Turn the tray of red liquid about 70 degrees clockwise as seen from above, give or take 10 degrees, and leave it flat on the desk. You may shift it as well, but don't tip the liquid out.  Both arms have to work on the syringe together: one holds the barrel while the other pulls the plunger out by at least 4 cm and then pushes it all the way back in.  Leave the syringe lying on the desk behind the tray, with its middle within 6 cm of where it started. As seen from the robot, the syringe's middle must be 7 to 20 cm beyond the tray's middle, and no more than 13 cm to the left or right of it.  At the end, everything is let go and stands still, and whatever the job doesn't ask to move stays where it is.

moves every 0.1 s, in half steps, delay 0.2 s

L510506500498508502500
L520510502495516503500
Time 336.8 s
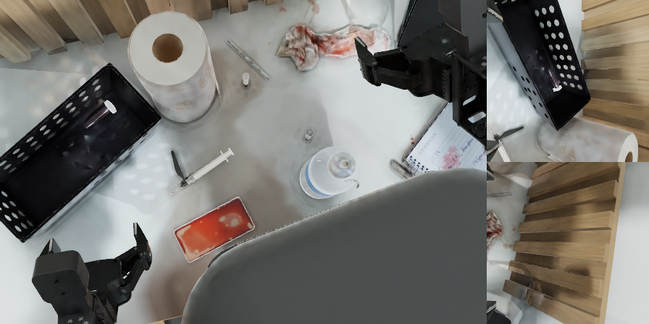C580 R543664324461558571587498549108e602655221 L449698260485559579598498520107e477632139

L534516503491528504495e419500497
L542520505489534504495e403502502
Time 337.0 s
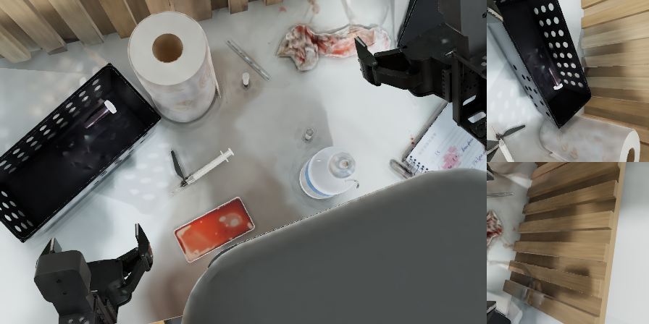C580 R543664324461558571587498549108e602655221 L450698260487560579599499516107e475632139

L544520505489538506492
L546520505491536506495
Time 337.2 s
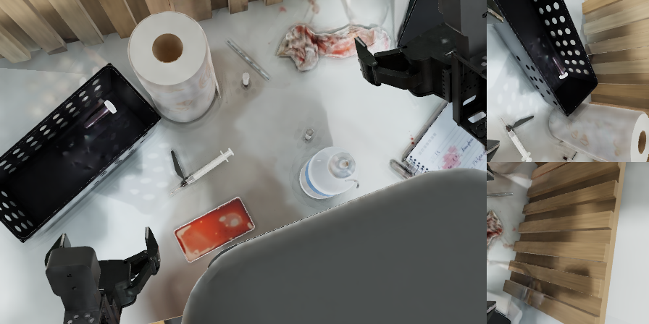C580 R543664324461558571587498549108e602655221 L454700260495563578600501506105e467633139

L544520505491536506493
L544520503489536506495
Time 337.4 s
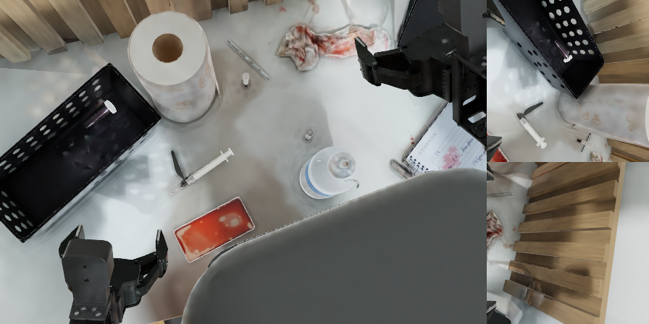C580 R543664324461558571587498549108e602655221 L458702261504566575600503492101e459633140

L542518505491536506494
L543518507491538506500
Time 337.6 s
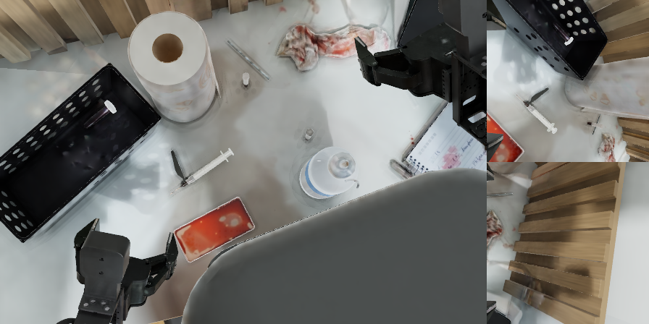C580 R543664324461558571587498549108e602655221 L463705261512569571598505479097e453634142

L544520505489536506494
L543518507491536506495
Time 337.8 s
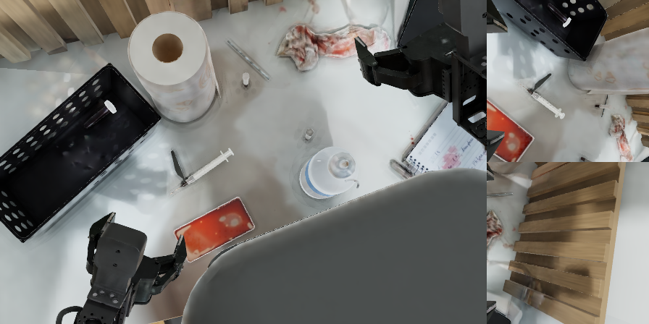C580 R543664324461558571587498549108e602655221 L466706261518571568595505469095e448635144

L543520507491538506493
L542522505489536506500
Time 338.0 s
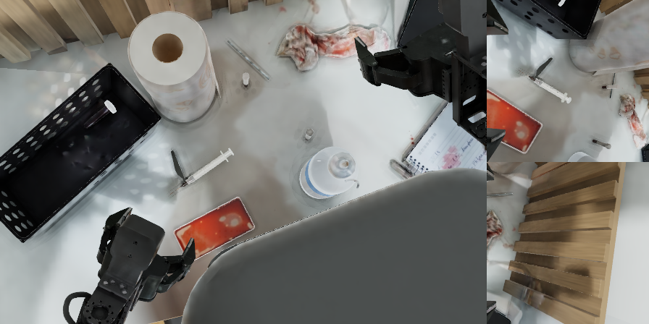C580 R543664324461558571587498549108e602655221 L472709261527575560589506454091e441637150

L542522507491536506494
L543524507491536506500
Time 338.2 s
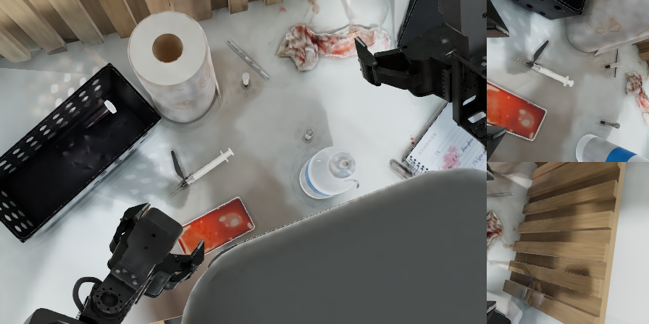C580 R543664324461558571587498549108e602655221 L476711261533578553581505442087e436639156

L540530506491536506495
L536528505491532504500
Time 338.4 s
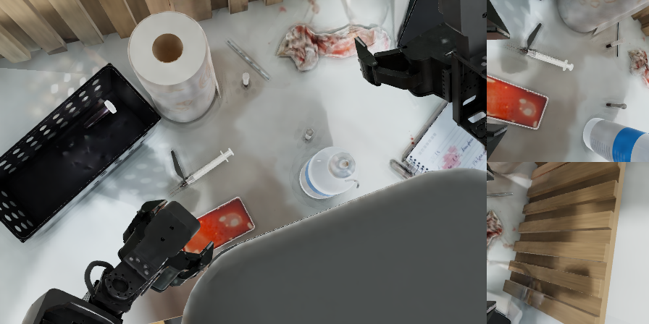C580 R543664324461558571587498549108e602655221 L480714261537581545573504432084e432642162

L523522505493522505500
L515520505497516504500
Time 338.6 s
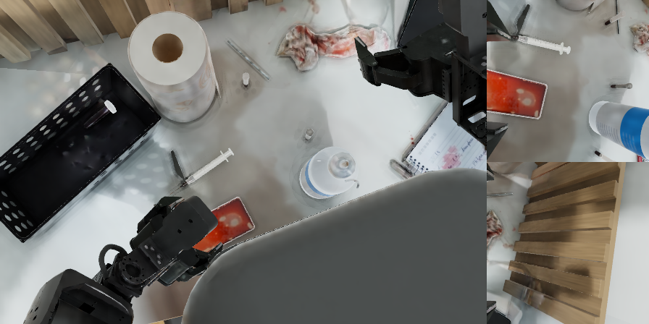C580 R543664324461558571587498549108e602655221 L485717261541583537564503423081e429644169

L514522503498514502500
L510522502498512502500
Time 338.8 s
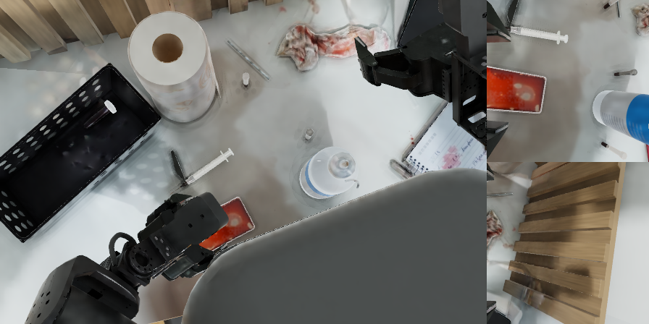C580 R543664324461558571587498549108e602655221 L486718261542584533559502420080e428645173

L509516504498508502500
L507512504498508502500
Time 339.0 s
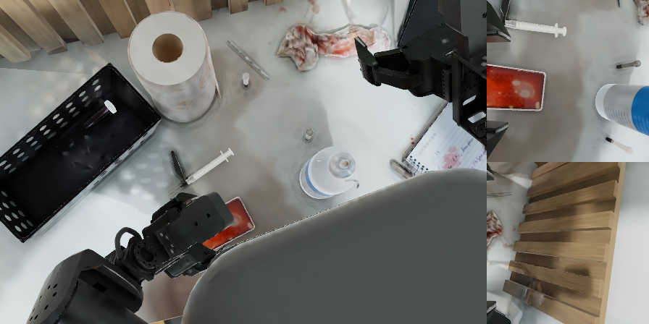C580 R543664324461558571587498549108e602655221 L488721261544585530554501416080e428646175

L508512502498508502500
L505512503498506502500
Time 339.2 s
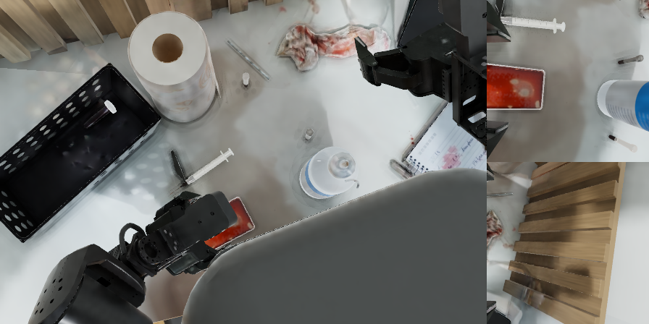C580 R543664324461558571587498549108e602655221 L489723262544585528552501415080e428646177

L508510502498506502500
L505508503
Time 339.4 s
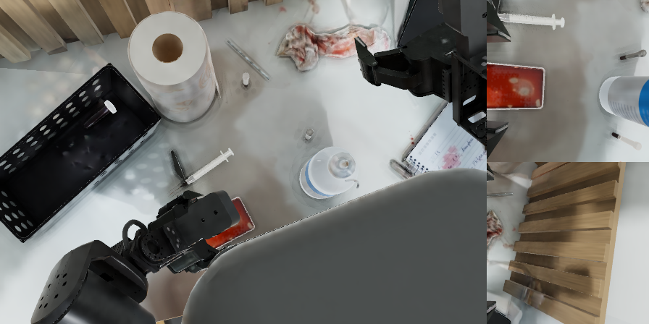C580 R543664324461558571587498549108e602655221 L489724262544586526550500413080e428647179

L504504501
L502502500
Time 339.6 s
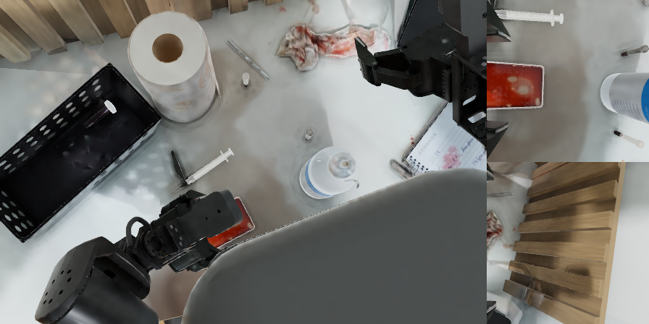C580 R543664324461558571587498549108e602655221 L490725262544586524548500413080e428647180

hold
hold
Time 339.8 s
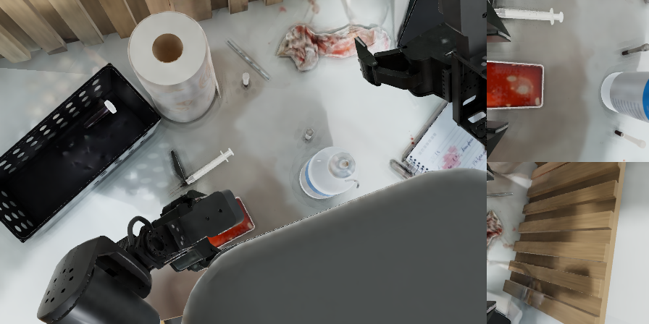C580 R543664324461558571587498549108e602655221 L490725262544587524548500412080e428648180

L502504500
L502508498
L500512498
L501514496
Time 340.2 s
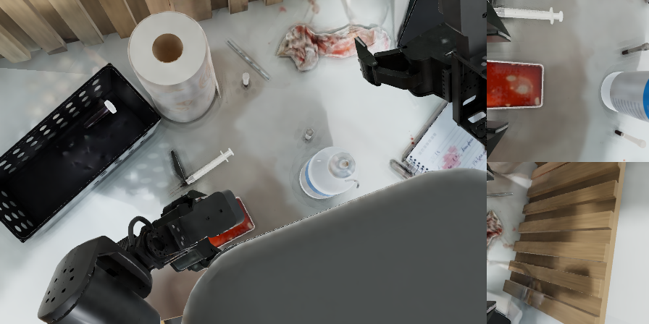C580 R543664324461558571587498549108e602655221 L490726262544587524548500412080e428648180

L501514494
L501514494
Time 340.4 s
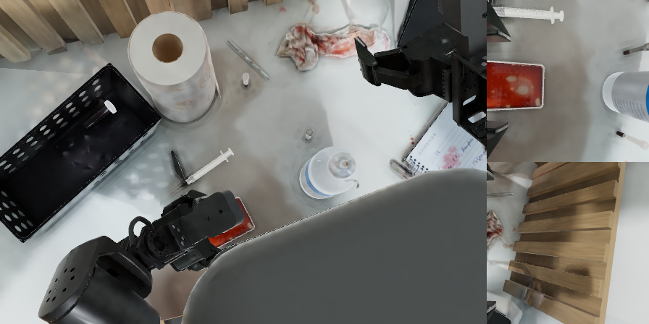C580 R543664324461558571587498549108e602655221 L490727262544586524548500412080e428648180

L501514496
L501514494
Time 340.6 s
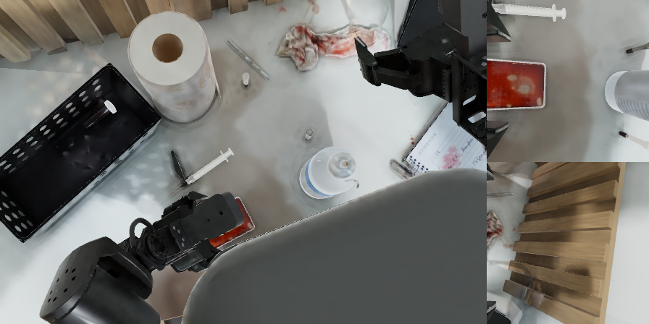C580 R543664324461558571587498549108e602655221 L490728261544586524548500412080e428648180

L501514496
L503514496
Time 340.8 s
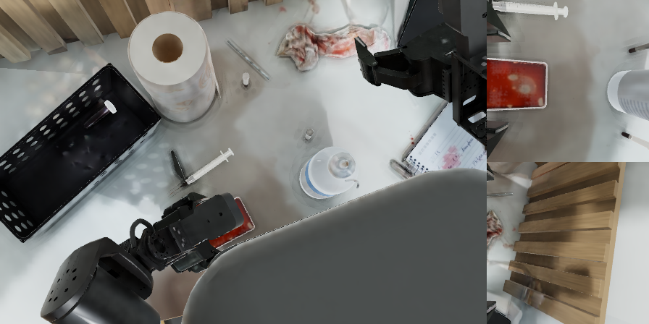C580 R543664324461558571587498549108e602655221 L490730261544587524548500412080e429648180

L502514498
L502512498
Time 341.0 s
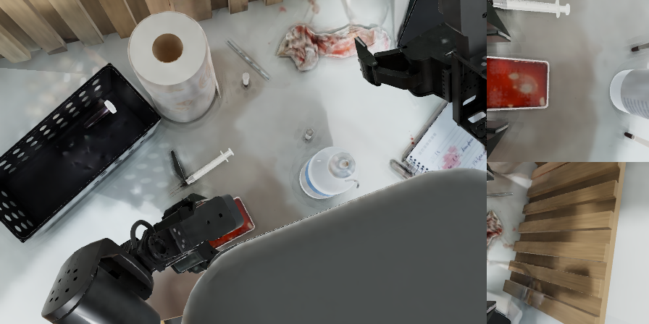C580 R543664324461558571587498549108e602655221 L490731261544587524548500412080e429648180

L500508500
L500506500
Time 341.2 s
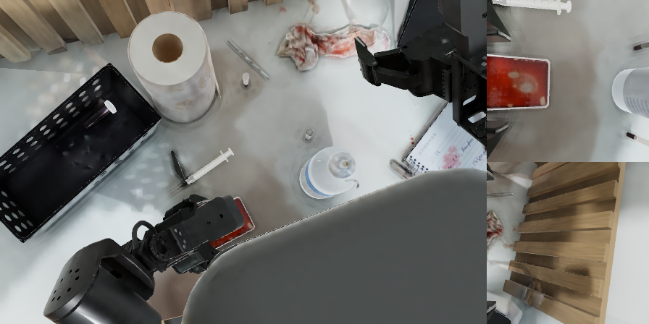C580 R543664324461558571587498549108e602655221 L490732260544587524548500412080e429648180

L502506500
L502508500
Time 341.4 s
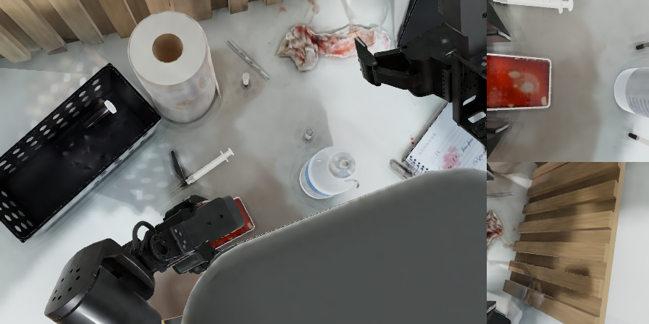C580 R543664324461558571587498549108e602655221 L490733260544587524548500412080e430649180

L502508500
L500506502
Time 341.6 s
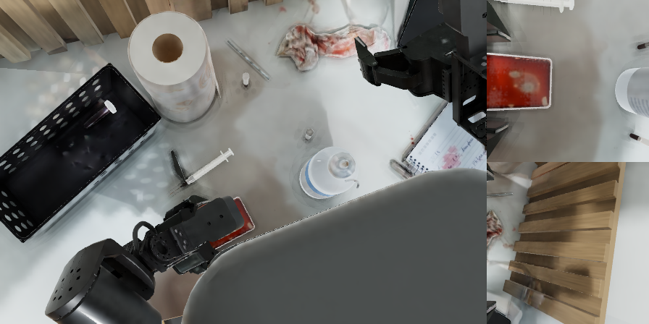C580 R543664324461558571587498549108e602655221 L490734260544587524548500412080e430649180

L500500500
L500500500
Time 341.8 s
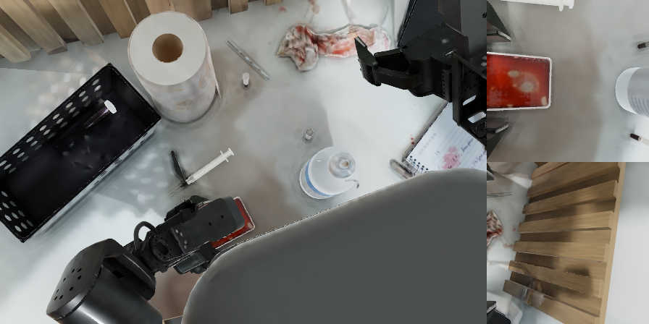C580 R543664324461558571587498549108e602655221 L490734260544586524548500412080e430649180

hold
hold
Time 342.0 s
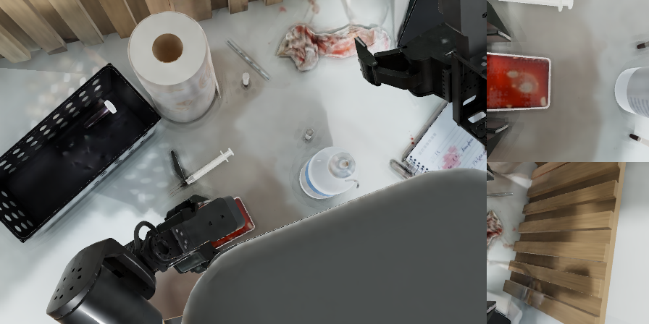C580 R543664324461558571587498549108e602655221 L490734261544586524548500412080e430649180

hold
L500496500500500500481
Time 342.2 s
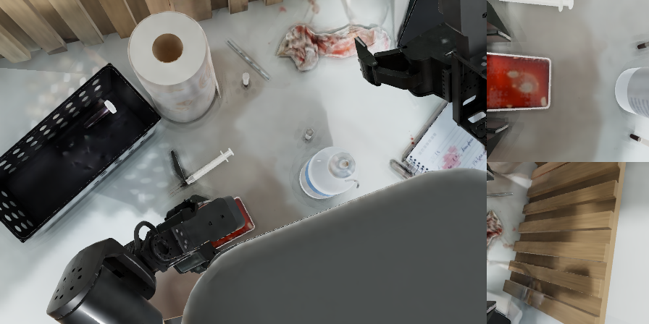C580 R543664324461558571587498549108e602655221 L490734261544586524548500412080e430649180

L498492498500500500481
L496492497500500500476
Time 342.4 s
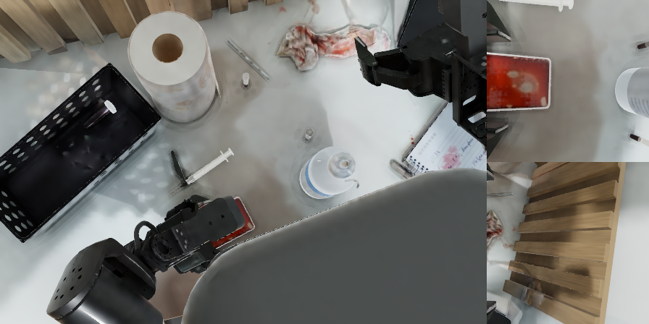C580 R543664324461558571587498549108e602655221 L490734261544586524548500412078e430649180

L496498497500500500486
L496496497500506500492
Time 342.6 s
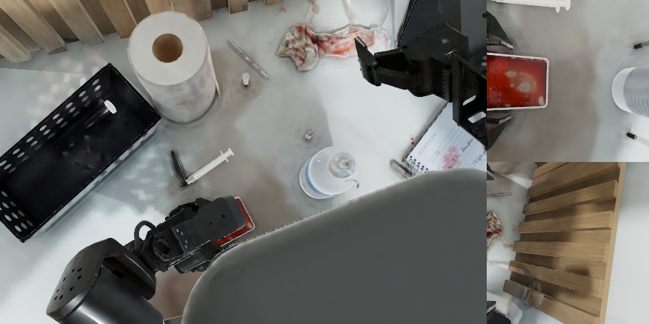C580 R543664324461558571587498549108e602655221 L491733261545586524548500412063e430649180

L498492498500514500493
L498490498500528500493
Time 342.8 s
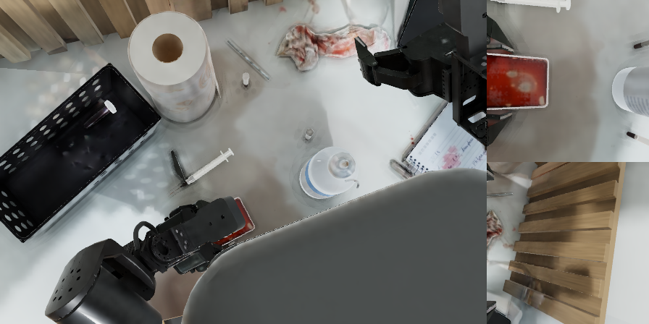C580 R543664324461558571587498549108e602655221 L490733260545586524547500412059e429648180

L501488496502536500493
L496494497502538502490
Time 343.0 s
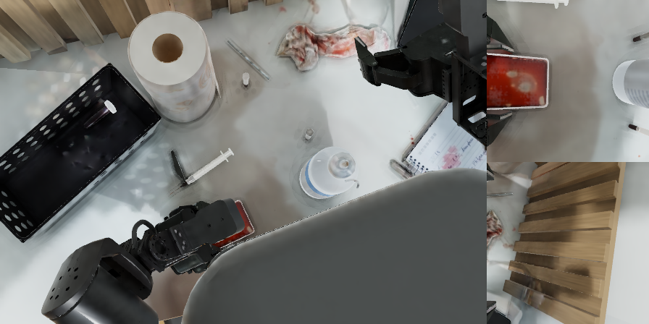C580 R543664324461558571587498549108e602655221 L491732259547586520541499409059e428648181

L501496496500540500490
L498500500502540500490
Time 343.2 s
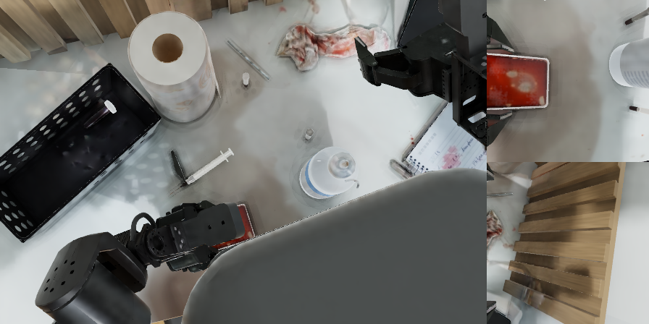C580 R543664324461558571587498549108e602655221 L491731259549586514528500404059e425646185

L494502499502540500504
L495502495500538502500
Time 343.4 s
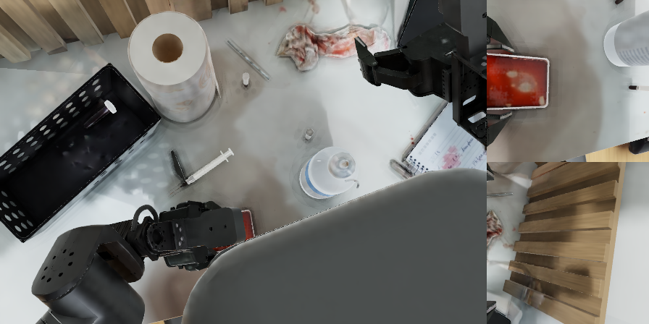C580 R543664324461558571587498549108e602655221 L491730258551586506513500401059e423646188

L495500497500538502490
L498500498502540500490
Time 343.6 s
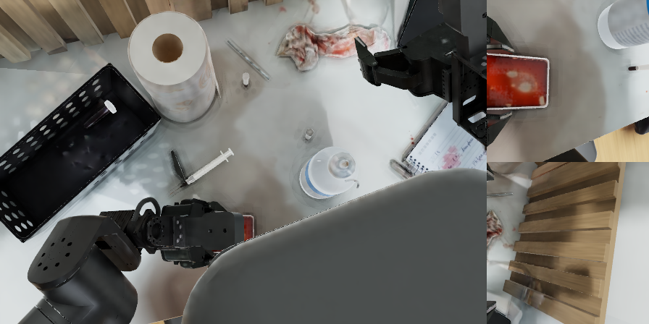C580 R543664324461558571587498549108e602655221 L491730257551586499499500400059e421645192

L498500500502540500504
L498500500500538500500
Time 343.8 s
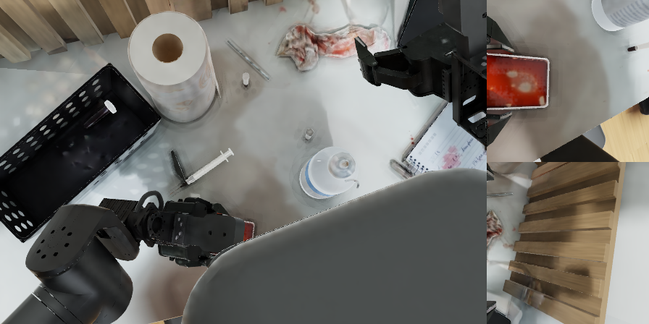C580 R543664324461558571587498549108e602655221 L491730256550586492484500401059e421645195

L498500502500538500490
L496506499502538500490
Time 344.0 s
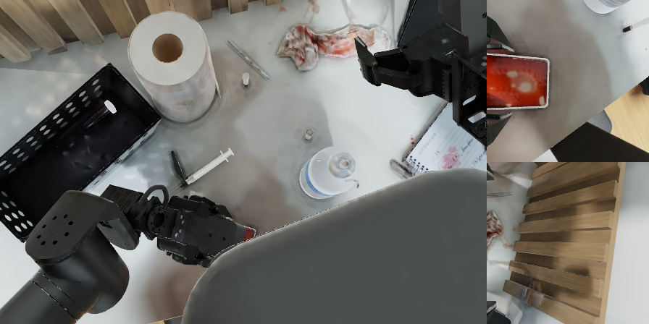C580 R543664324461558571587498549108e602655221 L491730256549586484470500405059e421645199

L496510499502540500490
L496510499500540502490
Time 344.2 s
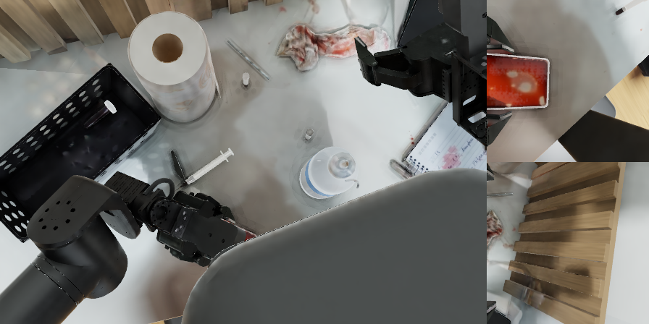C580 R543664324461558571587498549108e602655221 L491731255546586478457500410059e421645204

L496510501500538502490
L495506503500522500490
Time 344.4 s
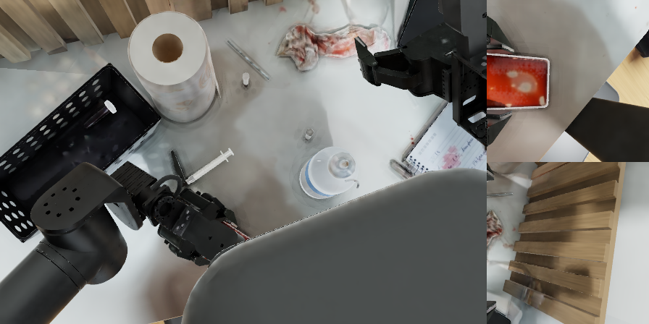C580 R543664324461558571587498549108e602655221 L491732254542586471444500417059e422646208

L495502503500506500504
L498500502500500500490
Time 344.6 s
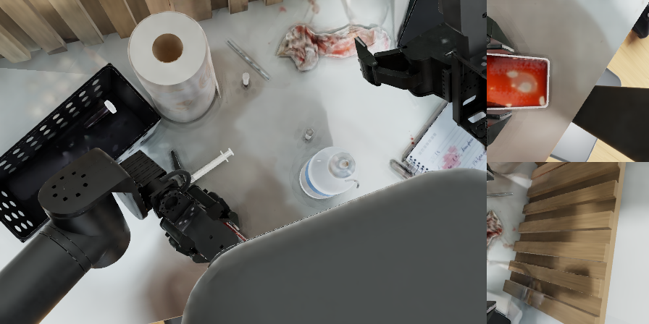C580 R543664324461558571587498549108e602655221 L491732254539586467435500424059e424646212

L500500500500500500493
L500500500500500500493
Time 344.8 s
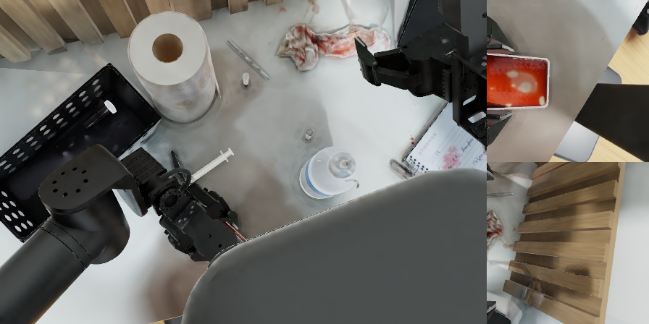C580 R543664324461558571587498549108e602655221 L491733255538586466434500425059e424646213

R495504497500494500500 L500500500500500500519
R489508494498486498500 L500500500500500500519
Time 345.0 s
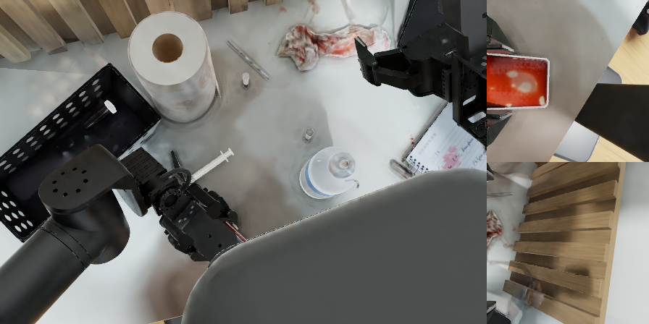C580 R543664324461558571587498549108e602655221 L491733255538586466434500425059e424646213

R482518490497478495492 L500494500500500500515
R478520489498474498492e570470529 L500486500
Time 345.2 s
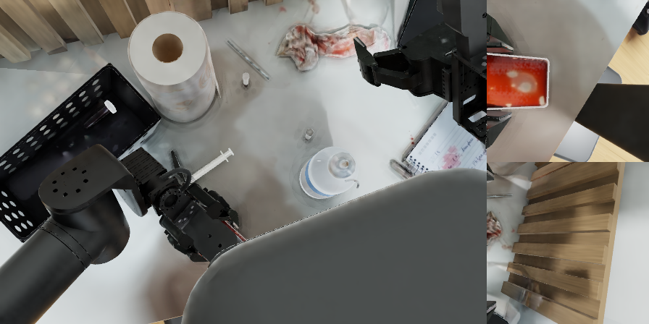C580 R543663324460558571587499550108e603655221 L491733255538586466434500425062e424646213

R478520487498472498488e575464532 L499478504500492500500
R484526487497472493493 L498472510502482500500
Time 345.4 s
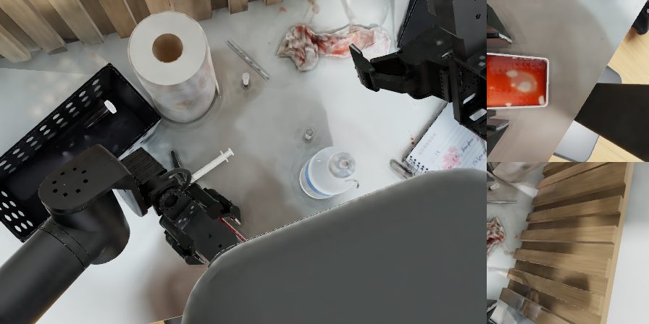C580 R540665322453559566581498559104e609653224 L491732255538586466434500425076e424646213

R480522488497472493491 L499470514500472500500
R478522487497472495494 L500468520500464498500
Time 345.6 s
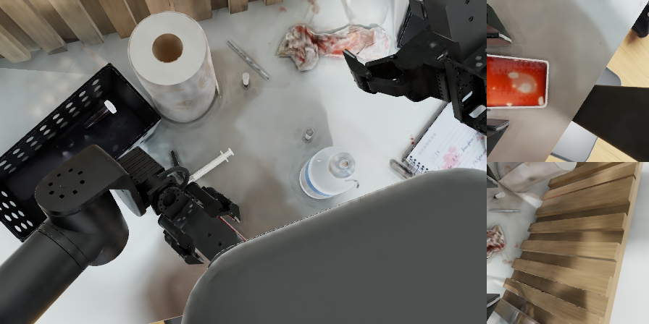C580 R538667321448560561575498566097e616649228 L490730255539586468437499422077e423645211

R478520489499472496491 L499476526502462498490
R480522490499472496493 L496484528500462500490
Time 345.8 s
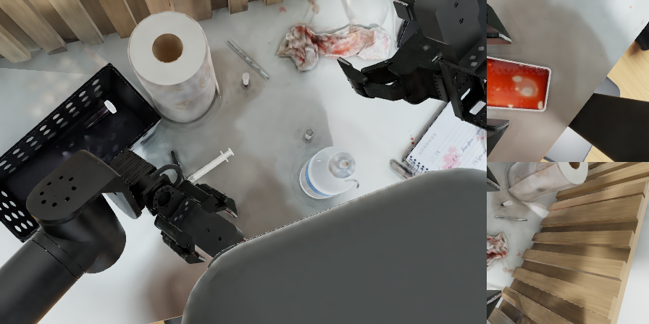C580 R535669319443561554567497574093e621646231 L490727257542586472446499416077e421645208

R480520488499472496491 L496488530500462500487
R480520490499472496494 L495490534500460498492
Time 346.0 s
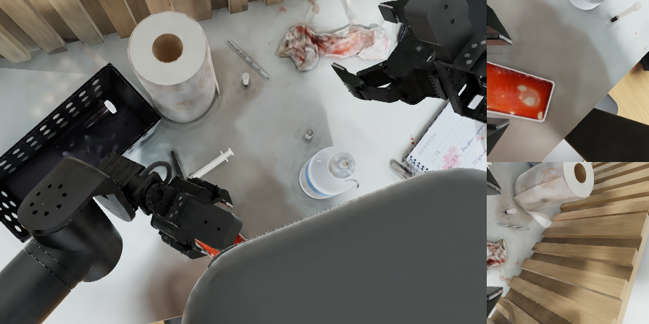C580 R533671319439562550561497579089e624644234 L490725259545586477455500411075e420644206

R478520489499472496491 L495494532500460498488
R480520490499472496494 L493496531500462500492
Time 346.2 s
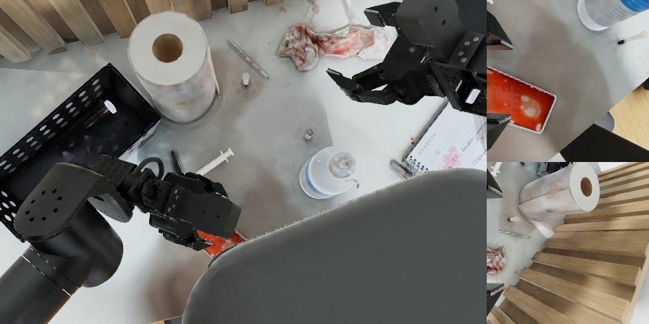C580 R531673317434563541551497586083e628641239 L489724264548586485472500404065e420644203

R480518490497472495491 L495496532500462500488
R480520490499472496494 L497496534500462498492
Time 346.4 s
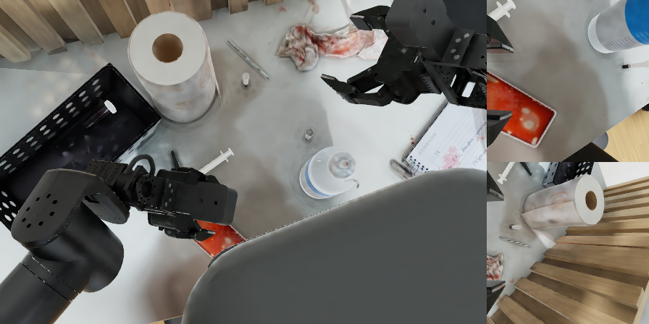C580 R528675315431564534542497591078e630638244 L488723267550586492486500401058e421645200

R479518492501472496491 L497496532500462498489
R480520490499472496493 L495498532500460500492
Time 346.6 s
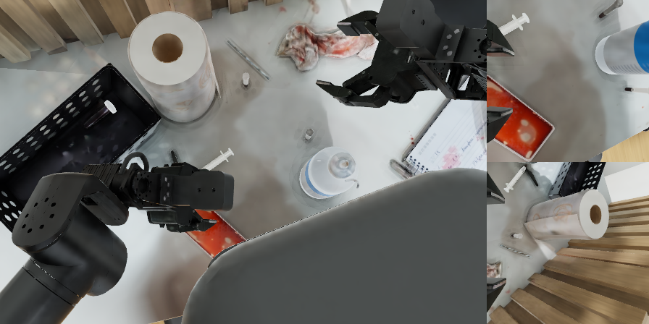C580 R526677314429565526532498595073e631636249 L487723270550587499500500400052e422646199

R479518492499472496491 L497498532500462498490
R477518491499472496494 L497500532500462498493
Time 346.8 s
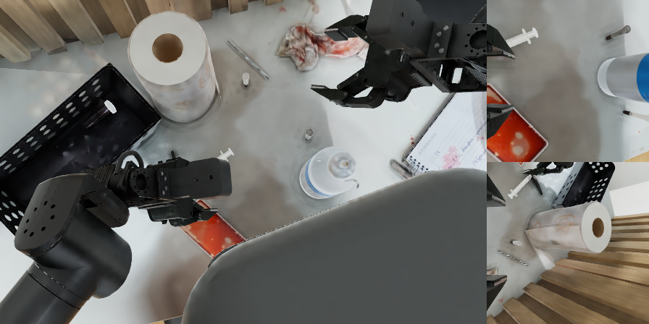C580 R524678312427566518522498598068e631634253 L486723274550587507514500401045e424647197

R479518492499474496491 L494504527500464500493
R483514494498478498493 L498504520500470500495
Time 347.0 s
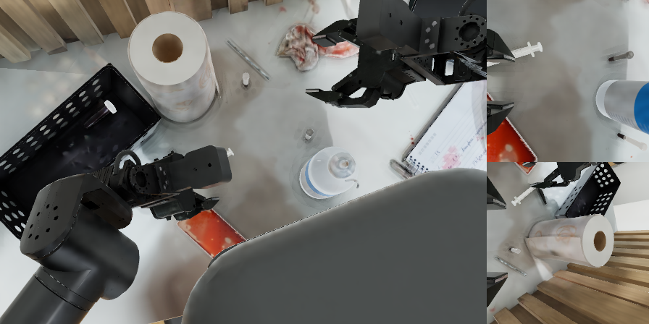C580 R521680311426567510512498599063e631633258 L486723277548586514527500404040e426649196

R487512495498482498495 L499504516500476498500
R494506501500492498500 L500502508500486498500
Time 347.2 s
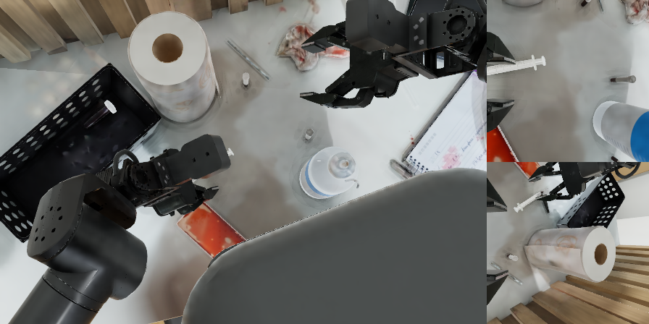C580 R519682310427568503502499600058e630633261 L485724280546587519539500408036e429651195

R494504501500494498494 L499504506500488500500
R493508496500490498495 L498506508500486500500
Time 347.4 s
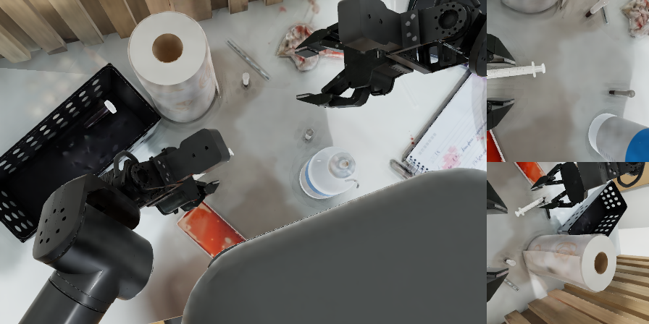C580 R518683309427568498497499600056e629633264 L485724281545586523545500411034e431652194

R491508496500488500500 L500506510500484500500
R489508496500488500500 L496506509500484500500
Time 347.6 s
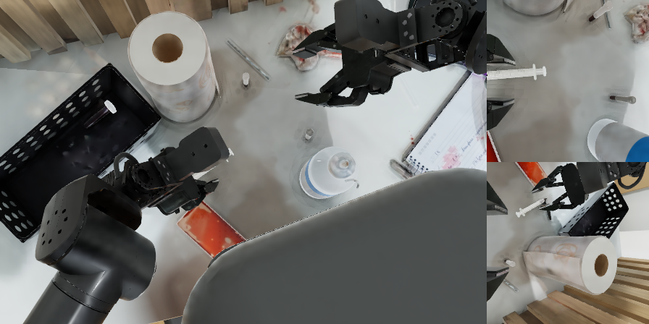C580 R517683309428569496494499600053e628633265 L485725282544586525549500413034e433653193

R491508496500488498500 L498508508500484500500
R492504498500494500500 L497506504500490500500
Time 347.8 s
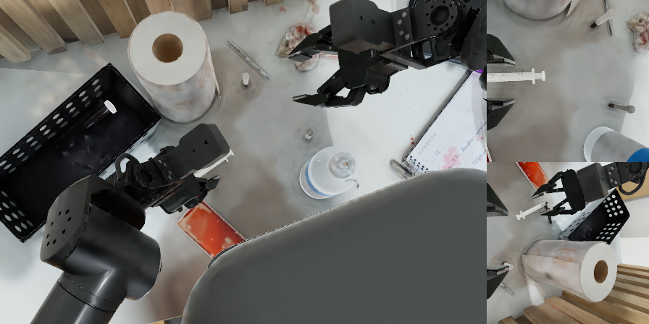C580 R517684308428569493490499599051e627633266 L485725283542586527554500416034e435654193

R496500501
R500500500
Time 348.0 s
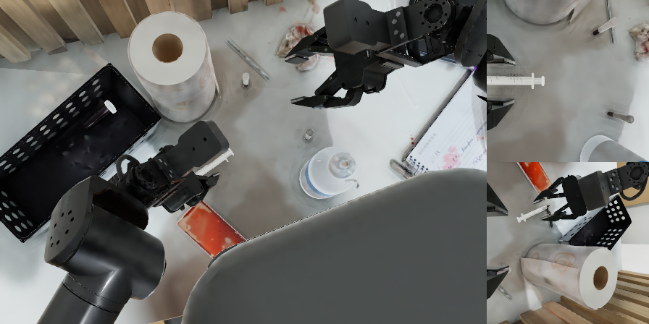C580 R516685308429569490486499599051e626634267 L485726284541586529558500418034e436655192

R500500500
hold
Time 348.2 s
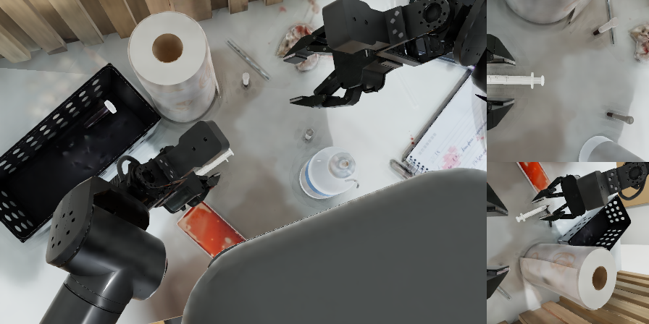C580 R515685308428569490486499599051e626634267 L485726284541586530558500419034e437655192

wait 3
L500504500
L500508502
L500514502
L501514504
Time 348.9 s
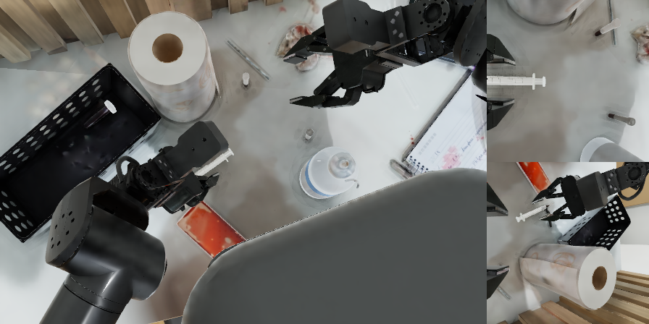C580 R515685308428569490486499599051e626634267 L484727284540587530559500419034e437655192

L501512504500498498500
L502510502500498498492
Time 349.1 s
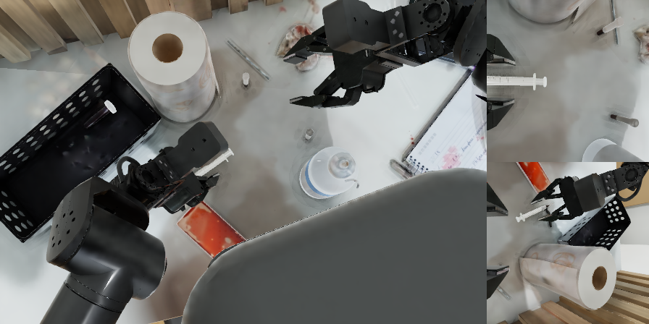C580 R515685308428569490486499599051e626634267 L484728284540587530559500419034e437655192

L500512500500500500492
L502514500500500500495
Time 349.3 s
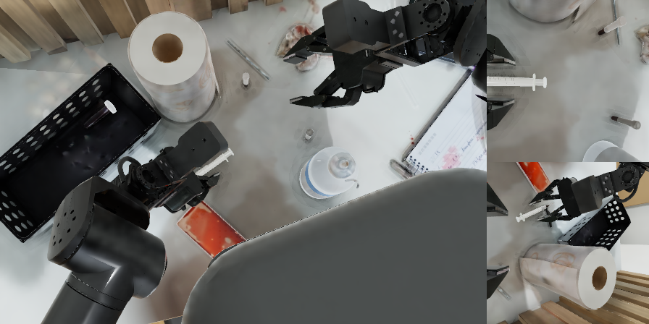C580 R515685308428569490486499599051e626634267 L484729284541586530559500419033e438655192

L502508500
L502502500500500500472
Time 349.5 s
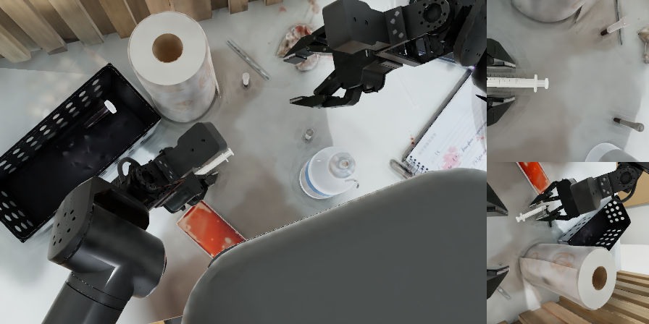C580 R515685308428569490486499599051e626634267 L484731284541586530559500420027e438656192

L502500500500500500472
L502500500500500500483
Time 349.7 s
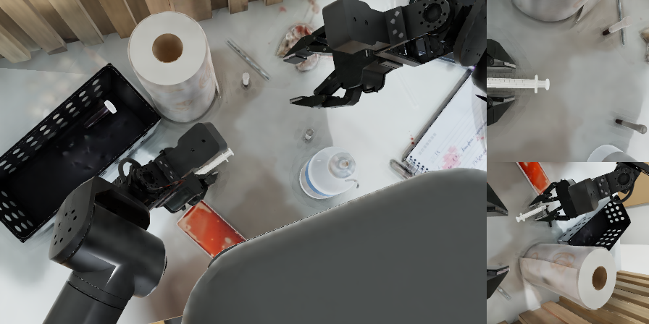C580 R515685308428569490486499599051e626634267 L484731284541586530560500420022e438656192

L502500500500502500491
L502500498500502500491
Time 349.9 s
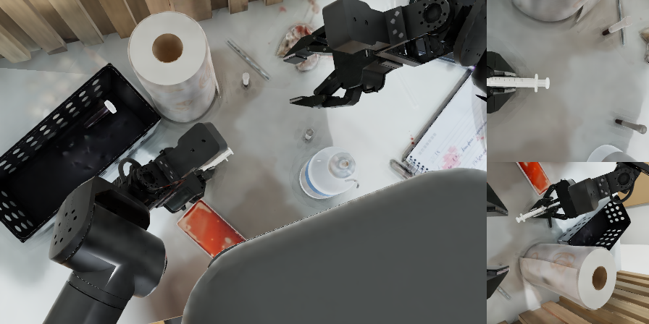C580 R515685308428569490486499599051e626634267 L484731285541586530560500420009e438656192

L502500498500500500491
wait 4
R493508494500492500500 L500478500
R486514487500486498500 L500456500
R481520482500480498493 L504436503
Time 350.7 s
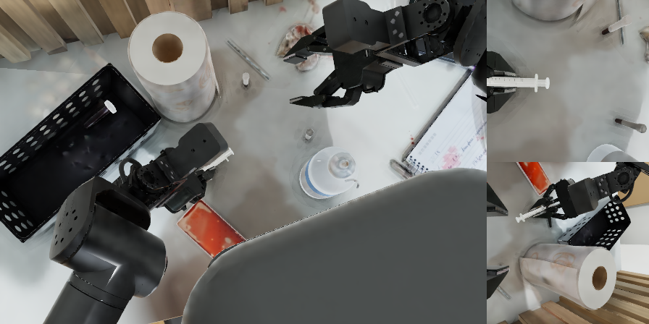C580 R515685308428569490485499599051e626634267 L484731284540586530560500420009e438656192

R475520481500476500493 L501428504
R480520486500480500495 L501434506
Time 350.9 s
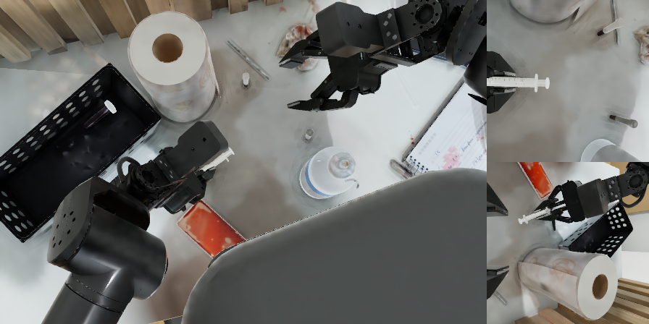C580 R514687306430569485479499598050e624635269 L485726284540587529560499420009e437655192

R479520483500480498495 L503434505
R479522481500478498500 L505428503502498500491
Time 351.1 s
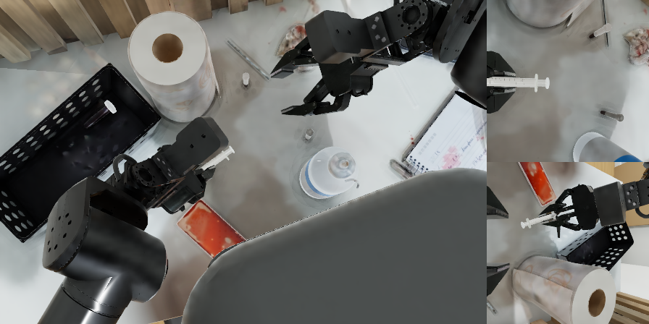C580 R512689304431569480471500596046e622636270 L485719283541587529560499420009e436655192

R479518481500480500500 L507434504
R482518486500482498495 L507440504502498498491
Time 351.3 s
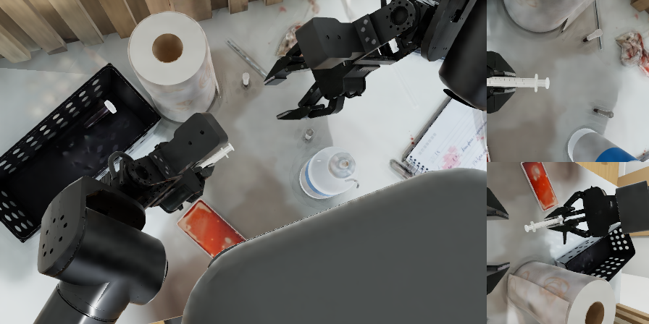C580 R510691302433570475464500593043e620637272 L485713283540587530560499420009e435654193

R482516486502482498500 L506446501
R484512489502484500500 L507450504
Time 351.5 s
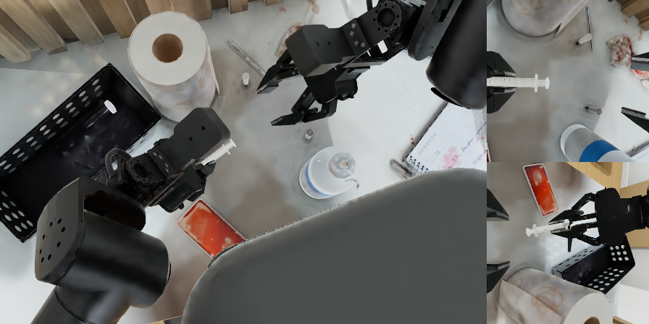C580 R508693300435570470458500591041e617638273 L486707283540587530561499421009e434654194

R488512489500488500500 L505460503
R491510494500492500500 L504470503
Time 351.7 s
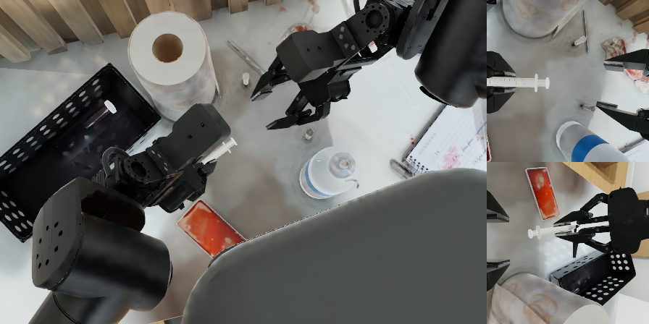C580 R506694299437570466452500588038e615639275 L486702283540586530562499421009e433653195

R489510492500490500500 L502482502
R489510492500488498500 L500492502
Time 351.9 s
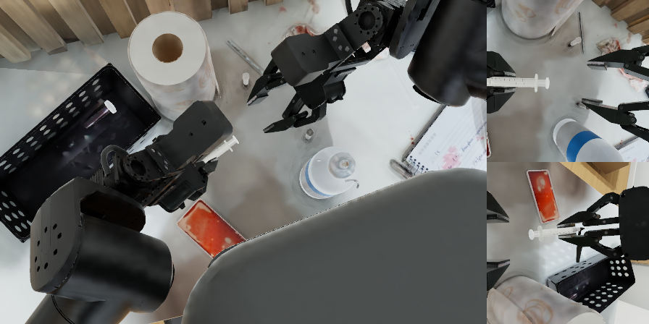C580 R505696298438570464449500586038e613640275 L487698283540586531561499421009e433653197

R489508492500490498500 Le511506498
R491506494502492500500 Le511506496
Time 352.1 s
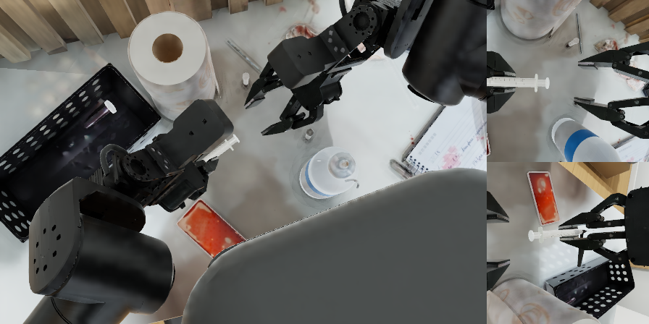C580 R504697297440570462446500584038e612640276 L487697283540586531561500421009e432653197

R493508492500490500500
R493510492500490498500
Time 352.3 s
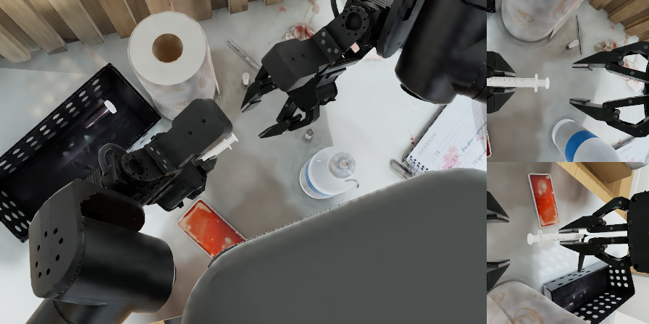C580 R503697296441570460443500583038e610641277 L487697283540586531561500421009e433653197

R491508494502492498500 L497500504
R495504495
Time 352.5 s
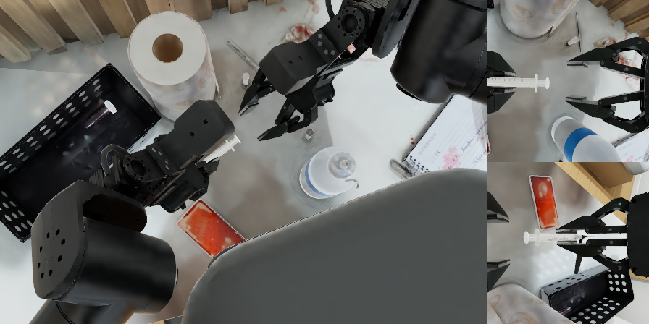C580 R503698296443570458441500581038e609641277 L487697283541586531561499421009e433654197

hold
hold
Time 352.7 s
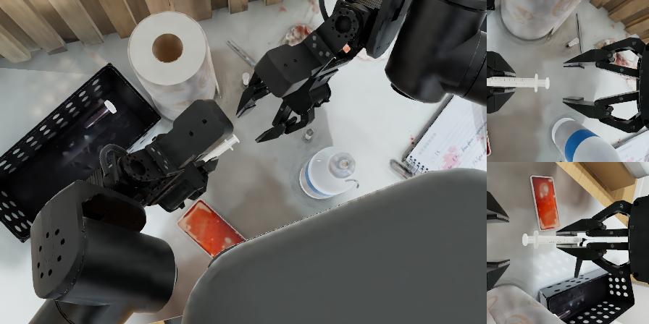C580 R502699295444571457439500579038e608641278 L487697283540586531561500421009e433654197

hold
hold
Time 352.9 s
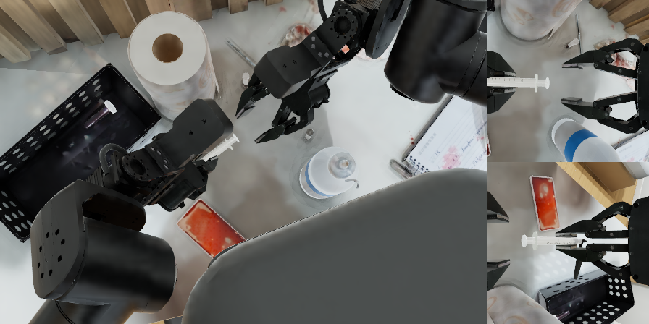C580 R502699295444571457439500579038e608641278 L487697283540586531561500421009e433654197

R495500497500500500495
R491500494500500500495
R486500491500500500493
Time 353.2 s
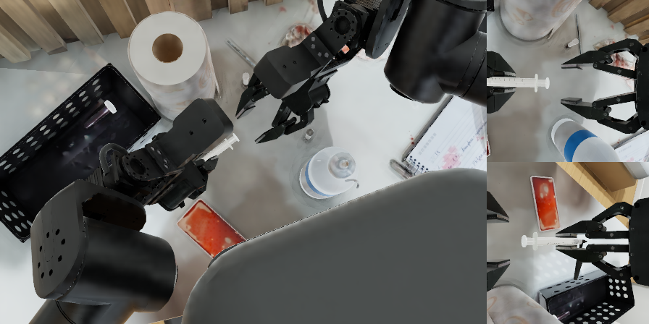C580 R502699295444571457439500579037e608641278 L487697283540586531561500421009e434654197

R484498489500500502495
R484498489
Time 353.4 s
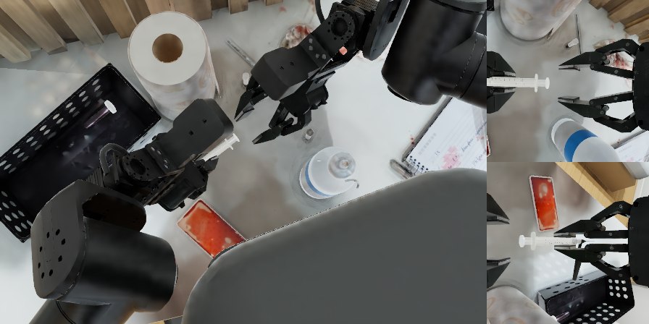C580 R501699294444571457439500579034e607642278 L487697283540586531561500421009e434654197

R488500489500500500493
R488500489500500500494
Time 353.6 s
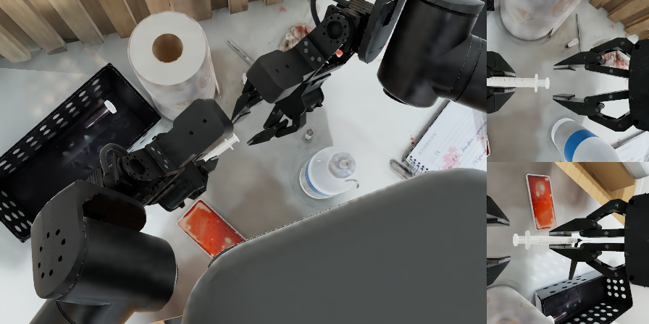C580 R500699293444571457439499579030e606642278 L487697283540586531561500421009e434654197

R488498489
R489498492
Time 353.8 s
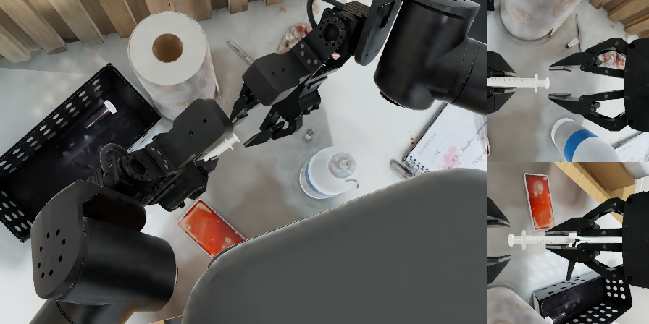C580 R499699293444571457439500579027e606643278 L487697283540586531561500421009e434654197

R493498494500500500481
R496498497500500500481
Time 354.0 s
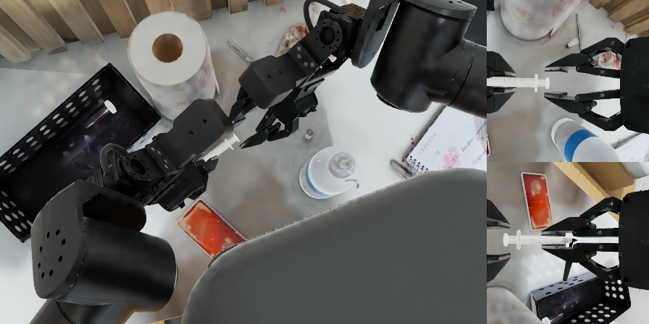C580 R498699292444571457439500579025e605643278 L487697283540586531561500421009e434654197

R498498500500500500488
hold
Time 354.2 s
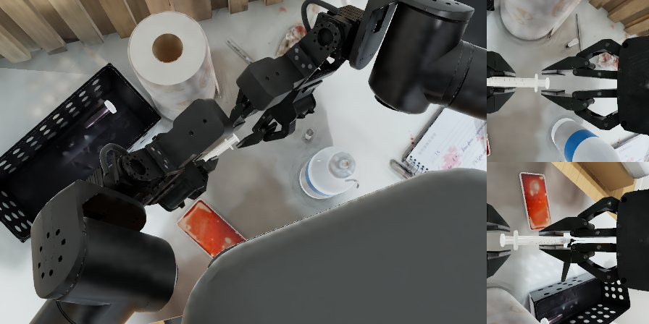C580 R497699291444571457439500579013e605643277 L487697283540586531561500421009e434654197

hold
hold
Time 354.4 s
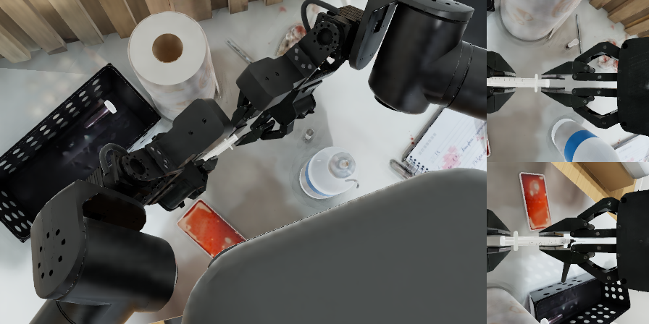C580 R497699291444571457439500579009e605643278 L487697283540586531561500421009e434654197

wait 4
R507500506
R516500511
R527500520
R530500525
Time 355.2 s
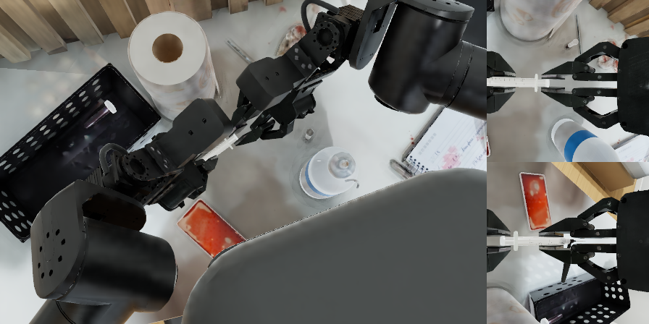C580 R497699292444571457438500579009e605643278 L487697283540586531561500421009e434654197

R525500519
R521502517
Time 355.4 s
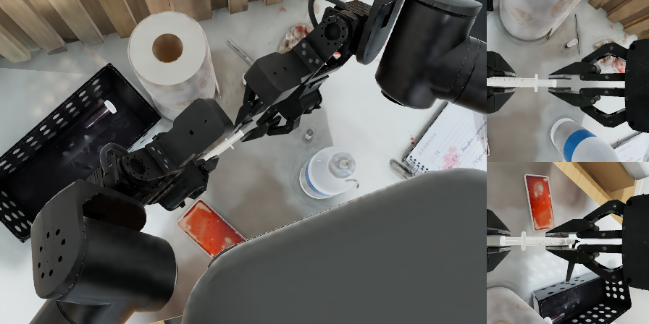C580 R500699293444570456438499579009e606642278 L487697283540586531561500421009e434654197

R519502516
R518500514
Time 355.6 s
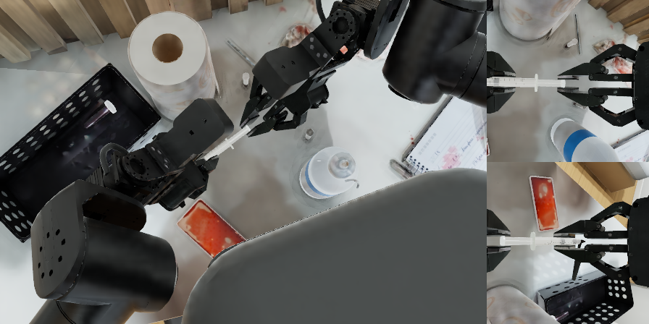C580 R502699295444571457438499579009e607641278 L487697283540586531561500421009e434654197

R516502513
R512502511
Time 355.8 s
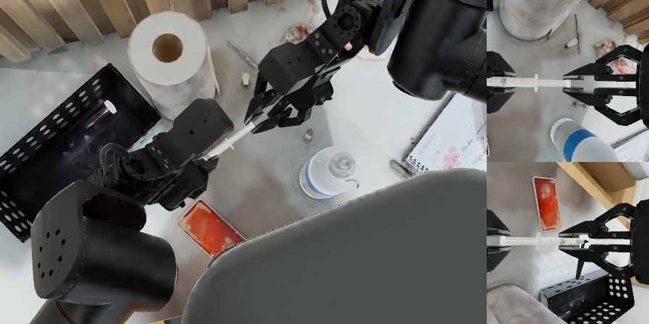C580 R503699296444570456438499579009e608641278 L487697283540586531561500421009e434654197

R512502511
R514500511
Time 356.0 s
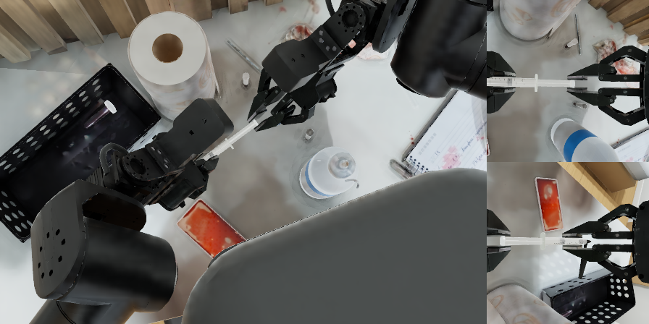C580 R504699297444570457438499579009e609641278 L487697283540586531561500421009e434654197

R514500511
R511502508
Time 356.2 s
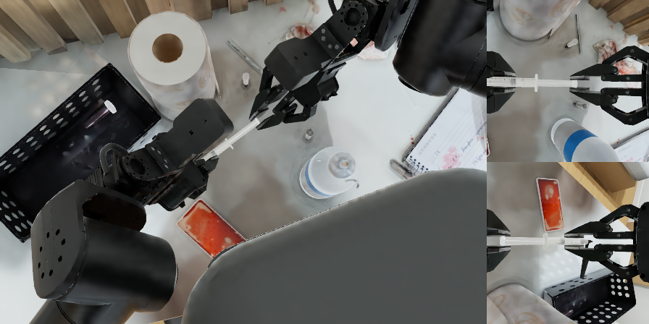C580 R505699297444570456438499579009e609640278 L487697283540586531561500421009e434654197

R505502505
R503502505
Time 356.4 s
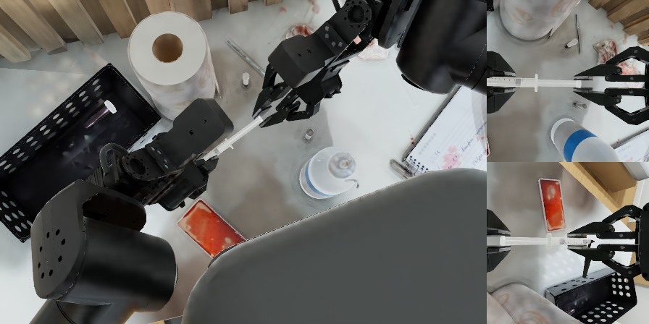C580 R506699298444571457438499579009e610640278 L487697283540586531561500421009e434654197

R504502503
R505500503
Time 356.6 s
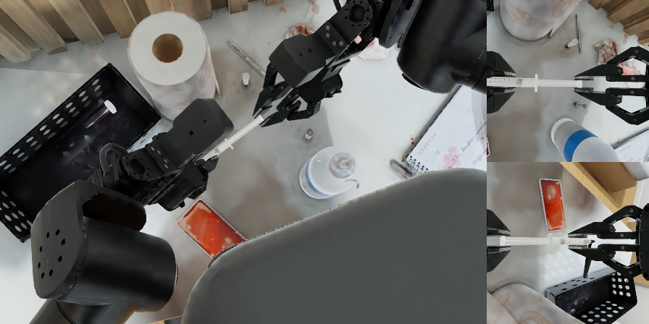C580 R506699298444570457438499579009e610640278 L487697283540586531561500421009e434654197

R504500503
R504502503
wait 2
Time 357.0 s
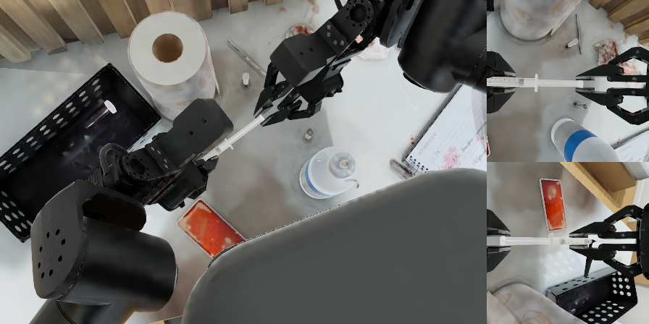C580 R506699298444571457438499579009e610640278 L487697283540586531561500421009e434654197

hold
R491500494
R482500486
R472500478
R466500475
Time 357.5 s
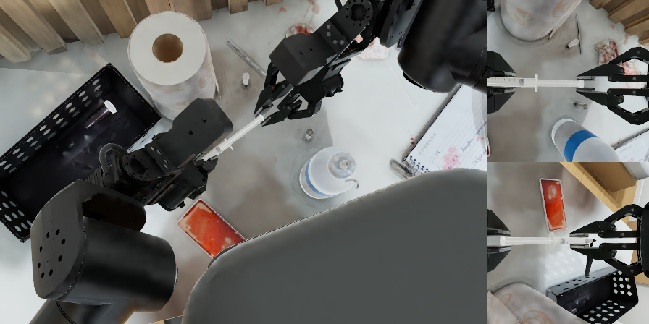C580 R506699298444571457439500579009e609640278 L487697283540586531561500421009e434654197

R474498478
R479498481
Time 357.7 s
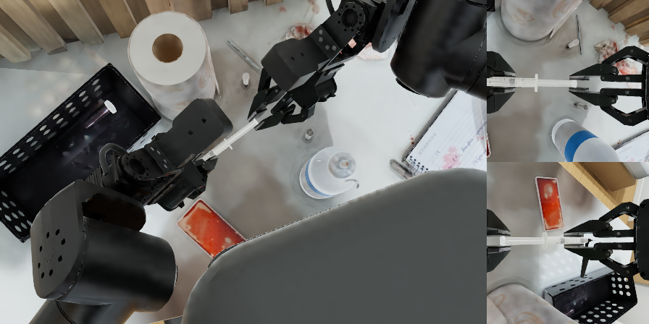C580 R503699296444571457439500579009e608641278 L487697283540586531561500421009e434654197

R481498484
R481498484
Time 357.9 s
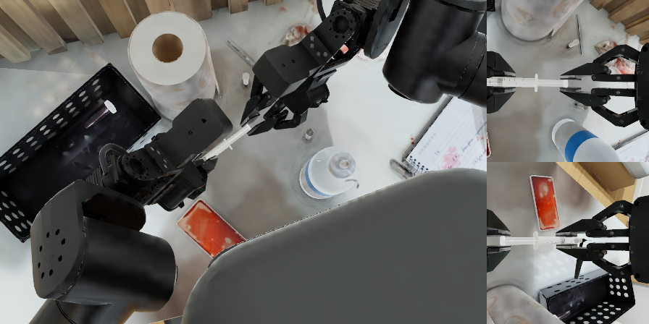C580 R501699295444571457439500579009e607642278 L487697283540586531561500421009e434654197

R482498486
R486498489
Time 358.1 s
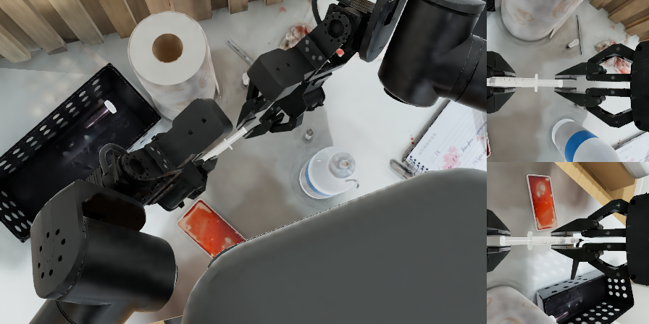C580 R500699294444571457439500579009e606642278 L487697283540586531561500421009e434654197

R488498489
R486498489
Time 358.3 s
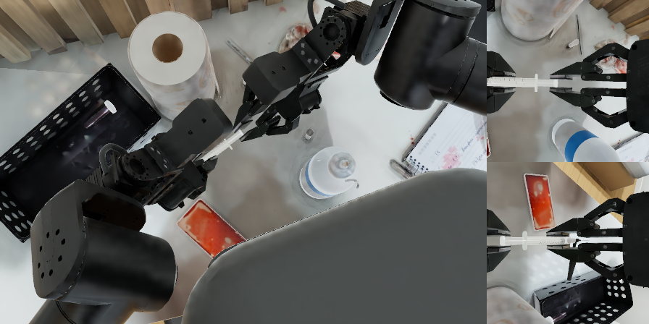C580 R499699293444571457439500579009e606643277 L487697283540586531561500421009e434654197

R484498487
R488498489
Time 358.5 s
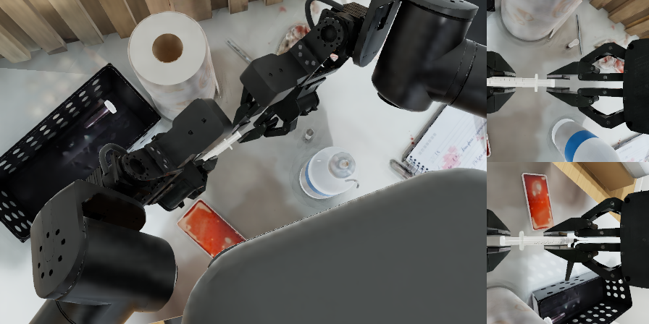C580 R498699292444571457439500579009e605643277 L487697283540586531561500421009e434654197

R493498494
R495498495
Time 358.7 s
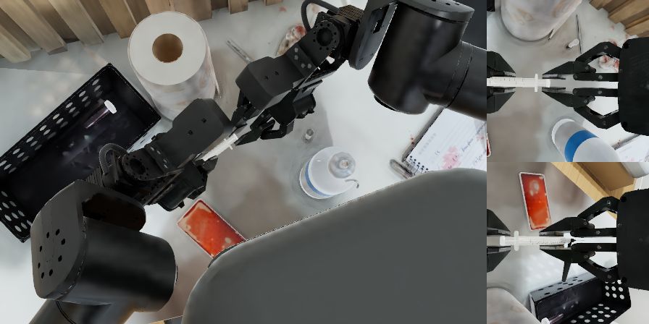C580 R497699291444571457439500579009e605644277 L487697283540586531561500421009e434654197

R495500495
R495500495
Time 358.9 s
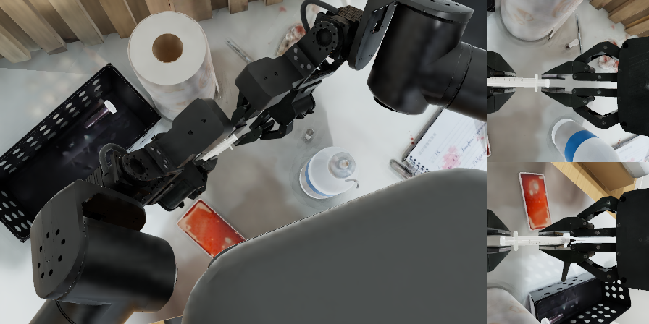C580 R497699291444571457439500579009e604644277 L487697283540586531561500421009e434654197

R495498495
R495498495
R495498495
R495498495500500502526
R495498495500500502526
R499500496500498500519
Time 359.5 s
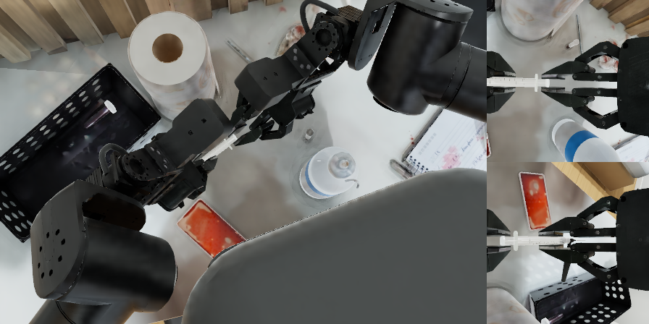C580 R497699291444571457439500579012e604644277 L487697283540586531561500421009e434654197

R500502498500500500505
hold
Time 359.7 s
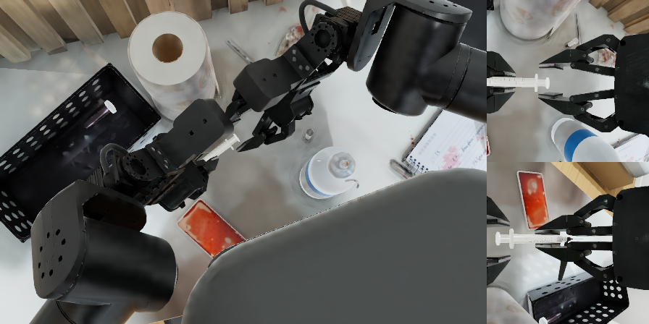C580 R496699291444570457439500579031e604644277 L487697283540586531561500421009e434654197

hold
hold
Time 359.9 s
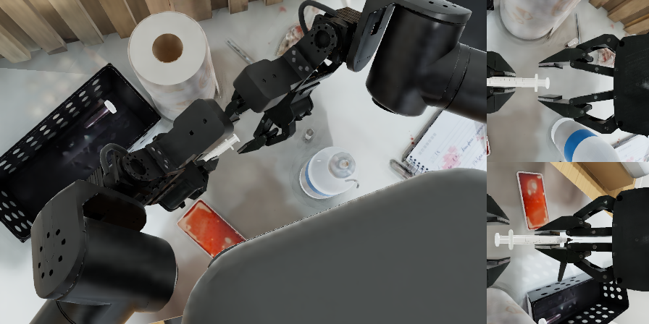C580 R496699291444570457439500579033e604644277 L487697283540586531561500421009e434654197

R505500505500500500506
R511500508500500500506
R527500520500500498508 L496520501
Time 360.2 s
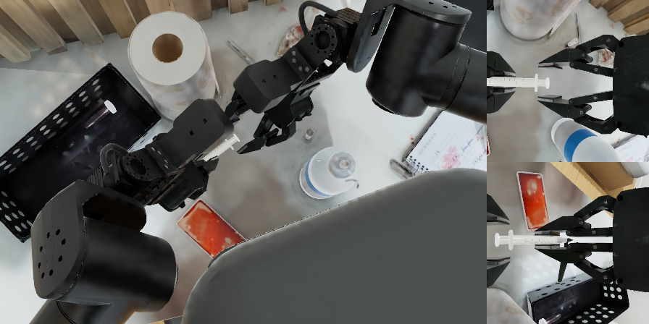C580 R496699291443570457439499579034e604644277 L487697283540586531561500421009e434654197

R537498528500500498506 L493542503
R547492538500504500511 L489564502
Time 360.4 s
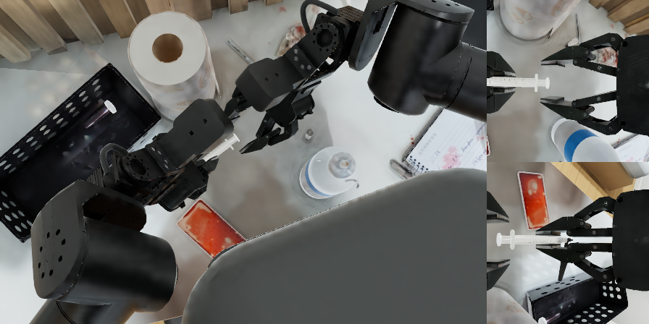C580 R497699291443570457439499579039e605643277 L487697283540586531561500421009e434654196

R552488544500506500509 L489572502498500502491
R547490538498506498506 L490564500
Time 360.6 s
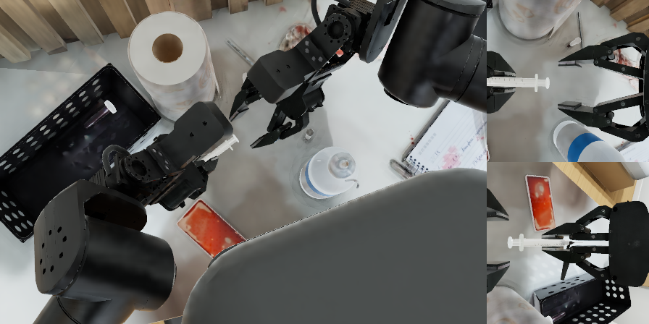C580 R501698294443570457439499579044e607642278 L487702284540586531561500421009e435654195

R541480537498510500511 L492564500498502500491
R540470535500514500510 L494564501
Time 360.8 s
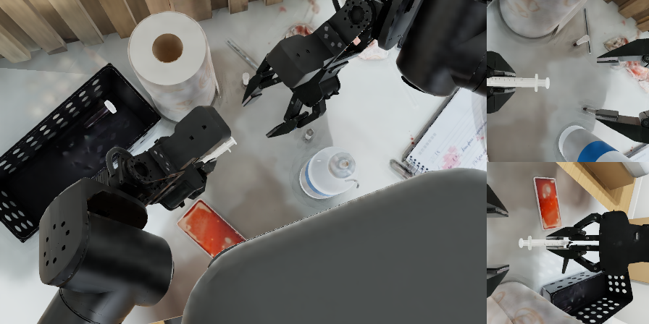C580 R506697298443570458440499580050e611640278 L486709284540586531560500420009e436655193

R538470532500516500507 L492562498
R521482517500508500500 L496536499
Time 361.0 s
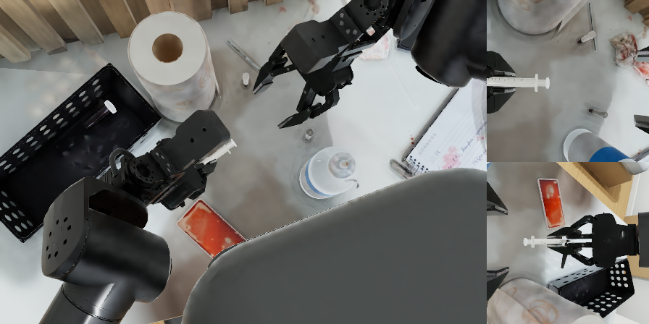C580 R510694302441570459443500582056e613638277 L485715285541586530559500420009e437655192

R518486514500508500510 L496530499
R516484513500508500510 L498530502
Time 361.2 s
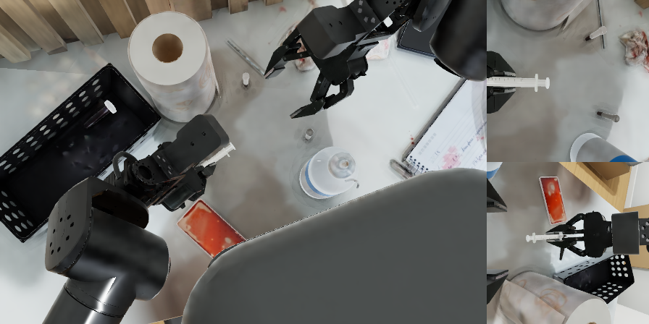C580 R513691305439570462447500585059e617636277 L485721284541586530559500420009e438655192

R519484516500508500507 L498532498
R514486511500508500500 L498524500
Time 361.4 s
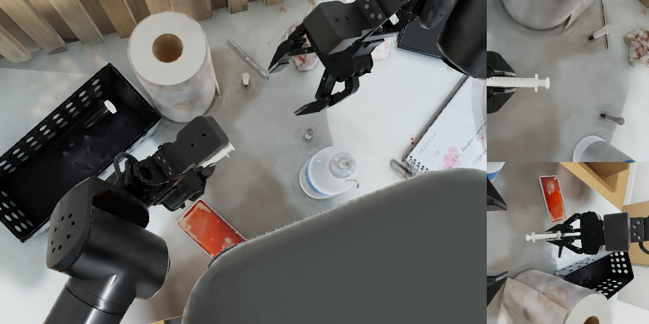C580 R514690306438570464449500586065e618635277 L485723285541586530559500420009e439656192

R512490511500506500500 L498518500
R511490508500504500500 L498516500
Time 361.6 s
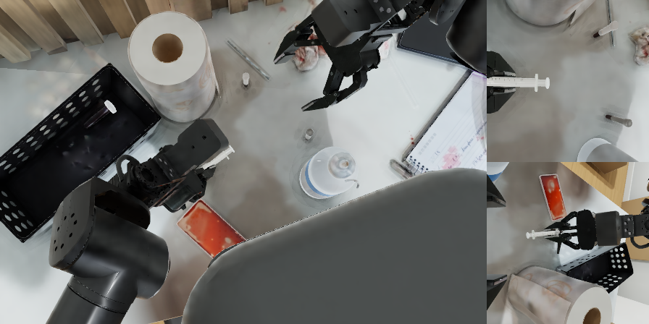C580 R516688307437569466452499587069e620634276 L485726284541586530560500420009e439656191

R509492508 L500516500
R509492506498504500500 L500514502
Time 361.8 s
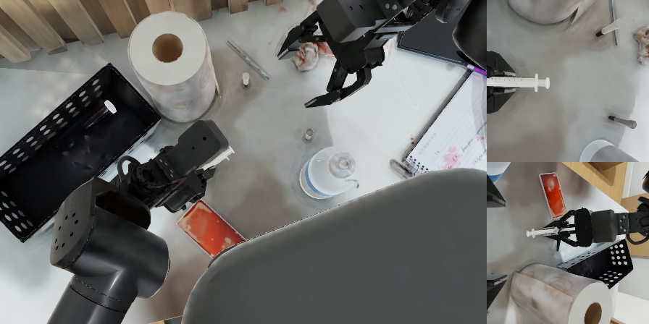C580 R517687308436569467453499588069e621633276 L485728284541586530560500420009e440656191

R509492506498506500500 L500514500
R509494506 L498512502
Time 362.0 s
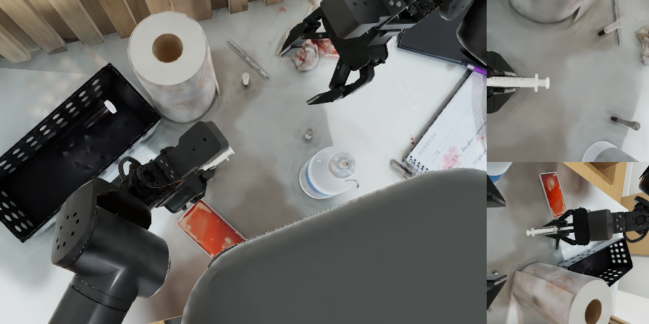C580 R517686309436569467454499589069e621632276 L485729284541586530560500420009e440656192

R505498503 L498508500
L500502502
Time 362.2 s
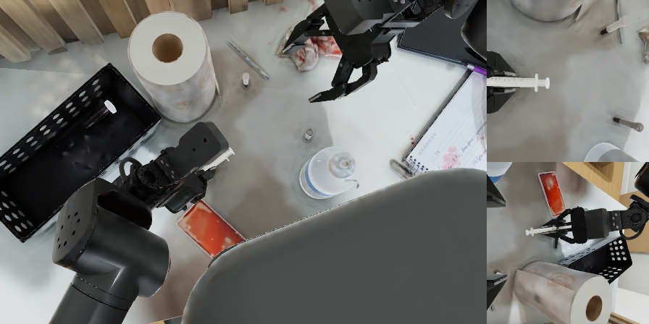C580 R518685309435569468455500590069e622632276 L485731284541586530560500420009e440656192

hold
hold
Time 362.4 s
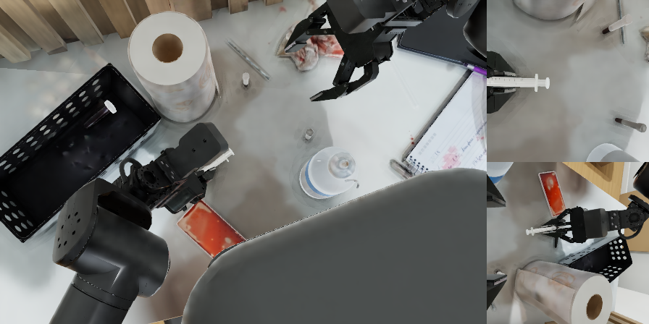C580 R518685310435569468456500590069e622632276 L485731284541586530560500420009e440656192

hold
L500500500500500500519
L500500500500500500519
L500500500500500500516
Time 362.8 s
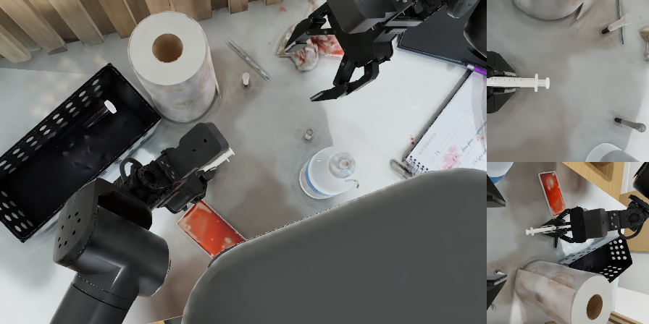C580 R518685310435569468456500590069e622632276 L485731284541586530560500420010e440657192

L500500500500500500505
hold
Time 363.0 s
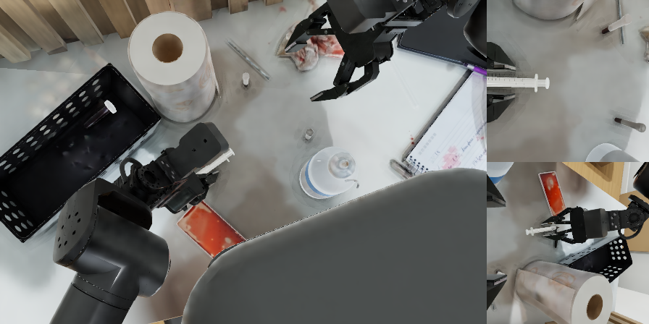C580 R518685310435569468456500590069e622632276 L485731284541586530560500420023e440657192

hold
hold
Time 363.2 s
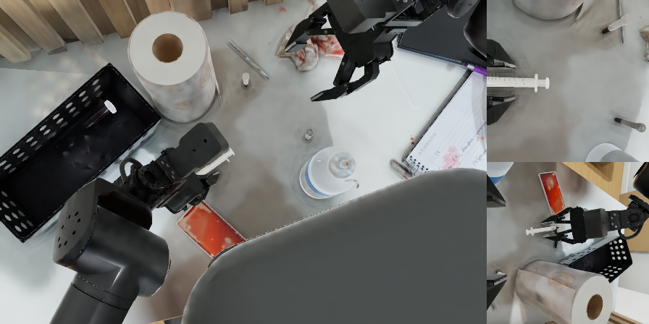C580 R518685310435569468456500590069e622632276 L485731284541586530560500420027e440656192

L498496502
L498492502
L500466500500500500507
L500444500502500500507
L490420480502502500521
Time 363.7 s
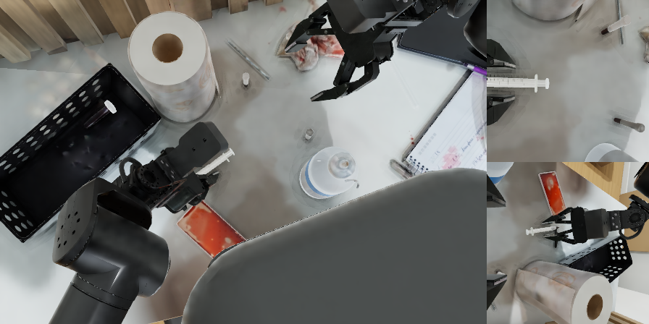C580 R518685310435569468456500590069e622632276 L485731284541586530560500420027e440656192

L477408454500502500518
L469412434502500500531
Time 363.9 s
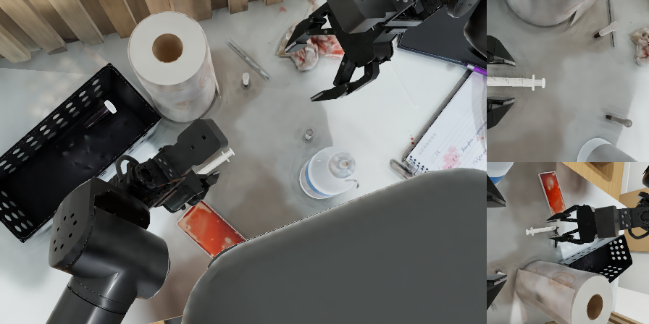C580 R518685310435569468456500590069e622632276 L484723283540587530560500420035e438655190

L468418426502500498523
L482454449500500498514
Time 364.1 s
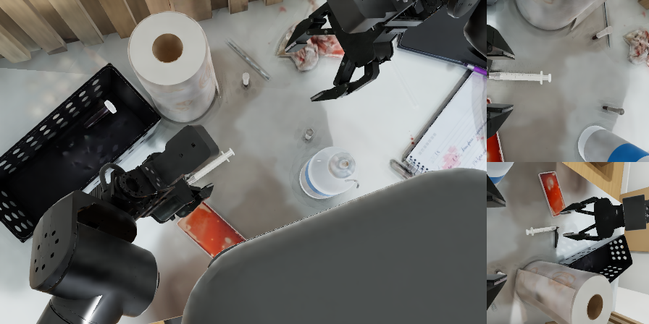C580 R518685310435569468456500590069e622632276 L481714278540587530560500420051e434652186

L493486484
L501500496
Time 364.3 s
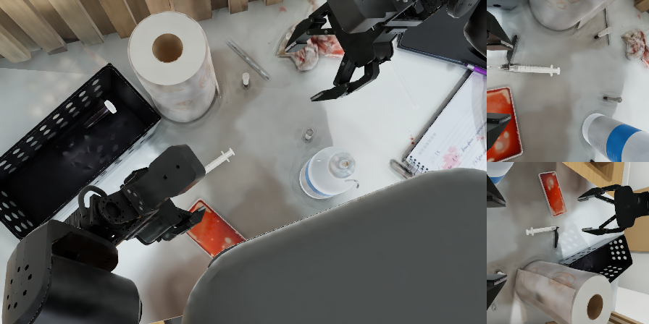C580 R518685310435569468456500590069e622632276 L478707272541586530559500420067e430649180

hold
hold
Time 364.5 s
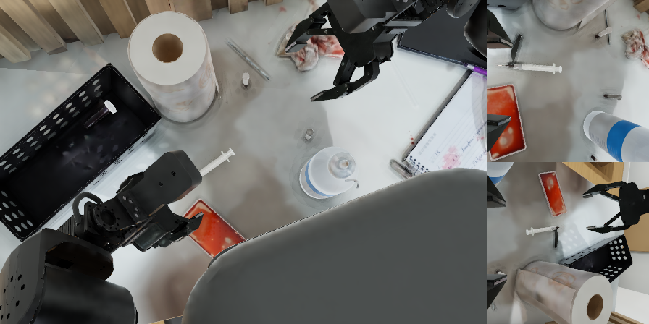C580 R518685310435569468456500590069e622632276 L478706271541586530560500420069e429648178

hold
hold
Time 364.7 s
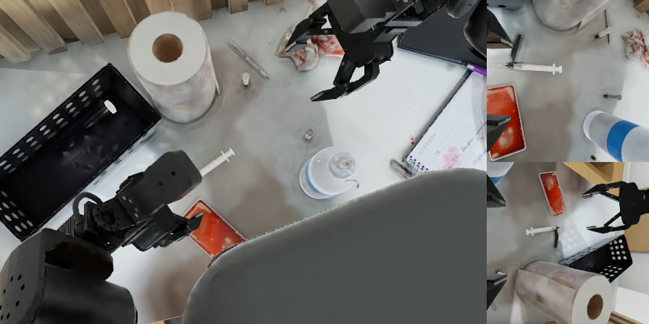C580 R518685310435569468456500590069e622632276 L478706271541586530560500420069e429648178

hold
hold
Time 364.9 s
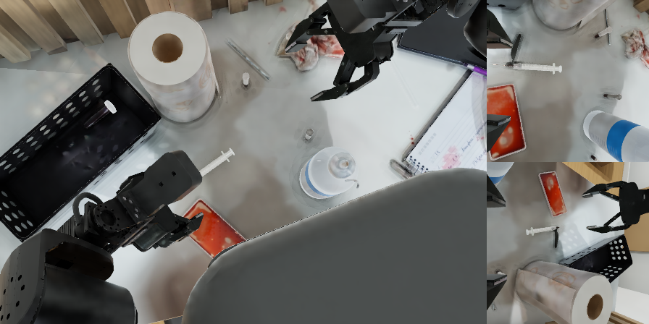C580 R518685310435569468456500590069e622632276 L478706271541586530560500420069e429648178

hold
hold
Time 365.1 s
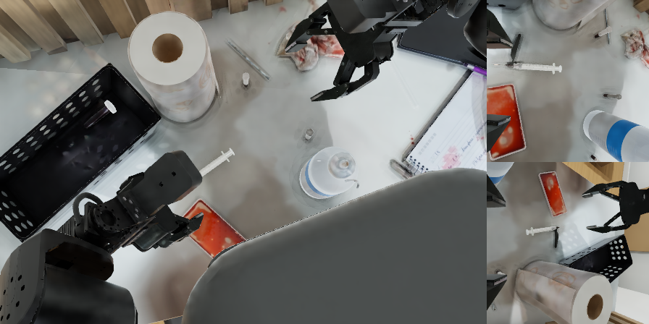C580 R518685310435569468456500590069e622632276 L478706271541586530560500420069e429648178

hold
hold
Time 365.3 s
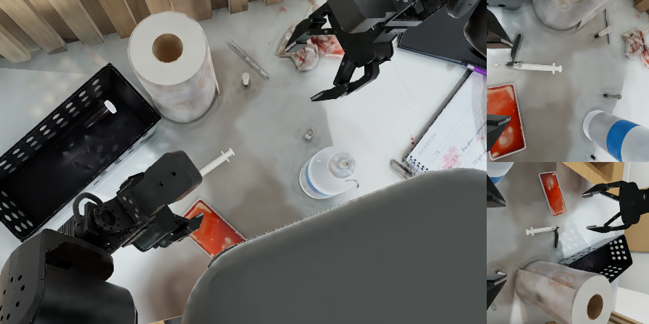C580 R518685310435569468456500590069e622632276 L478706271541586530560500420069e429648178

hold
hold
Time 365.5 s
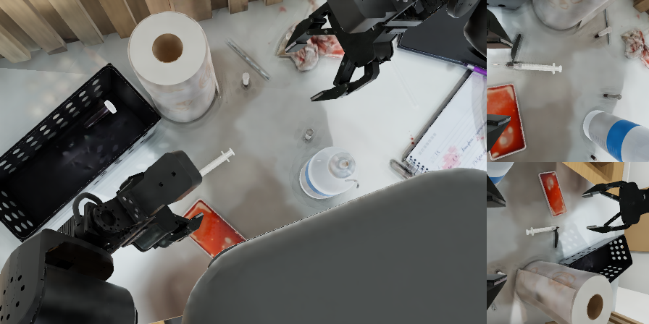C580 R518685310435569468456500590069e622632276 L478706271541586530560500420069e429648178

done
